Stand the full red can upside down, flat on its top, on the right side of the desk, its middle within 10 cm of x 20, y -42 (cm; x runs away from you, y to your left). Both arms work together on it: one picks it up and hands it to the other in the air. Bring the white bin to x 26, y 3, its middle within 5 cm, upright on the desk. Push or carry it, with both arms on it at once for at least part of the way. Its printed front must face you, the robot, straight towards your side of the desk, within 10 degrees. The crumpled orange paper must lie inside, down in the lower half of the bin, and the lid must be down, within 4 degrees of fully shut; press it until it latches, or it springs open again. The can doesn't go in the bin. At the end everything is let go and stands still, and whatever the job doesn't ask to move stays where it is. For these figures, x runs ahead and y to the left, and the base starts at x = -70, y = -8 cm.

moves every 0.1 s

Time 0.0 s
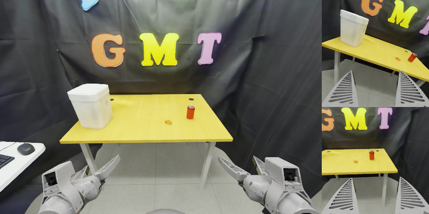C529 R569602335504536593600499496119e545563172 L441608335501539592594468512119e453562174 E500527

B505501499 E503502
B510502499
B515503499
B519504500
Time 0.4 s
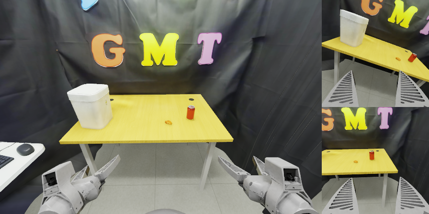C529 R571604338502536593600499498119e550564174 L443610335500539592594468514119e458564174 E500527

B521505500
B521506500
B522506500
B522506499
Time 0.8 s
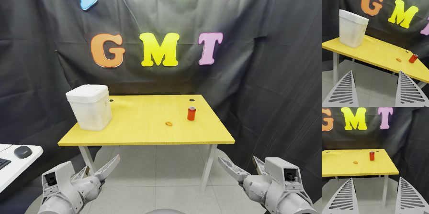C528 R577601338503536593600499497119e554561175 L448607337501539592594468513119e462561176 E500527

B522506499
B522506500
B522506500
B522506500
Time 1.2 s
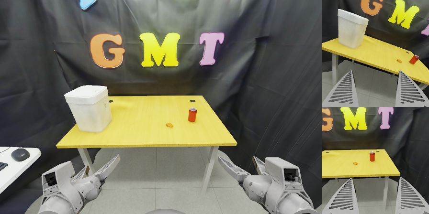C529 R573604339503536593600499497119e550564175 L444610337500539592594468513119e458564176 E500527

B522506499
B522506499
B522506499
B522506500
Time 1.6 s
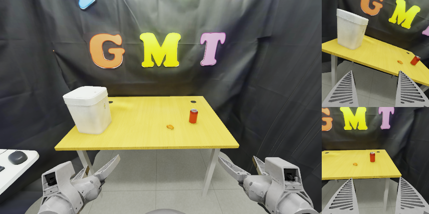C529 R572606339501536593600499499119e551566175 L443612336499539592594468514119e459566175 E500527

B522506500
B522506500
B522506500
B522506500
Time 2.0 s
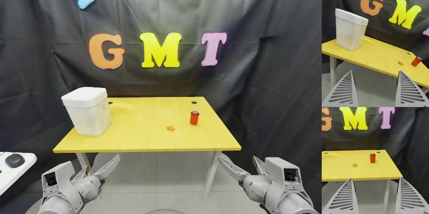C529 R576604338504536593600499496119e552564175 L447610338501539592594468512119e460564176 E500527

B522506499
B522506499
B522506500
B522506500
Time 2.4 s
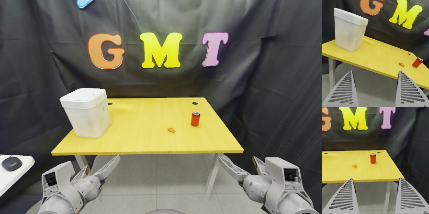C529 R574602337502536593600499498119e552562173 L445608334500539592594468514119e460562173 E500527

B522506500
B521506500
B521506500
B521506499
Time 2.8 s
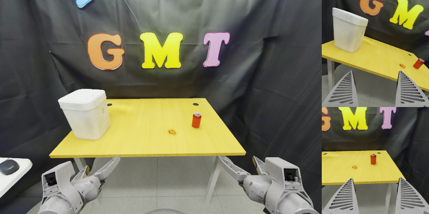C529 R572600342503536593600499497119e548560179 L443606341501539592594468513119e457560180 E500527

B522506499
B522506500
B522506500
B522506499
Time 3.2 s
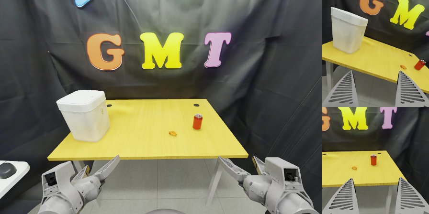C528 R576599339504536593600499496119e552560176 L447606338501539592594468512119e460559177 E500527

B522506499
B522506499
B522506499
B522506499
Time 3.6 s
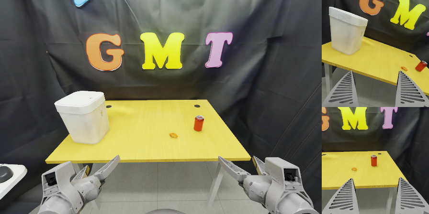C529 R575606341503536593600499497119e553566177 L447612339500539592594468513119e461566177 E500527

B522506499
B522506499
B522506499
B522506499
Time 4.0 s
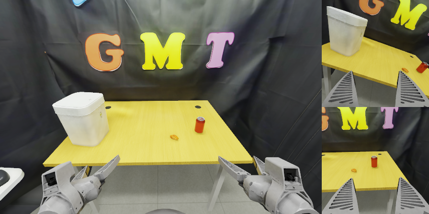C529 R574602340502536593600499498119e552562176 L445608337500539592594468514119e460562176 E500527

B522506499
B522506499
B522506499
B522506499
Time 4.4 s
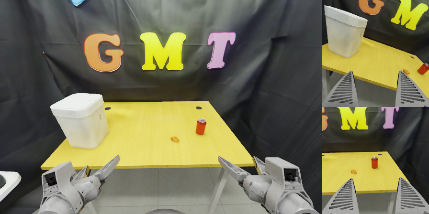C528 R573602342501536593600499499119e554562178 L445608338498539592594468515119e462562177 E500527

B522506499
B522506499
B522506499
B522506499
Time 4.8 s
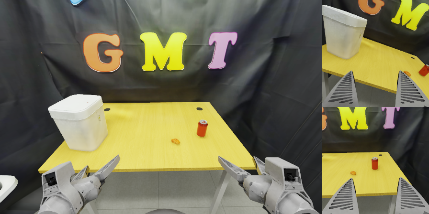C529 R570605339503536593600499497119e547565175 L441611338501539592594468513119e455565176 E500527

B522506499
B522506499
B522506499
B522506499
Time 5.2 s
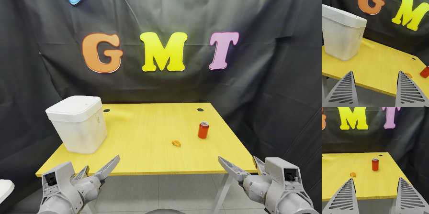C528 R573603340502536593600499498119e550563176 L444609338500539592594468513119e459563176 E500527

B522506499
B522506499
B522506499
B522506499
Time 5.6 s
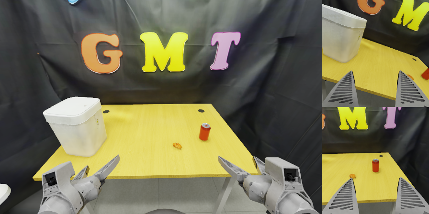C529 R575602336502536593600499498119e554562172 L446608333500539592594468514119e462562172 E500527

B521506499
B521506499
B521506499
B522506499
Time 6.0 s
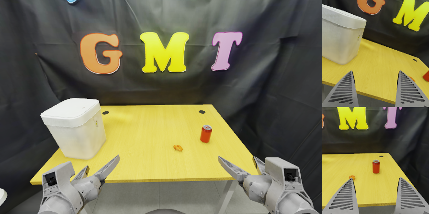C530 R570607340501536593600499499119e550567176 L441613337499539592594468514119e458567175 E500527

B522506499
B522506499
B522507499
B522507499
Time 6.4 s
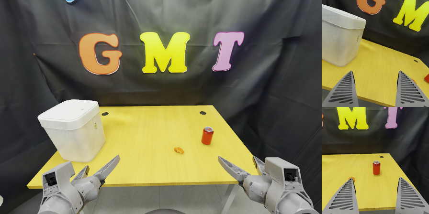C528 R574604340502536593600499498119e553564176 L445610337499539592594468514119e461564176 E500527

B522506499
B522506499
B522506499
B522506499
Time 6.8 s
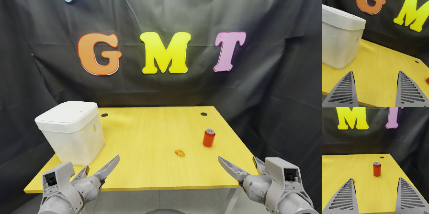C529 R575600335502536593600499498119e553560171 L447606333500539592594468513119e461560171 E500527

B522506499
B522506499
B522506499
B522506499
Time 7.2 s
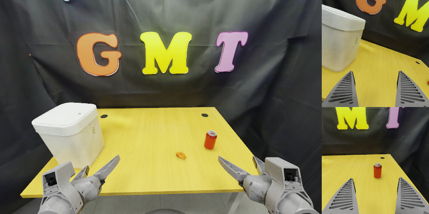C529 R569604338503536593600499497119e546565175 L441611337500539592594468513119e454564176 E500527

B522506499
B522506500
B522506500
B522506499
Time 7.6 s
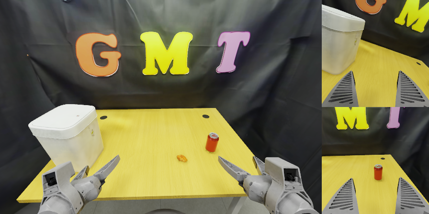C529 R573600335504536593600499496119e548560172 L444606336502539592594468512119e456560174 E500527

B522506499
B522506499
B522506499
B522506499
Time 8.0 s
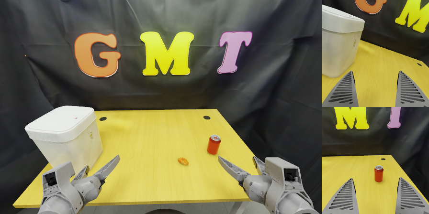C528 R571602340502536593600499498119e550562176 L443609337500539592594468514119e458562176 E500527

B522506499
B522506499
B522506499
B517505499
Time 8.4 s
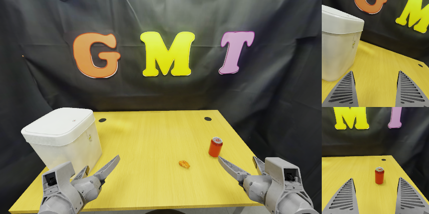C529 R576603338502536593600499498119e554564173 L447610335500539592594468514119e462563173 E500527

B512504499
B507503500
B504503500
hold
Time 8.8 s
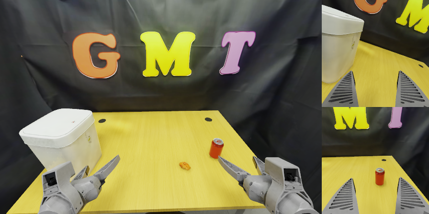C528 R572599341503536593600499497119e548559178 L443605340501539592594468512119e455560179 E500527

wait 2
L514502506500505501500
L528503511500509502500
L543504517501515504500e455524512
L551505520501518505500e448530520
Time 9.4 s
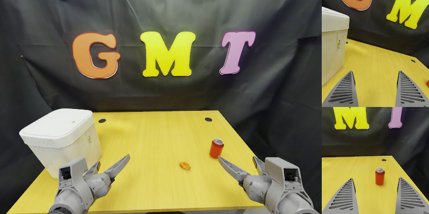C528 R572599341503536593600499497119e548559178 L455606345513538592596471499119e446566183 E500527

L556505522501519505500
L557504523501519505500
L556504524502520506500
L556504524502520506500
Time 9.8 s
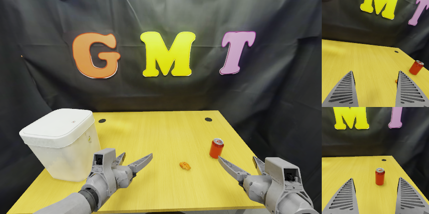C528 R572599341503536593600499497119e548559178 L478608353534538586594478472119e432580199 E500527

L555504524502519506500
L554503525502519506500
L552503525502519506500
L552503525502519507500
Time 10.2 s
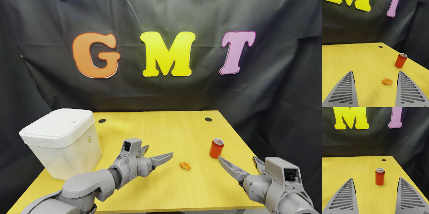C528 R572599341503536593600499497119e548559178 L501610360554540574584484448119e423592224 E500527

L552503525502519507500
L551503527502519506500
L550502527502518506500
L550501527503518506500
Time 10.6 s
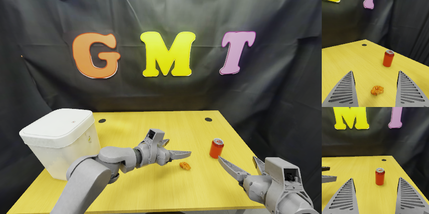C528 R572599341503536593600499497119e548559178 L524613368569543558567491427119e419595256 E500527

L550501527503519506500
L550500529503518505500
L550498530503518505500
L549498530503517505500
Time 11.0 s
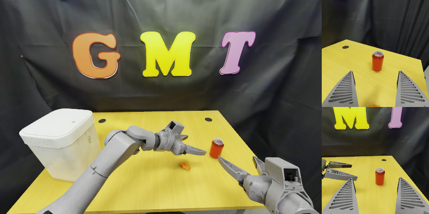C528 R572599341503536593600499497119e548559178 L546616375579548538545496411119e423589284 E500527

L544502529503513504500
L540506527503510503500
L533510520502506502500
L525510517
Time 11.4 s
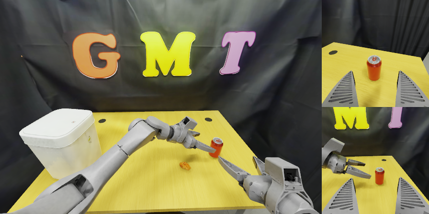C528 R572599341503536593600499497119e548559178 L562621383582550529534499406119e431582301 E500527

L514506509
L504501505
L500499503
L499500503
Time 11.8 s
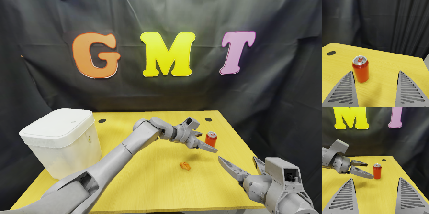C528 R572599341503536593600499497119e548559178 L564622384582550528533499406119e434581303 E500527

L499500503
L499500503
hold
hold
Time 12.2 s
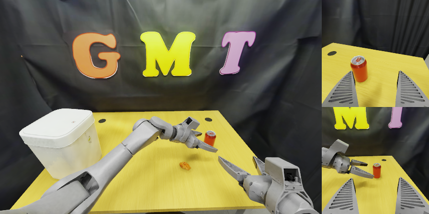C528 R572599341503536593600499497119e548559178 L564622384582550529534500406119e434581303 E500527

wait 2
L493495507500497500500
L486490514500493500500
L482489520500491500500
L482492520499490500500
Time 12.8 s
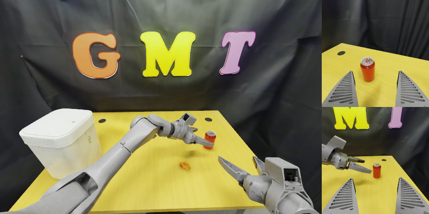C528 R572599341503536593600499497119e548559178 L559617391578550537542501409119e434582302 E500527

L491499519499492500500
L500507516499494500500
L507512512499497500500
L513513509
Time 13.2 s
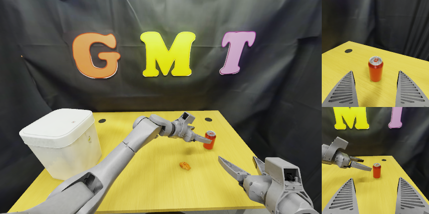C528 R572599341503536593600499497119e548559178 L559621397575550542549500413119e437583302 E500527

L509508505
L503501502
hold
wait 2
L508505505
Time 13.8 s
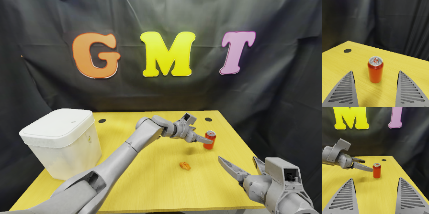C528 R572599341503536593600499497119e548559178 L561622398575550542549500413119e440582303 E500527

L516510509
L524514512
L527515514
L529515515
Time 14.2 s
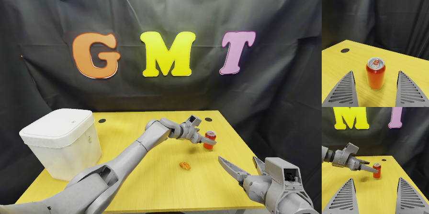C528 R572599341503536593600499497119e548559178 L570629403575551542549500413119e447579307 E500527

L529515516
Re506501499 L524511512
Re507501499 L518506509
L509502505501500499460
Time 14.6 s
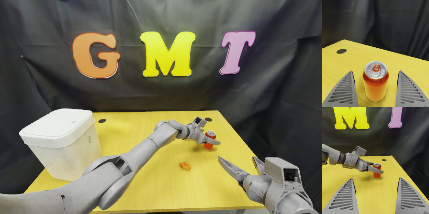C528 R572599341503536593600500497119e549559177 L578633407576550542549500413109e456574311 E500527

L504500502501500499460
L501501500500500500460
L500502499499500500460
L499502499499500500460
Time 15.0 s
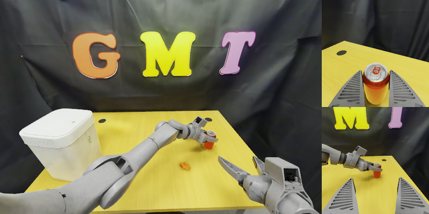C528 R572599341503536593600499497119e549559177 L579632408576549543549501413073e457574312 E500527

L499502499499500500460
L499502499499500500460
R501500504499500504500 L499492499
R502500507499500508500 L499481499499499499490
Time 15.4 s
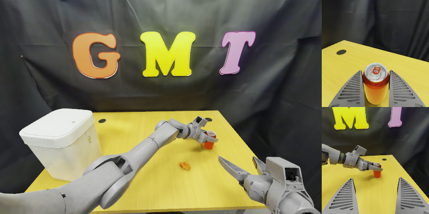C528 R572599342502537593600503497119e549562179 L579631407576550542549500413073e456574311 E500527

R503499511499500512500 L499472501498497496490
R504499512499499514500 L498471501496496493490
R504497514499499514500e506537528 L497478501494494489490
R504497515499500515500e511538531 L496485501492492486490
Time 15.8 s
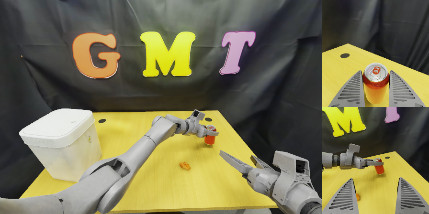C528 R574599346494537593597523497119e549574189 L577621409577544545555489417073e455577308 E500527

R503499515498499515500 L497490499491491485490
R503499514498499515500 L499489498491491485490
R502497515499499515500e511531538 L499489498490491484490
R502497515499499515500e516525534 L498489498490491484490
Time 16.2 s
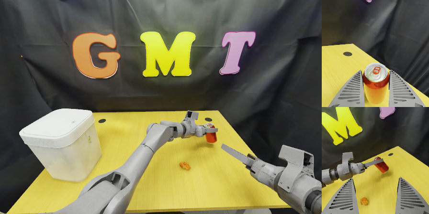C528 R576598351485537592590544497119e553588203 L575618409579535550561466428073e455584301 E500527

R504500514499499514500 L498489498491491484490e501514482
R503499514499499514500 L498489498491491484490e501513482
R503499514498499514500 L494489503492491485490
R503498515498499514500e524510522 L494487503491491484490
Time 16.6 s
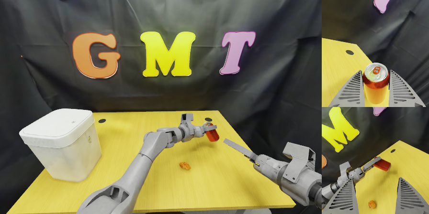C528 R578598356476535591579561497119e559596217 L573615409579526556560444442073e456589293 E500527

R503498515499499515500e530504511 L497485501491491484490
R507501514498500515500 L497486501491490484490
R505500515498499515500 L497486501491490484490e506509481
R503499516499499515500e526500508 L496486501491490484490e503507484
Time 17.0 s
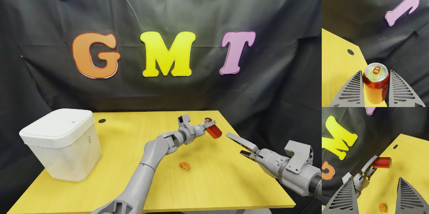C528 R580598361468530590563578497119e568598223 L572610409575518563552425459073e461593285 E500527

R501499517499499515500e528497502 L493487503492490485490
R500502517497499515500 L492488503492490484490
R495502520497499516500 L488486502491490483490
R490499525499499516500 L482487502491490484490e501507482
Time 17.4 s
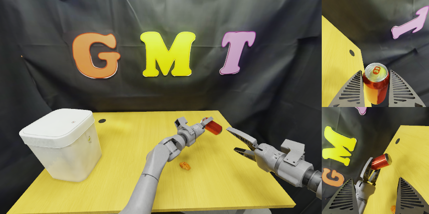C528 R579598368461524589544590495119e576598226 L568606410570512571539411476073e464596277 E500527

R484498530499499516500e506503519 L474487502491490484490e493507482
R480497533499499516500e504504521 L465491503491490485490
R480498533498499515500 L460492504491490485490
R477496535499499515500 L462489502491490485490
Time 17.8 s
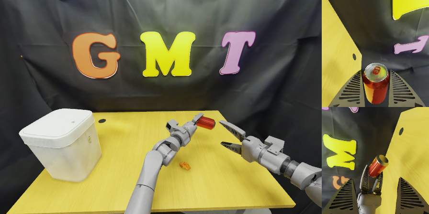C528 R571598381455517588522597493119e576600235 L554603412561508579522403493073e463598268 E500527

R476495535499499515500 L464488500491491485490e496505480
R477495534499500515500 L466489499491491485490e493505483
R480496529499500513500 L467493502493491488490
R482496525500499511500 L472494502494493490490
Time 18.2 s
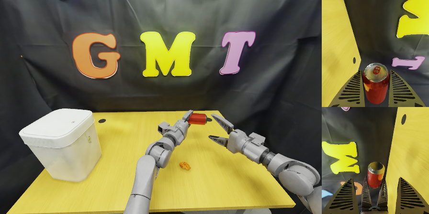C528 R564598393453509588503600491119e572601245 L542599412554508584504400506073e463600262 E500527

R489496515500499506500 L483495502497496494490e496502495
R494495506 L494496501500498497490e493501500
R496497501 L497499500
R496498501 L497497501
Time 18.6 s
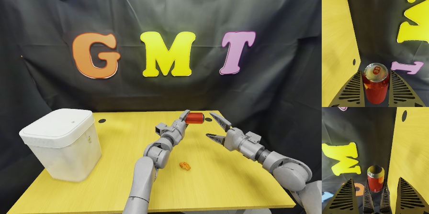C528 R563598395452508588500600491119e571602247 L540599412552507585501400508073e462600260 E500527

R496498501 L499496501
R496498501 L499496501
R497499500 L499497501
R498499500
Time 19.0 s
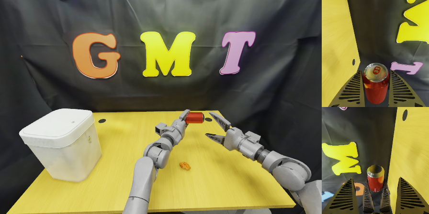C528 R562597395452508587500600491119e571602248 L539598412552507585500400508073e462600261 E500527

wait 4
R494500509
R489501518
R487502526 Le485502506
R487502530 Le481502508
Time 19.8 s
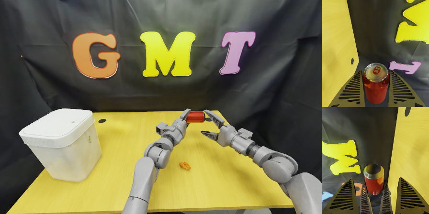C528 R556598402451508587500600491119e569602253 L540598412552506585499400508073e460600261 E500527

R487501530 L496504501
R488501529 L499502500
R491501523 L501501499e484500508
R494501517 L501502499e481500509
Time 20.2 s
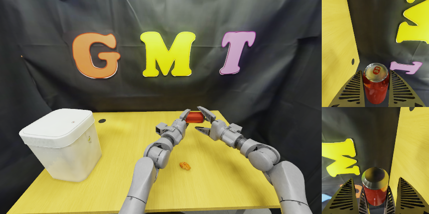C528 R551598412451507587499600491119e566601261 L540598412552506585500400508073e456601263 E500527

R498501509501501500460 L497502501
R501501504501501500460
R502503502500501500460
R502502501500500500460 L502501499
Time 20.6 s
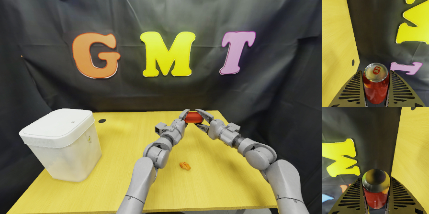C528 R551598414452506587499600492075e566601262 L539598412551506586500400507073e454601264 E500527

R502501501500500500460 L502501499
R502501501500500499460
R502501501499501499460
R502501500 L502500499499501500528
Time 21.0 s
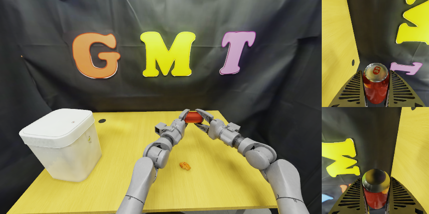C528 R551598414452507587500600492075e566601262 L539598412551507586500400508074e454601264 E500527

R502501500 L502501499499501500528
R502501500 L502501499500500500525
L501502500
L499502501
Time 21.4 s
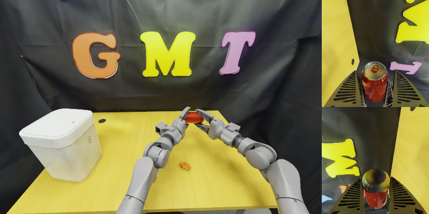C528 R551598414452507587500600492075e566601262 L540598412552506585499400508099e453601264 E500527

L498502501
L498502501
R504500500 L486501500500500501505
R507500500 L474501499500500501505
R512500500501499499490 L464502493
R513500500 L461504488
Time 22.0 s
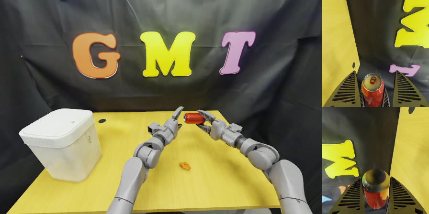C528 R554600414452508587501600491075e568600263 L528598412551506586500400507102e448601261 E500527

R516500501502498494490 L458506482499499500493
R517501500503497490490 L458508478498498501493
R520504501504497485490 L458510473498498501490
R520506501504496482490 L459510470499498501494
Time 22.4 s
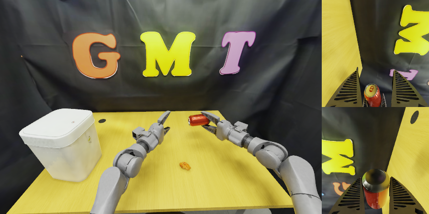C528 R561602414451513586517598495075e576599265 L509600404548508588501400509091e439601249 E500527

R521506501504496482490 L460512467499498501490
R522506501505495482490 L461511466498498500493
R521507500505495481490 L461512466498497500491
R519507500504495481490 L461511466498497501494
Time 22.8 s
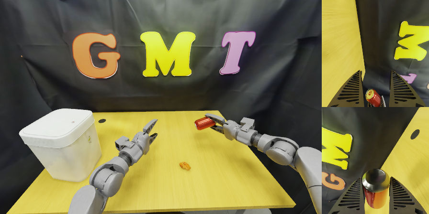C528 R570605414450521584542591502075e587595266 L491604392543510590501401511077e432598233 E500527

R518507500504495481490 L461511466498498501490
R519507500504495481490 L462511466499498501494
R521508500504496482490 L462512466499498501491e492483461
R523507502504496482490 L462512465498497500494e494481462
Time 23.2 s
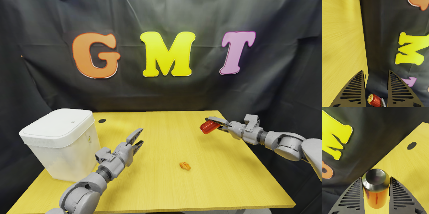C528 R577609413451530582564576510075e596591266 L473607380538512592502401512064e426592218 E500527

R522508502504496481490 L463510466498497500490
R523508501504496481490 L462510466498498500494
R522506501505496482490 L462511467498498500490
R522508501504497481490 L463511467498498501494
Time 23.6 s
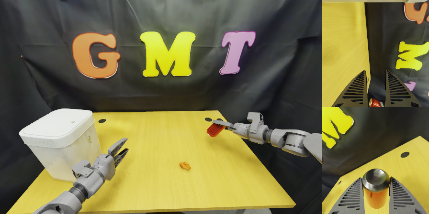C528 R586612414456538581581556518075e604587265 L456611368534514593502401514050e422583206 E500527

R522508501504497481490 L462511466498497501491
R521507501504496481490 L462511466498497500494
R522508501504496481490 L462512467498497500490
R522508501505496481490 L462512467498498500493
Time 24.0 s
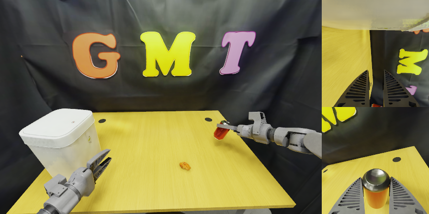C528 R594616414463545581592531525075e610583263 L439614356529516594503401516037e420574196 E500527

R522508500505496481490 L461512467498497500488
R521509500504496482490 L462513468498497500491e501481484
R518511501503496484490 L462515468497496500483
R517513501503497486490 L462516469497495500488
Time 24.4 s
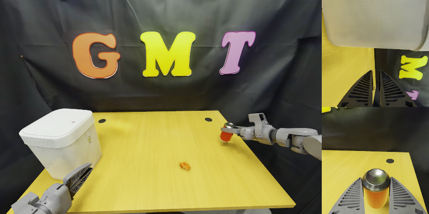C528 R601620414469549582595507531075e613580260 L422619344523519595504402519015e419566190 E500527

R513516501502498491490 L464516471498494500488
R508520500501499495490 L466517472498493501494
R505519500 L471517476497494501494
R502515502 L474515479497495501500
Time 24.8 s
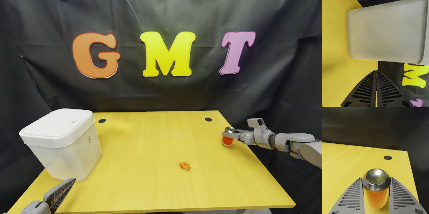C528 R604628413472550582595501532075e613580259 L408625335515522596503402522000e420562187 E500527

R501508502 L486508488499497500500
R501500502 L496504495
R502497502
R502498502
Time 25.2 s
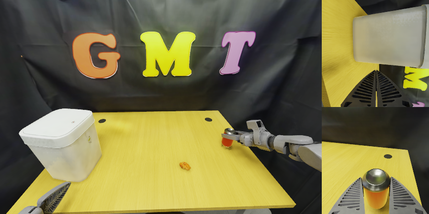C528 R604630413472550582595501532075e612581260 L406627333513522597503403522000e421562186 E500527

R502498502
R502498502
R501498501
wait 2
R501502501
R501504501
R499507500
R498506499
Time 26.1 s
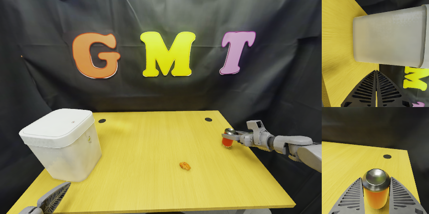C528 R605631414472550582595500532075e612581260 L406627333513522597503403522000e421562186 E500527

R499506499
R499507500
R498508500
R498505500
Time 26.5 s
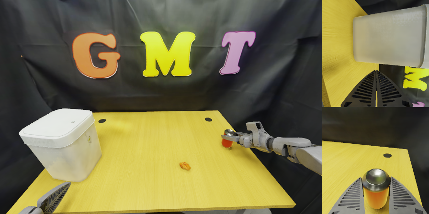C528 R605633414472550582595500532075e611582260 L406627333513522597503403522000e421562186 E500527

R499505499
R499507499
R499509499
R500500500500500500490
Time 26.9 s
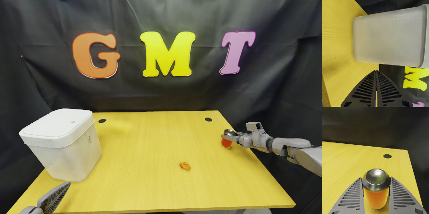C528 R605633414472549583595500532075e611582260 L406627333513522597502403522000e421562186 E500527

R500500500
hold
R501502499
R501502499500500500530
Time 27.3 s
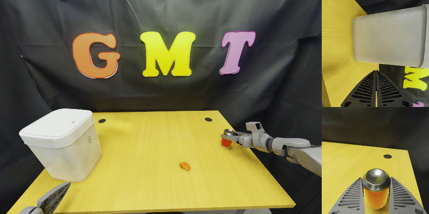C528 R604633414472549583595500532076e611582260 L406627333513522597502403522000e421562186 E500527

R501502499500500500530
R500502499500500500526
R500502499500500500505
R500502499
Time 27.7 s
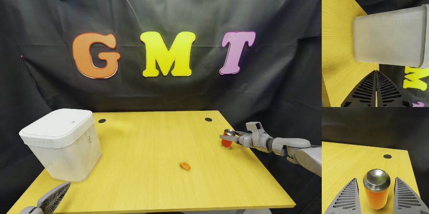C528 R604633414472548583595500532103e611582260 L406627333513522597502403522000e421562186 E500527

hold
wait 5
R504492491500500500505
R507484482500500500505
R509478471499500500506
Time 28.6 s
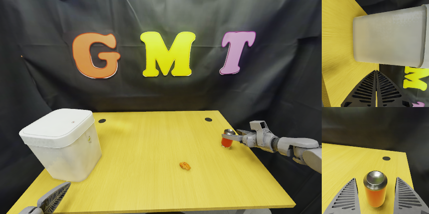C528 R607626411472547584595499532107e614580255 L406627333513522597502403522000e421562186 E500527

R510478464
R505480462497499500500
R500483462495499501500
R484485470493499504492
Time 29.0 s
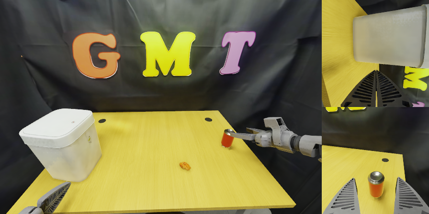C528 R609614398471548583595502532108e619575245 L406627333513522597502403522000e421562186 E500527

R470488477492499506492
R457488486490500508486
R448488492489500509491
R443485497490499509487e493508531
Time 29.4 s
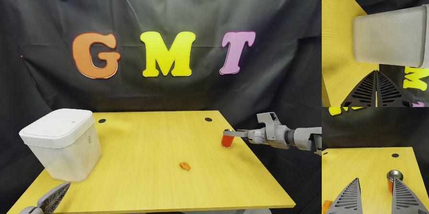C528 R592610393465555576594517530090e619574248 L406627333513522597502403522000e421562186 E500527

R443483498490498509492e490510537
R442480499490499510487
R443479500490499510491
R443479500491498510487e493498538
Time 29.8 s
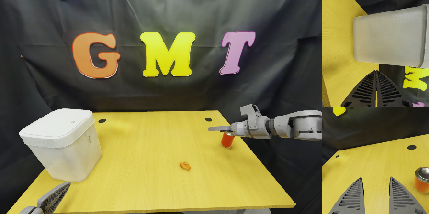C528 R568605392455560566589536527072e615578262 L406627333513522597502403522000e421562186 E500527

R444478501491499509491e499491533
R449479502491500508487
R450477504492500509491
R448477504492500510487
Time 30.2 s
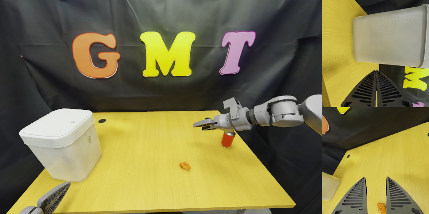C528 R545600391447563556583552521053e613575274 L406627333513522597502403522000e421562186 E500527

R446477503491500510492e496490528
R446476503491500510487e495489528
R450475504492501509491
R449479504492500509488
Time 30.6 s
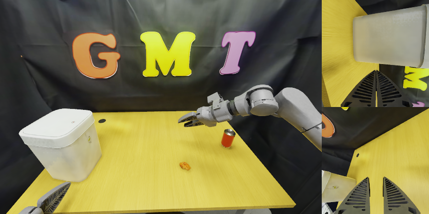C528 R524594391438562548575565513035e610573285 L406627333513522597502403522000e421562186 E500527

R446484503491499510493
R448494506492500510490e485497522
R450504508492500509494e485498519
R457516513493500508491
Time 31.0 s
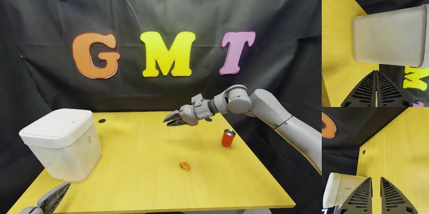C528 R503595394430559540566575504022e602574293 L406627333513522597502403522000e421562186 E500527

R457523515493500508494
R457531515492499508491
R456531515492499508495
R456531513493499507494
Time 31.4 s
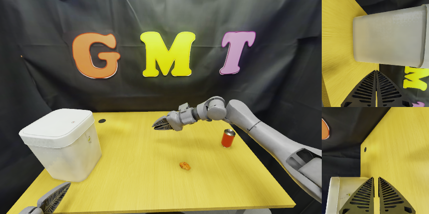C528 R487609401424555534557582495011e588578300 L406627333513522597502403522000e421562186 E500527

R456531512493499508500
R457531511492499508490
R458530511492498507493
R463524510494498506500
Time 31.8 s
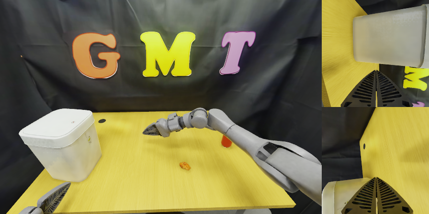C528 R472623406418550529548587486000e573577306 L406627333513522597502403522000e421562186 E500527

R469518508496499505500
R482508504498499502500
R492500500
R497497499
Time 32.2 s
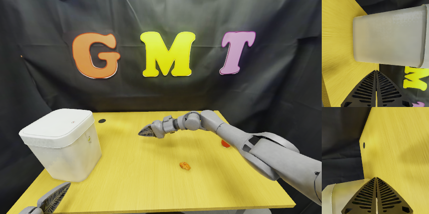C528 R466626409417548527545588484000e565573311 L406627333513522597502403522000e421562186 E500527

R498499497
R499499497
R499500497
R499499498
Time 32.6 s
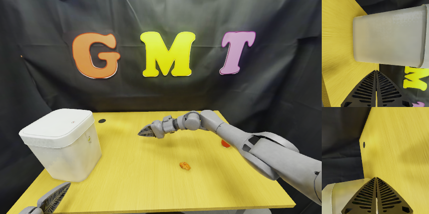C528 R465626408416548527545588484000e564573311 L406627333513522597502403522000e421562186 E500527

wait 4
B505503505
B508505511
B511506516
B513508518
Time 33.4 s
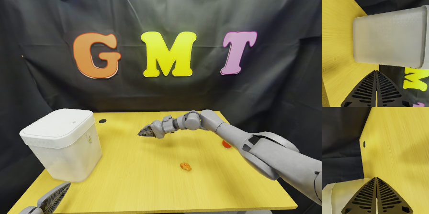C529 R463631404416548525546588485000e564578308 L404632328511522597502403522000e422567181 E500527

B514508520
B515508520
B515508520
B515508520
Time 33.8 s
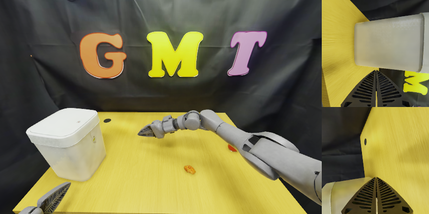C529 R467632403416548526546588485000e567579307 L408633327512522597502403522000e425567180 E500527

B515508520
B515509520
B514509519
B514509519
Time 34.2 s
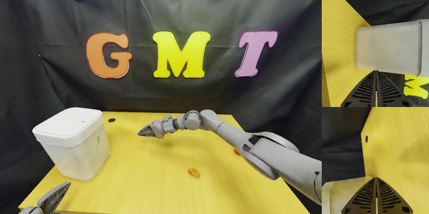C529 R464630403416548525546588485000e565577307 L406631327512522597502403522000e423565181 E500527

B514508519
B515508520
B515508520
B515508520
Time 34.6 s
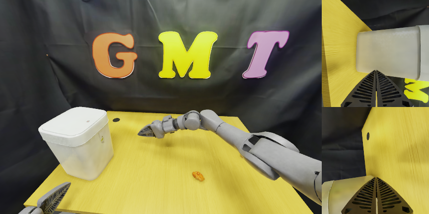C529 R463628407416548525546588485000e564575312 L405629331511522597502403522000e422564185 E500527

B515508520
B515508520
B515508520
B515508520
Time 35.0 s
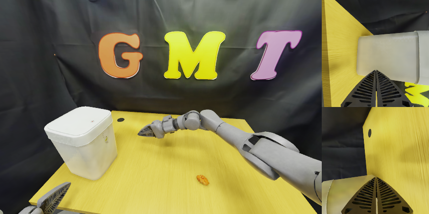C528 R468626407416548525546588485000e569573311 L410627331511522597502403522000e427562184 E500527

B515508520
B515508519
B515508519
B515508520
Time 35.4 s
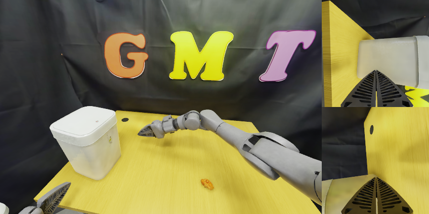C529 R463628404416548526546588485000e564575308 L405629329512522597502403522000e421564182 E500527

B515508520
B514508520
B514508520
B514508520
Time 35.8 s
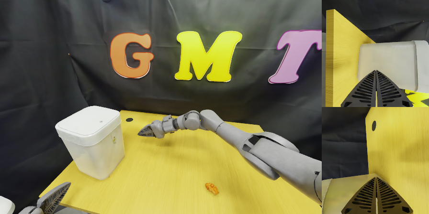C528 R469628407416548526546588485000e569575311 L410629332512522597502403522000e426564185 E500527

B515508520
B515508520
B515508519
B515508520
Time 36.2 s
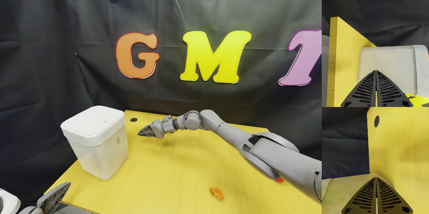C529 R461632404416548525546588485000e562579308 L403633329512522597502403522000e419568182 E500527

B515508519
B512506514
B509504508
B506503504
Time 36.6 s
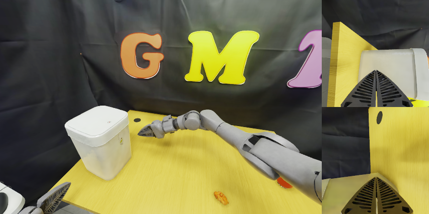C529 R466630403416548526546588484000e565577306 L407631328513522597502403522000e422566181 E500527

hold
hold
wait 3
R492501500 L499501514
R483502499500499500500 L497502528500499500500
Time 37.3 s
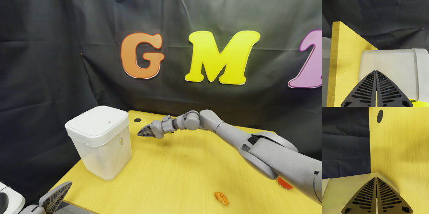C528 R463628399416548525546588485000e563574304 L406630327512523597502403523000e422565179 E500527

R474503500500498501500 L496500541501498501500
R470503501 L496499546501497501500
R470502499 L499498541
R472504499501499500500 L502497535
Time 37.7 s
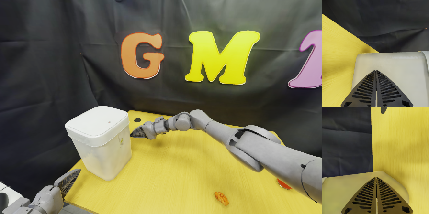C528 R451629398415547523545588486000e554571306 L407631342510523597502403523000e421574187 E500527

R479505500e474487504 L503497526
R485503500 L503498519
R491500498 L501499510
R497501500 L499499504
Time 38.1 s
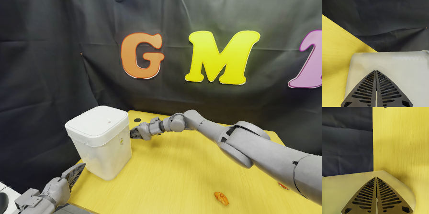C528 R446630398415547523545588486000e548568306 L408630348509522597502402522000e420578190 E500527

L498500502
L498500502
hold
hold
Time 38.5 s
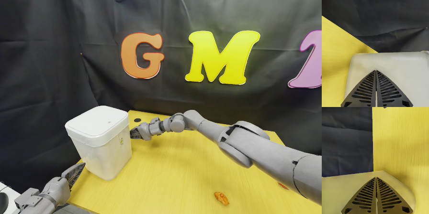C528 R446631398415547523545588486000e548568306 L408630348509522597502403522000e420578191 E500527

hold
hold
R499500498 L501500503500499499500
R497500494500500499500 L503500506
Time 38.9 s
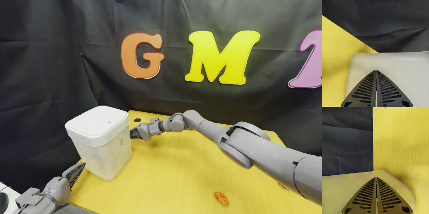C528 R446630397415548523546588487000e549569306 L408630349509523597502403523000e420578191 E500527

R497501494 L504499507
R498501495 L503498506
R502500497 L505499505
R506500497 L507499504501501500500
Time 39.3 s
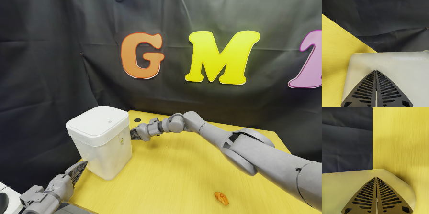C528 R446631396416549523547587487000e552573303 L409630351508523597502403522000e421580192 E500527

R514500496499503501500 L512499505501503500500
R521500495499505501500 L517499507500504499500
R530501492499506501500 L523498509500505499500
R535503491499506501500 L526498510500506499500
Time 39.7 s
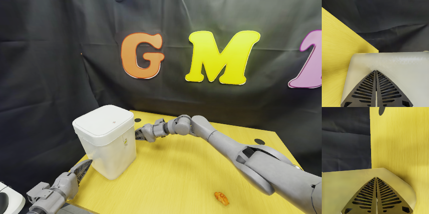C528 R455630395417548529546588484000e561582297 L415631354512523597502403523000e420581194 E500527

R527504492499505501500 L521498507501505500500
R527504491499505500500 L522498508501506500500
R532503490499506500500 L526498510500506499500
R535503489499506501500e519519470 L529498511500507499500
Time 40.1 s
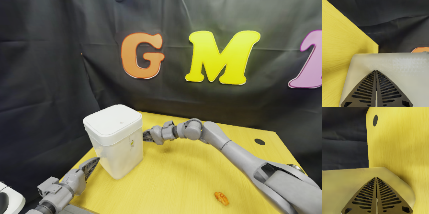C528 R468629393420548536544588481000e571589287 L423631358519523596504403522000e419582197 E500527

R534504488499506501500e517517470 L529497511501507500500
R533506485499506500500 L528498511501506500500
R532506486498506500500 L528498511500506499500
R532505486498506500500 L530498511500507499500
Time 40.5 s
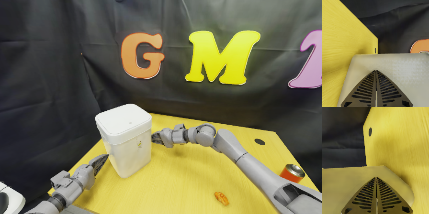C528 R482629391424548543542588476000e578594276 L432630362526523594506403522000e417585202 E500527

R533504486499506500500 L532498512500507499500
R531504487499506500500 L530498511500507499500
R531504486499506501500 L530498512501507500500
R532503486499506501500 L533498512501507500500
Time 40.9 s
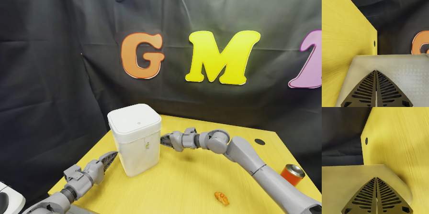C528 R496630388429548551540588473000e585597265 L443630367533522592507403521000e416587208 E500527

R529503486499505501500 L531498511500507499500
R528502486499506501500e509504471 L531498511500507499500
R531502486499507501500e508504469 L533498512501507499500
R526503486499506501500 L531497512501506500500
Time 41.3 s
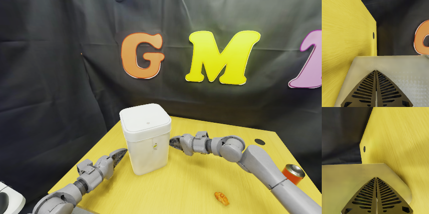C528 R510630384434548558536588469000e590598254 L454631372540522589509403521000e415590214 E500527

R527504485499505500500 L532497512500507500500
R531502486499506500500 L535497513500507499500
R526502487499506501500 L531497511501507499500e505509519
R525502487499506501500 L531497512501507499500
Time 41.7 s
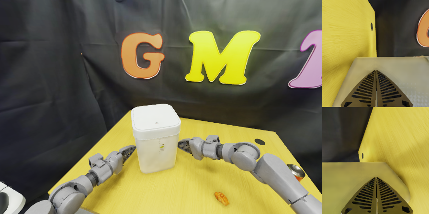C528 R522630381439548563534588466000e594597244 L465631377547522585511403520000e416593222 E500527

R528502486499506501500 L536497513500507499500
R523503488499506501500 L534497511500506500500
R522503487499506501500 L533497511501506500500
R526502487499506501500 L537497513501507499500
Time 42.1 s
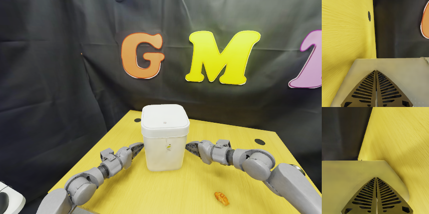C528 R534630377446548569530588463000e596596235 L477631382553523582512403519000e418596231 E500527

R523502488499505501500e499498478 L535497511500506499500
R523502488499505501500e497498478 L534497511500506499500
R524501487499506500500 L536497512500507499500
R521501488500506500500 L534497511501507499500
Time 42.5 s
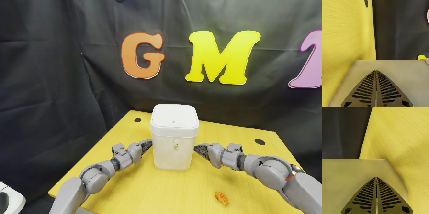C528 R545630374452548573527588460000e596595226 L489631387559523577513403518000e420597240 E500527

R521502489500506501500 L534497511501506499500
R524502489499506501500 L537497511500507499500
R523502490499506500500 L537496511500507499500
R518501491499506501500 L534496510501506500500
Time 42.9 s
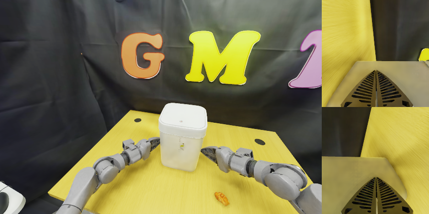C528 R554630371458548577523588457000e595593219 L502631392565523573515403517000e422598250 E500527

R516501493500505501500 L531496508501505499500
R514501494500504500500 L528496505500505499500
R509500495500503500500 L521496503500504499500
R507500496500503500500 L518496502500503499500
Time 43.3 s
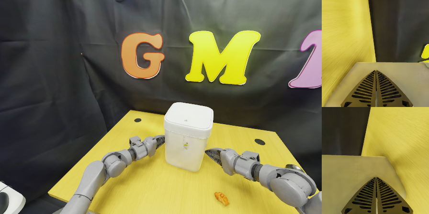C528 R559630369463548579520588456000e594593215 L510630395568523570516403517000e424598257 E500527

R507500497 L518497501500503499500
R506500498500502500500 L517497500501503499500
R504499498 L514497499501503499500
R503499498 L513497498500503499500
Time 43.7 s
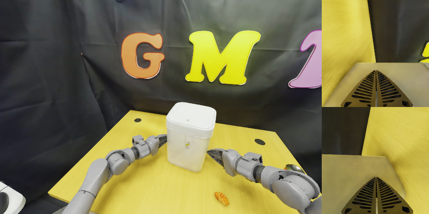C528 R562631368465548580520588456000e593592214 L513630396569523569516403516000e426598260 E500527

R503499499500501501500 L513497498
R501499499 L512498498
R502499498 L512498498
R502499498500501501500 L513498498500503499500
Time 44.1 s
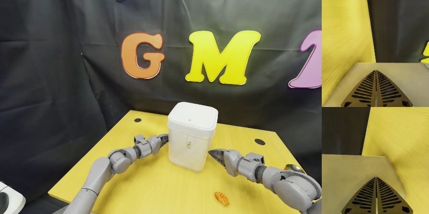C528 R564631368466548581519588456000e593592213 L515630397570523568516403516000e426598261 E500527

R500499498 L510498498
R498499499 L507497496
R498499499 L507497495e505502498
R497499499 L507498495
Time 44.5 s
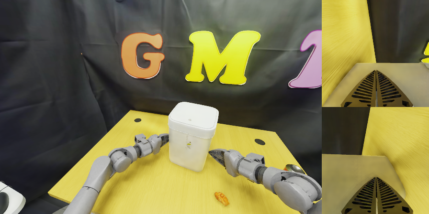C528 R564631368466548581518588456000e593592213 L516630397570523567517403516000e427598262 E500527

R497499500 L507498495
R497499499 L506498495
R497499499 L506498495
R497499499 L506498495
R497499499 L506498495
R497499499 L506498495
R497499499 L506498495
R497499499 L506498495
R500499500500496500500 L505498489500497498500
R502499500500493500500 L504498484500494498500
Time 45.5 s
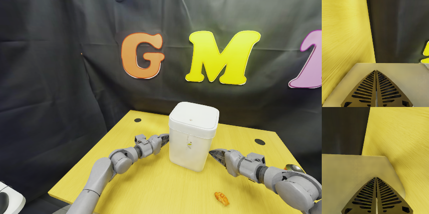C528 R565631368464548580519588456000e594592214 L516630396568523570516403516000e429599259 E500527

R502499501500492500500 L504499482500494498500
R499499500500494500500 L504501488499497499500
R497498501500495500500 L505500489499498499500
R497498501500495501500 L505499490500498499500
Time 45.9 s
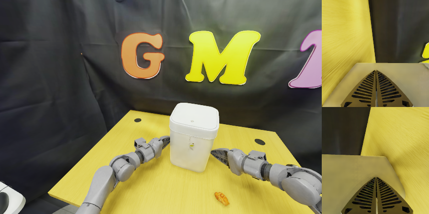C528 R566631369459549577523587457000e599590217 L515630393563523574515403517000e432601251 E500527

R498497500500495501500 L506499489500498498500
R499497500500495500500 L506498489500498498500
R498497500500496500500 L506498489500498499500
R498497500501496501500 L507498490500498499500
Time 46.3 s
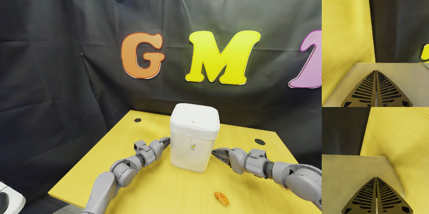C528 R566631369455549575525587458000e602589220 L515630391559523577514403518000e434602246 E500527

R498497500501496501500 L507499491500498499500
R497497500 L507499493
R497497500 L507498494
R496497499 L507498495
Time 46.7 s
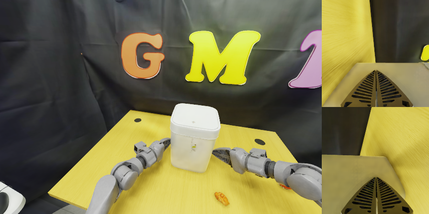C528 R567631370454549574526587459000e604589222 L514630390557523579514403518000e435602243 E500527

R496497499 L507498496
R496497499 L507498496
R495497499 L507498496
R495497499 L507498496
R496497499 L507498496
R496497499 L507498496
R496497499 L507498496
R495497499 L507498496
R495497499 L507498496
R505497496 L499497498
R515497493 L490496500
R520499489501496498514 L483489501501503500500
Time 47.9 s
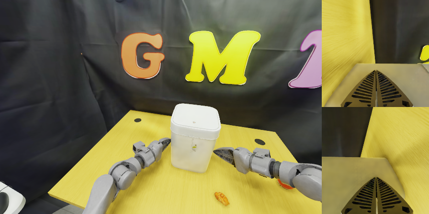C528 R571630368453548574526588460001e605587221 L512629389559523578514403518000e433602244 E500527

R519502485501493495508 L481482501502504502500
R512503481503490491508 L485470498503506504500
R506504479504487489500 L489462495503507505500
R500503477504485488508 L493454492504508506500
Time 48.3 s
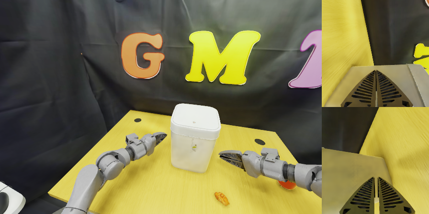C528 R575630362448550569542586470010e611583221 L506618389563524574521403514000e426600246 E500527

R500502478504485487507 L495450490505509506500
R498502478504485488509 L497447490506510507500
R498502478505485488506 L497447490506510508500
R498502478505485487509 L497446490506510508500
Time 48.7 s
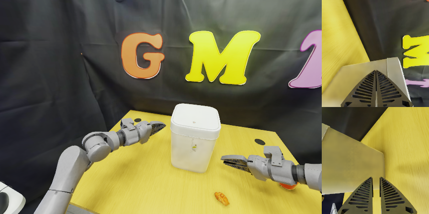C528 R575630354444555562562578487021e616578222 L504598385570526567531405504000e417596252 E500527

R497501477504485488507 L496445490506509507500e481486524
R497501477504485488509 L496446490506509507500e477481526
R498502477505485487507 L497446490506510508500
R498502478505485488509 L498451490506510509500
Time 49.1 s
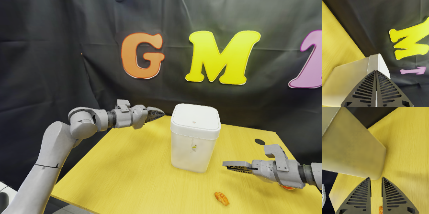C528 R574630347443561555576565507032e619574221 L503578380575529559540409494000e408587262 E500527

R497502477504484488507 L499453490507510508500
R498502477504484487509 L508464489507510509500e466457525
R498502477504485487506 L515476488507511510500e468454524
R497502477504485488509 L517485488507511510500
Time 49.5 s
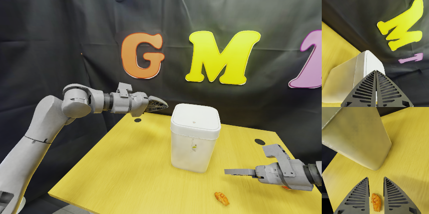C528 R574631338443568547582549528042e623568219 L507566376579534550550416479000e398573273 E500527

R497501478505485488507 L523490487507512510500
R498501479505485488509 L529495485507513510500e494470527
R497502478505485488507 L530496486507513510500e495469527
R497502478505485488509 L527497488508512510500
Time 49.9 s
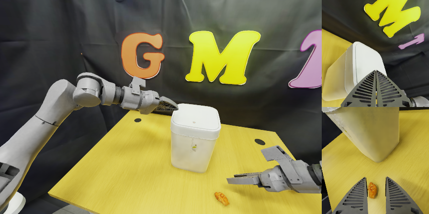C528 R574631330447574541582531549053e625561216 L519567370582542539556426463000e396563284 E500527

R496502478504485488507 L528497488508511509500
R497502478504485488509 L529500487506510508500
R497501478505485488507 L529502488506510507500e507480524
R496501478505486489509 L526505491505508505500e506484517
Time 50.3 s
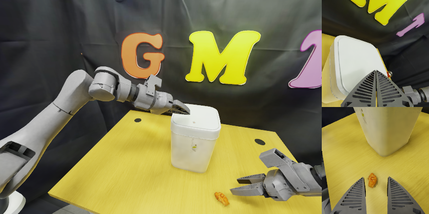C528 R574631323453581536574513567064e626555212 L530569364582549531558436450000e400557293 E500527

R496502478504486489506 L520507494504505503500
R497502481503488491500 L517510495502502501500
R497501484503490492500 L516511493
R498500490502494496500 L511507494e502501502
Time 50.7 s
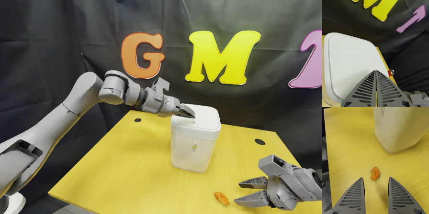C528 R573632317458584534563500577068e627551208 L536573363581550531558439446000e403558296 E500527

R497500495 L505502496e499497501
hold
hold
L501498499
L501498499
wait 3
R495513505 L500505500500500500505
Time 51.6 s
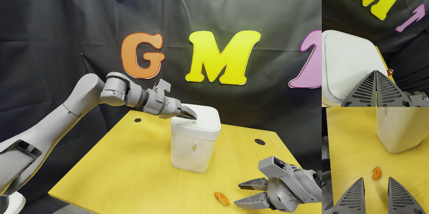C528 R573633316458584533562500578068e627551208 L537574362582549530557438446000e402557296 E500527

R490525510 L500511501
R486530512 L500513500
R484529514 L500511499
R487520511 L501508498
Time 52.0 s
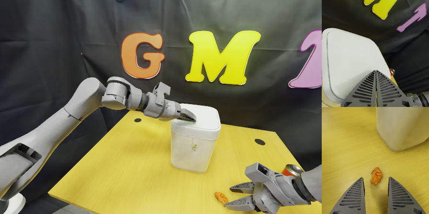C528 R568645320459585533563500578068e628552214 L537577363581549531558438446000e402559295 E500527

R489516510 L501509498
R488519509 L500511498
R490515508 L500511498
R493509507e499510510 L500510498
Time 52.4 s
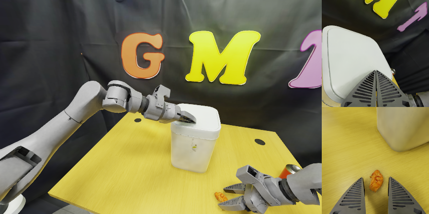C528 R564652323458585533562500578068e629553220 L537579363582549531557438446000e402560294 E500527

R495504504500500500495e497510504 L500508498
R500500504500501500495 L500507498
R500500501500500500490 L499507498
R500502497499500500490 L499507498
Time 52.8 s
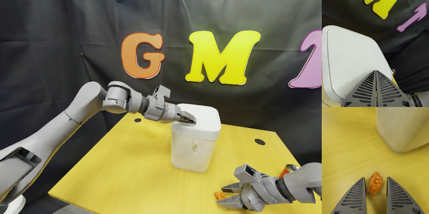C528 R564652324458584534562500578057e629555221 L537579363582548531557438446000e402561294 E500527

R500502497499500500490 L499507498
R499502498499500500490 L499507498
R500501498499500500490 L499507498
R500500499500500500490 L499507498
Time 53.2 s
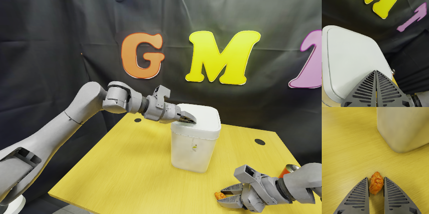C528 R564652324458584533562500578040e629556221 L537579363582548531557438446000e402561293 E500527

R500500499500500500490 L499507498
R500500500500500500490 L499507498
R500500501500500500490 L499507498
R500500501500500500490 L499507498
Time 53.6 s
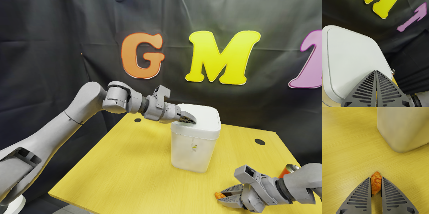C528 R564652324458585533562500578028e629556221 L537579363582548531557438446000e402561293 E500527

R500500500500500500490 L499507498
R500500500500500500495 L499507498
R500500500500500500495 L499507498
R500490502500500500495 L499491497
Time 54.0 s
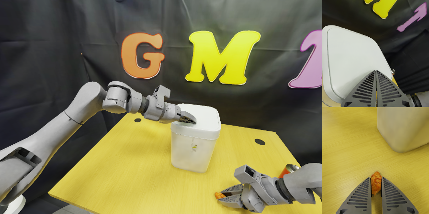C528 R564652324458585533562500578027e629555221 L537579363582549531557438446000e402560294 E500527

R501481503500500500505 L499476495
R503475510500499500500 L496467484
R506474516501498500500 L493467473
R510476526502498500500e502502518 L484478473e476476485
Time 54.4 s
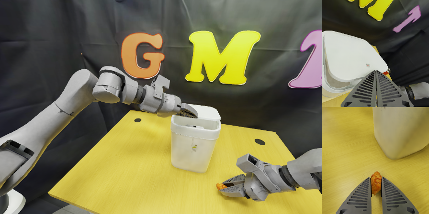C528 R565642329457584533561499579028e630554224 L535567355582549530557438446000e399554293 E500527

R511482530502498499500e502502523 L477489476e472475477
R512484532502497499500 L474494481
R512484532502497499500 L471498488
R511483533503497499500 L468500495
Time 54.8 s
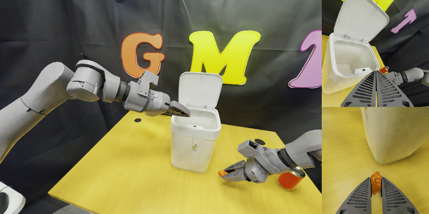C528 R571636341458584534558497581028e631553234 L524562350582548531557439446000e389547284 E500527

R510483533503497500500e502498525 L466503497
R510484533502496500500e501499525 L470503500
R513479540504497499500 L475502502
R514476543505497499500 L478500504
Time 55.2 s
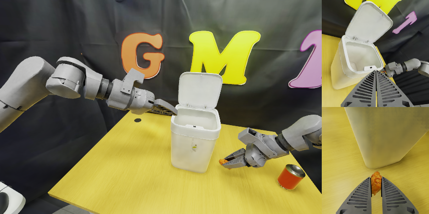C528 R575631353456583534555495583028e632551243 L513561351581549531558439446000e385543277 E500527

R511479537504497500500 L487501502
R513479537504496499500e500498526 L495502499
R508477532504497499500 L500502497
R508470540506498500500 L500501497
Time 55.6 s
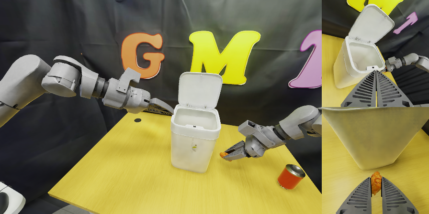C528 R580629361456584532552495586027e632549252 L511561352581549531558439446000e384542276 E500527

R510469543506497500500e491524526 L500501497
R506472536506498500500e489528521 L500501497
R502477531504499502500 L500501498
R507482529503498501500
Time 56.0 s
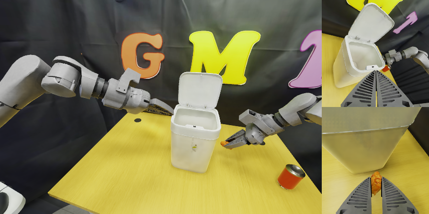C528 R584621373455583534549491587027e629556261 L511562352581549531558438446000e384542276 E500527

R507481527503498500500
R504473526504497500500
R504470524504496500500
R503472522504497500500
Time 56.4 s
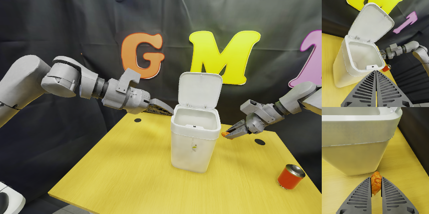C528 R586612382454581535546487588027e627557269 L511562351581549530558438446000e384542276 E500527

R500469514503497500500
R499464508503496500500
R499465507503496499500
R499466504503497499500
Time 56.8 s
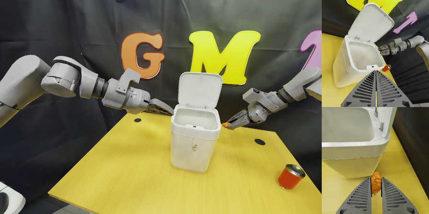C528 R586600385453580536541484590027e626553274 L511562351581549530557438446000e384542276 E500527

R498463503503497499500
R498462501502497499500e504481506
R499463502503497499500e505480506
R499464502503497500500
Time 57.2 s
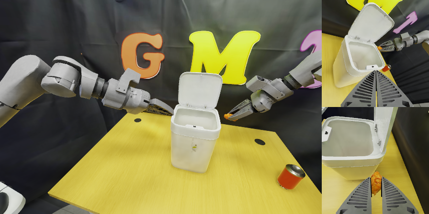C528 R585586385452580536538482591027e627547276 L511562351581549530557438446000e384542276 E500527

R498472501502498500500
R499475502502498500500
R499484501
R500485501
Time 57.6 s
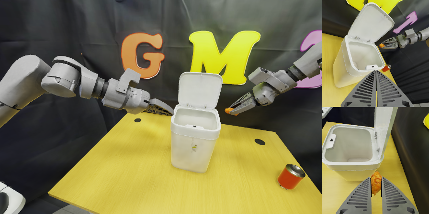C528 R585579385451579536536480591027e628542277 L511562351581549530557438446000e384542276 E500527

R499488500501499500500
R499488500
R498489500501498499500
R498491499
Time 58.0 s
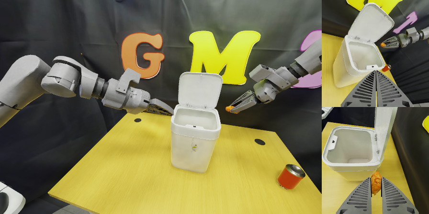C528 R585576385452580536535480591027e629539277 L511562351581549530557438446000e384542276 E500527

R498489501
R498492500
R498492499501499501500
R498493499
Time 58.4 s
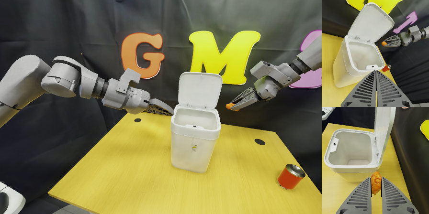C528 R584573385451579537534479591027e629537277 L511562351581549530557438446000e384542276 E500527

R499497500
R499498500
hold
hold
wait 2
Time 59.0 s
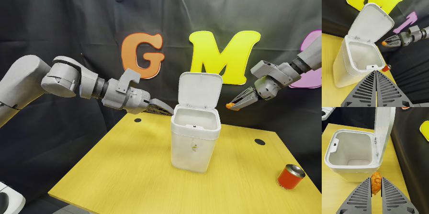C528 R584573385451579537534479592027e629537278 L511562351581549530557438446000e384542276 E500527

R486498496498500496500
R473497492496501493500
R467492492496501491500
R466490493496502490500
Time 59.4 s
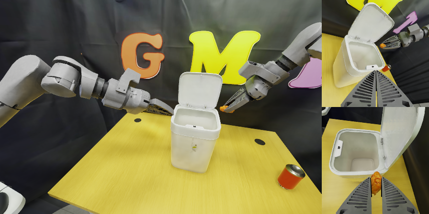C528 R574574381459586531533482593027e628533282 L511562351581549530557438446000e384542276 E500527

R467485495497502491500
R466485496497502491500
R466487497497502491500
R467487498497501491500
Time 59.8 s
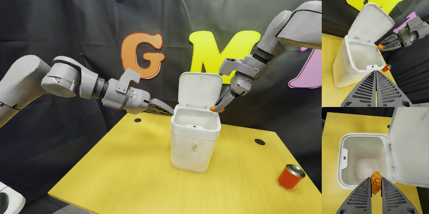C528 R561573378471592525533485593027e621523293 L511562351581549530557438446000e384542276 E500527

R467491502497501491500
R465493506497502491500
R470496505497501492500
R472502508497501493500
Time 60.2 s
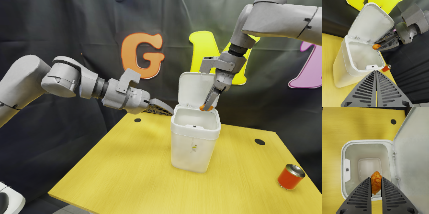C528 R549572380482596520533486593027e610513305 L511562351581549530557438446000e384542276 E500527

R469508510496502492500
R478508506497501495500e470482517
R487515503498500497500e484492509
R493524507499500497500
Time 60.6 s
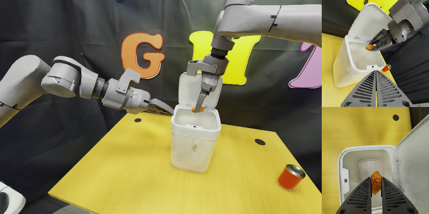C528 R541577382488598517534488593027e600509311 L511562351581549530557438446000e384542276 E500527

R495536503498500498500
R499542500
R500534499498500500500e500510501
R501534498e500507500
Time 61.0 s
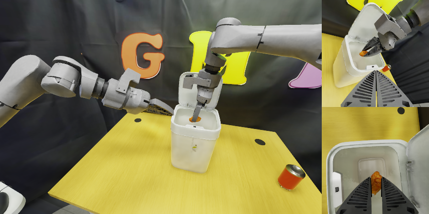C528 R540591383489598514533490594027e599515313 L511562351581549530557438446000e384542276 E500527

R502532503499500499500
R502534501
R502539498
R501540498
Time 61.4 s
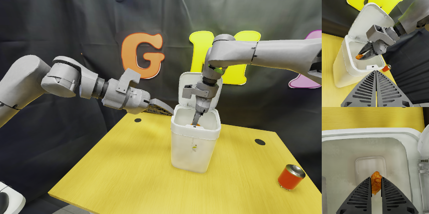C528 R541604384490599514533490594027e599521313 L511562351581549530557438446000e384542276 E500527

R500539498498499500500e499516501
R500539498e498514501
R501538500
R501538498
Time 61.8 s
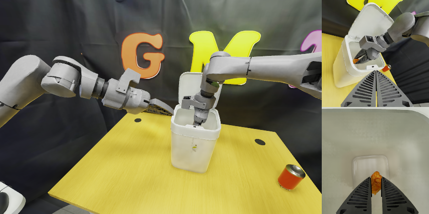C528 R541618384490599513533491594027e599528313 L511562351581549530557438446000e384542276 E500527

R501540496
R500540497
R499534498
R499534499
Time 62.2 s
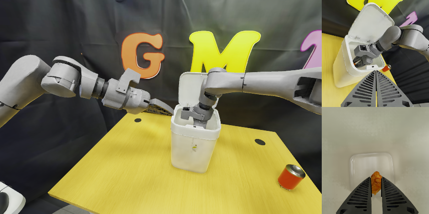C528 R541632383490599512533492594027e598535312 L511562351581549530557438446000e384542276 E500527

R500536500e494516500
R501535499e495515499
R501533497
R500527497
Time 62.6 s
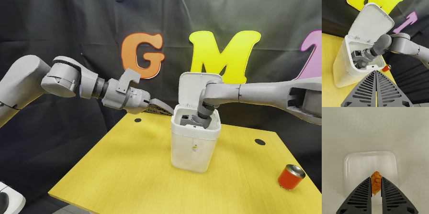C528 R541644384490599512533492594027e597541312 L511562351581549530557438446000e384542276 E500527

R501524497500500499500
R502514498500500498535
R502507498500500499535
R502503500500500499521
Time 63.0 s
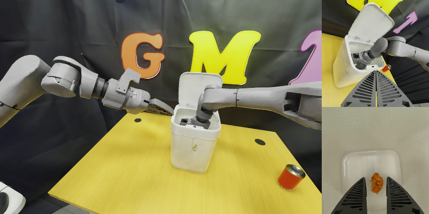C528 R541648383490599512533491594059e596543312 L511562351581549530557438446000e384542276 E500527

R503503500
R503503500
R503503499
R502502499
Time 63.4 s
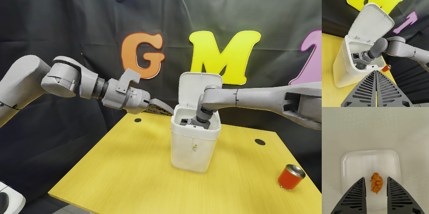C528 R541648383491599513533491594061e596543312 L511562351581549530557438446000e384542276 E500527

R502487499
R501471500
R500461502
R499459502
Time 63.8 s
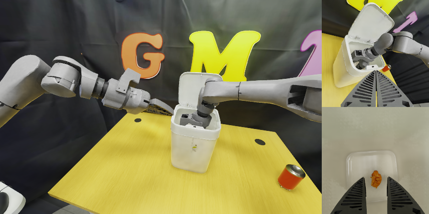C528 R541638383491599512532491594061e597538312 L511562351581549530557438446000e384542276 E500527

R499459502
R499473502
R499474502 L501493505500500501500
R498467500 L503485510501500502500
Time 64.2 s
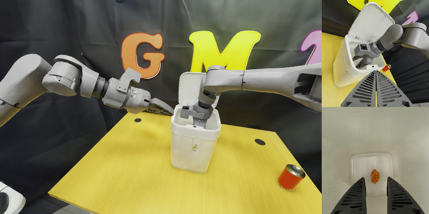C528 R541627383491599512532491594061e598532313 L511561352581551530558438447000e384541277 E500527

R499460501 L503478514502500502500
R500474501 L502483509
R500466500e502473500 L503477513503500502500
R499452498e502464499 L506470519503499504500
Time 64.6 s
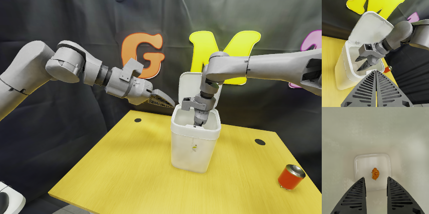C528 R541614382491599511533492594061e598523313 L512555357579553531560441446000e387535284 E500527

R497436504502500501500 L507456526505499505500
R498437502503500501500 L508451528505499504500e513456529
R499438501 L508450530505500504500e515452527
R500439500502501501500 L506446533506499504500
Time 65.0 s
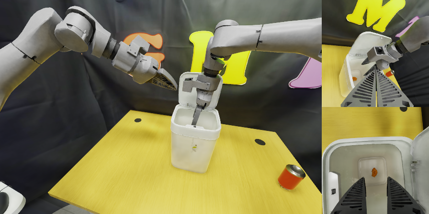C528 R540591382490599513533491594061e599509312 L514540369575557534565447445000e393521296 E500527

R505442501503501501500 L508453534506499505500
R510445500503501500500 L510461535505500505500
R520459498503501500500e513466481 L509474534504500504500e524463518
R527470496503500501500e520472476 L508485534504500504500e521467512
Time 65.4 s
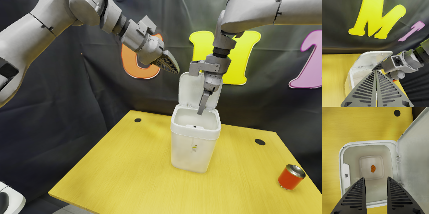C528 R547574380490598515534489593061e602497307 L517529383571560537569454444000e403509305 E500527

R525473497503500502500 L504487531504500503500
R526479495504500503500 L505494528502500502500
R531486494505499503500 L506502528501500502500
R535488493505500504500e533499465 L506505529502500503500e521485510
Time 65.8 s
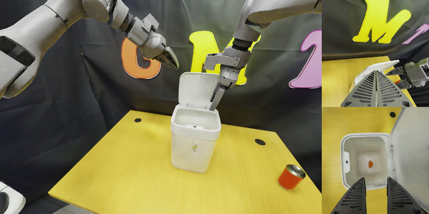C528 R559568377488597519534486593061e612494296 L518528395569561539570458443000e410503310 E500527

R523491495504500503500e522496474 L505503518e513484504
R520488497506499505500 L503498515
R524490495507499505500 L502499517501500501500
R527491495507500505500 L503502516
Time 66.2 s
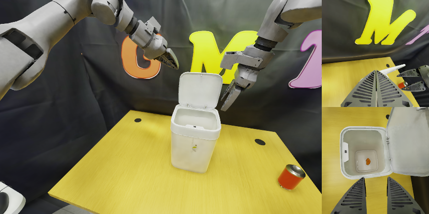C528 R569566375483595526535481592061e622497285 L519530403568562540571460443000e415499311 E500527

R521492496506500505500 L504500512501500501500e511486501
R512494497503500503500 L503500507e505485497
R509495498503500502500 L499494506
R510495498503499502500 L499494503
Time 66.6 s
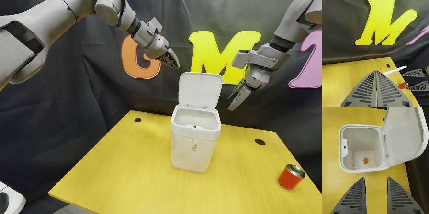C528 R575564374479593531536478591061e627501277 L520530404567562540571460442000e418495311 E500527

R510496498503499503500e507502483 L500498502
R508496498503500502500e505499485 L500499502e501489496
R504489501504500502500 L500499502e501486495
R503492501502499502500 L500491501
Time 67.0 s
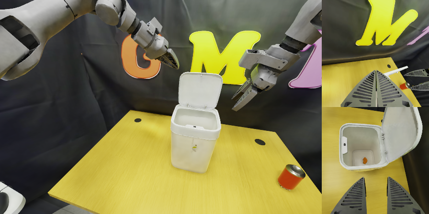C528 R579564373477592533536477590061e630503272 L520530405567562541572461442000e417493310 E500527

R504496500 L500498500
R505497500502500501500 L500502500
R505497500e503498489 L500503500
R503497499e502494490 Le501488495
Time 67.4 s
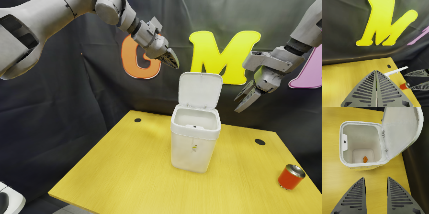C528 R581565372477591533537477590061e630504270 L520531405567563540572461442000e417492310 E500527

R499491503 Le501489496
R498493502 L499493501
R498497501
R498498500 L499505500
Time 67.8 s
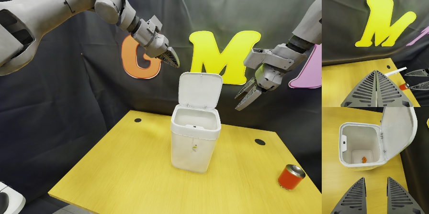C528 R582563373477591534537476590061e630502269 L520529405567562541571461442000e417490309 E500527

R498499500 L499504500
R498499500
hold
hold
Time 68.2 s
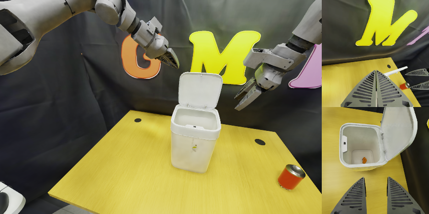C528 R581563373476591534537476590061e630502269 L520530405567562541572461442000e418489309 E500527

hold
hold
L508490499
L516479499
L525472498
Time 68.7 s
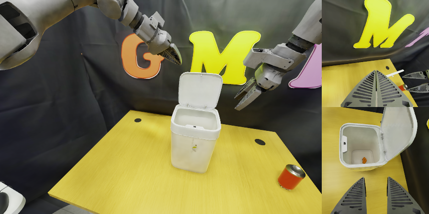C528 R581563373476591534537476590061e630502269 L524524405567561541571460443000e421487309 E500527

L530472496
L534486495501502502500
L535501495e522490502
L531517496e512500504
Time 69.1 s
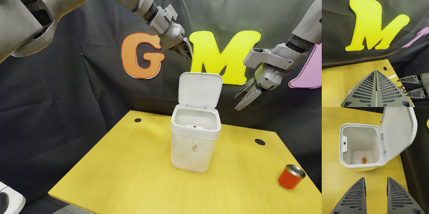C528 R581563373476591534537476590061e630502269 L536520404567562540571461442000e431482310 E500527

L529520497
L520522499
L518525500
L519527502
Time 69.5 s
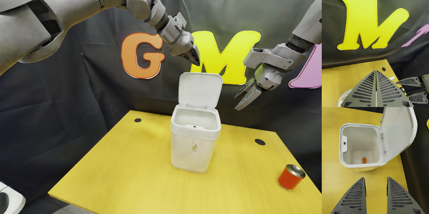C528 R581563373476591534537476590061e630502269 L545527403568562540571461441000e432485312 E500527

L516526503
L512521503
L506517502
L503517500
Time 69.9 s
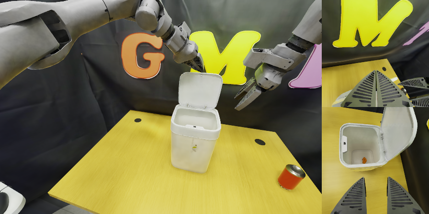C528 R581563373476591534537476590061e630502269 L549534404568562540571461441000e434488314 E500527

L499517497
L496517495
L494515490
L494514485
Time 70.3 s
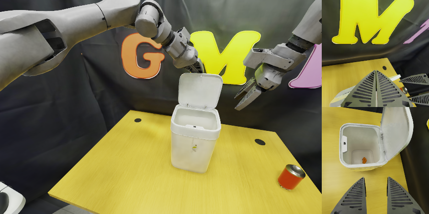C528 R581563373476591534537476590061e630502269 L549539401567562541571461441000e429492315 E500527

L492517478
L491518474e473520497
L490521471e472523496
L490526470
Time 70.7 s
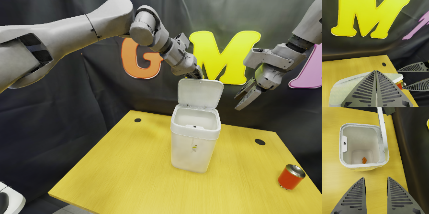C528 R581563373476591534537476590061e630502269 L546545390567562541571462441000e419498313 E500527

L492520480
L492519481
L492522476
L494519481
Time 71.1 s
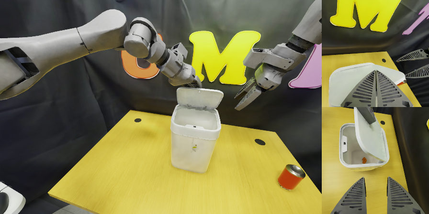C528 R581563373476591534537476590061e630502269 L543552381567562540571462441000e412503311 E500527

L494521482
L493526480
L494522484
L495524488e490520497
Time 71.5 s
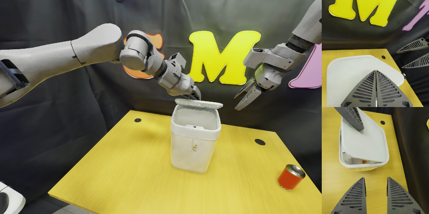C528 R581563373476591534537476590061e630502269 L542560374568562540571461441000e407508308 E500527

L494531487e490524496
L495529488
L496526492
L497526495
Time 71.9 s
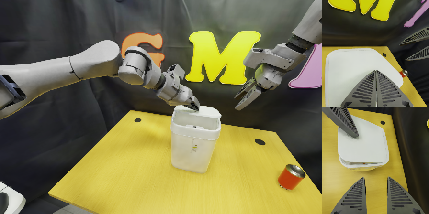C528 R581563373476591534537476590061e630502269 L541569370567562540571461441000e404515307 E500527

L497526495
L497518497
L498515498
L499515499
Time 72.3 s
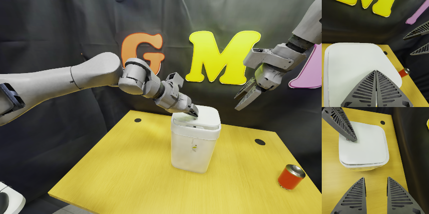C528 R581563373476591534537476590061e630502269 L540576369567562540571461441000e403518307 E500527

L499514499
L499511499
L499509500
L499509500
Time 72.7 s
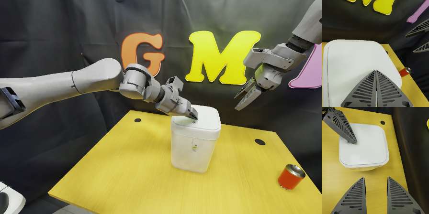C528 R581563373476591534537476590061e630502269 L540579369567562540571461441000e403520307 E500527

L499508500
L499508500
L498509500e500509500
L498509499e500508500
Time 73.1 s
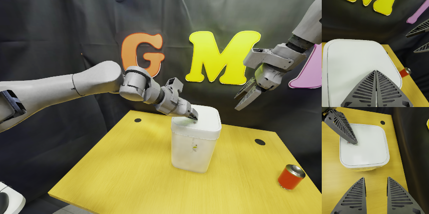C528 R581563373476591534537476590061e630502269 L540579369568561541571460441000e403521307 E500527

L497509499
L497508499
L497508499
L497508499
L497508499
L497508499
L497508499
L497498499
L498488499
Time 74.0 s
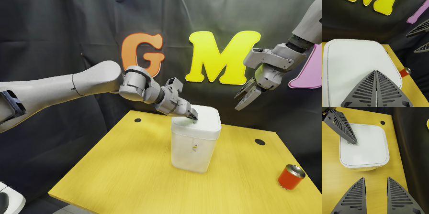C528 R581563373476591535537476590061e630502269 L540579369568562540571461442000e402521306 E500527

L494477499500500501514
L492468500501500500511
L479472502501500501535
L470477501501500501529
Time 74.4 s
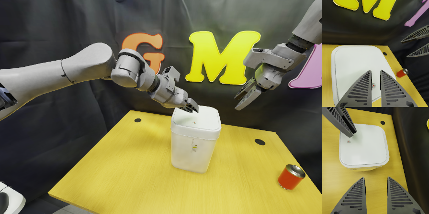C528 R581563373476591535537476590061e630502269 L535568369567562540571460442030e399515303 E500527

L459483501501500501540
L453487500501500501531
L450489500500500501540e476499467
L451490500500500501532e479501468
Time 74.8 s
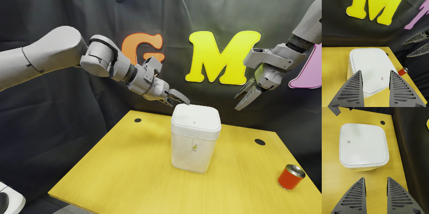C528 R581563373476591535537476590061e630502269 L518561369568561541571461441083e390512292 E500527

L458499499499500501519
L464499499499500501506
L478500501
L490501502
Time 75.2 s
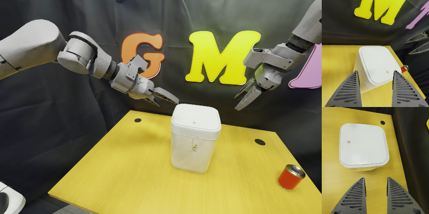C528 R581563373476591535537476590061e630502269 L507560368568562540571460441094e386512284 E500527

L497501501
L498501501
L498501501
L498501501
hold
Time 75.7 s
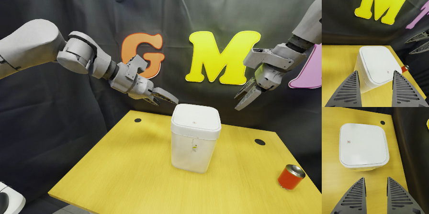C528 R581563373476591535537476590061e630502269 L506560369567562540571461441094e386512284 E500527

hold
hold
hold
hold
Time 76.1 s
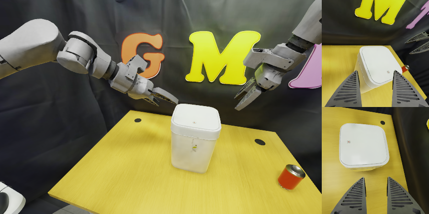C528 R581563373476591535537476590061e630502269 L506560369567562540571461441094e386512284 E500527

hold
hold
hold
hold
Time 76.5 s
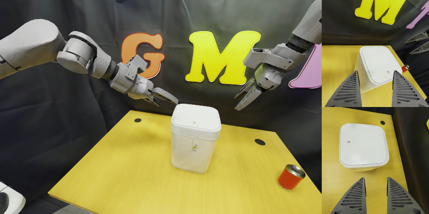C528 R581563373476591535537476590061e630502269 L506560369567562540571461441094e386512284 E500527

hold
hold
hold
hold
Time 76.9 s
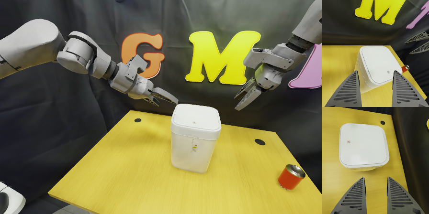C528 R581563373476591535537476590061e630502269 L506560369567562540571461441094e386512284 E500527

done
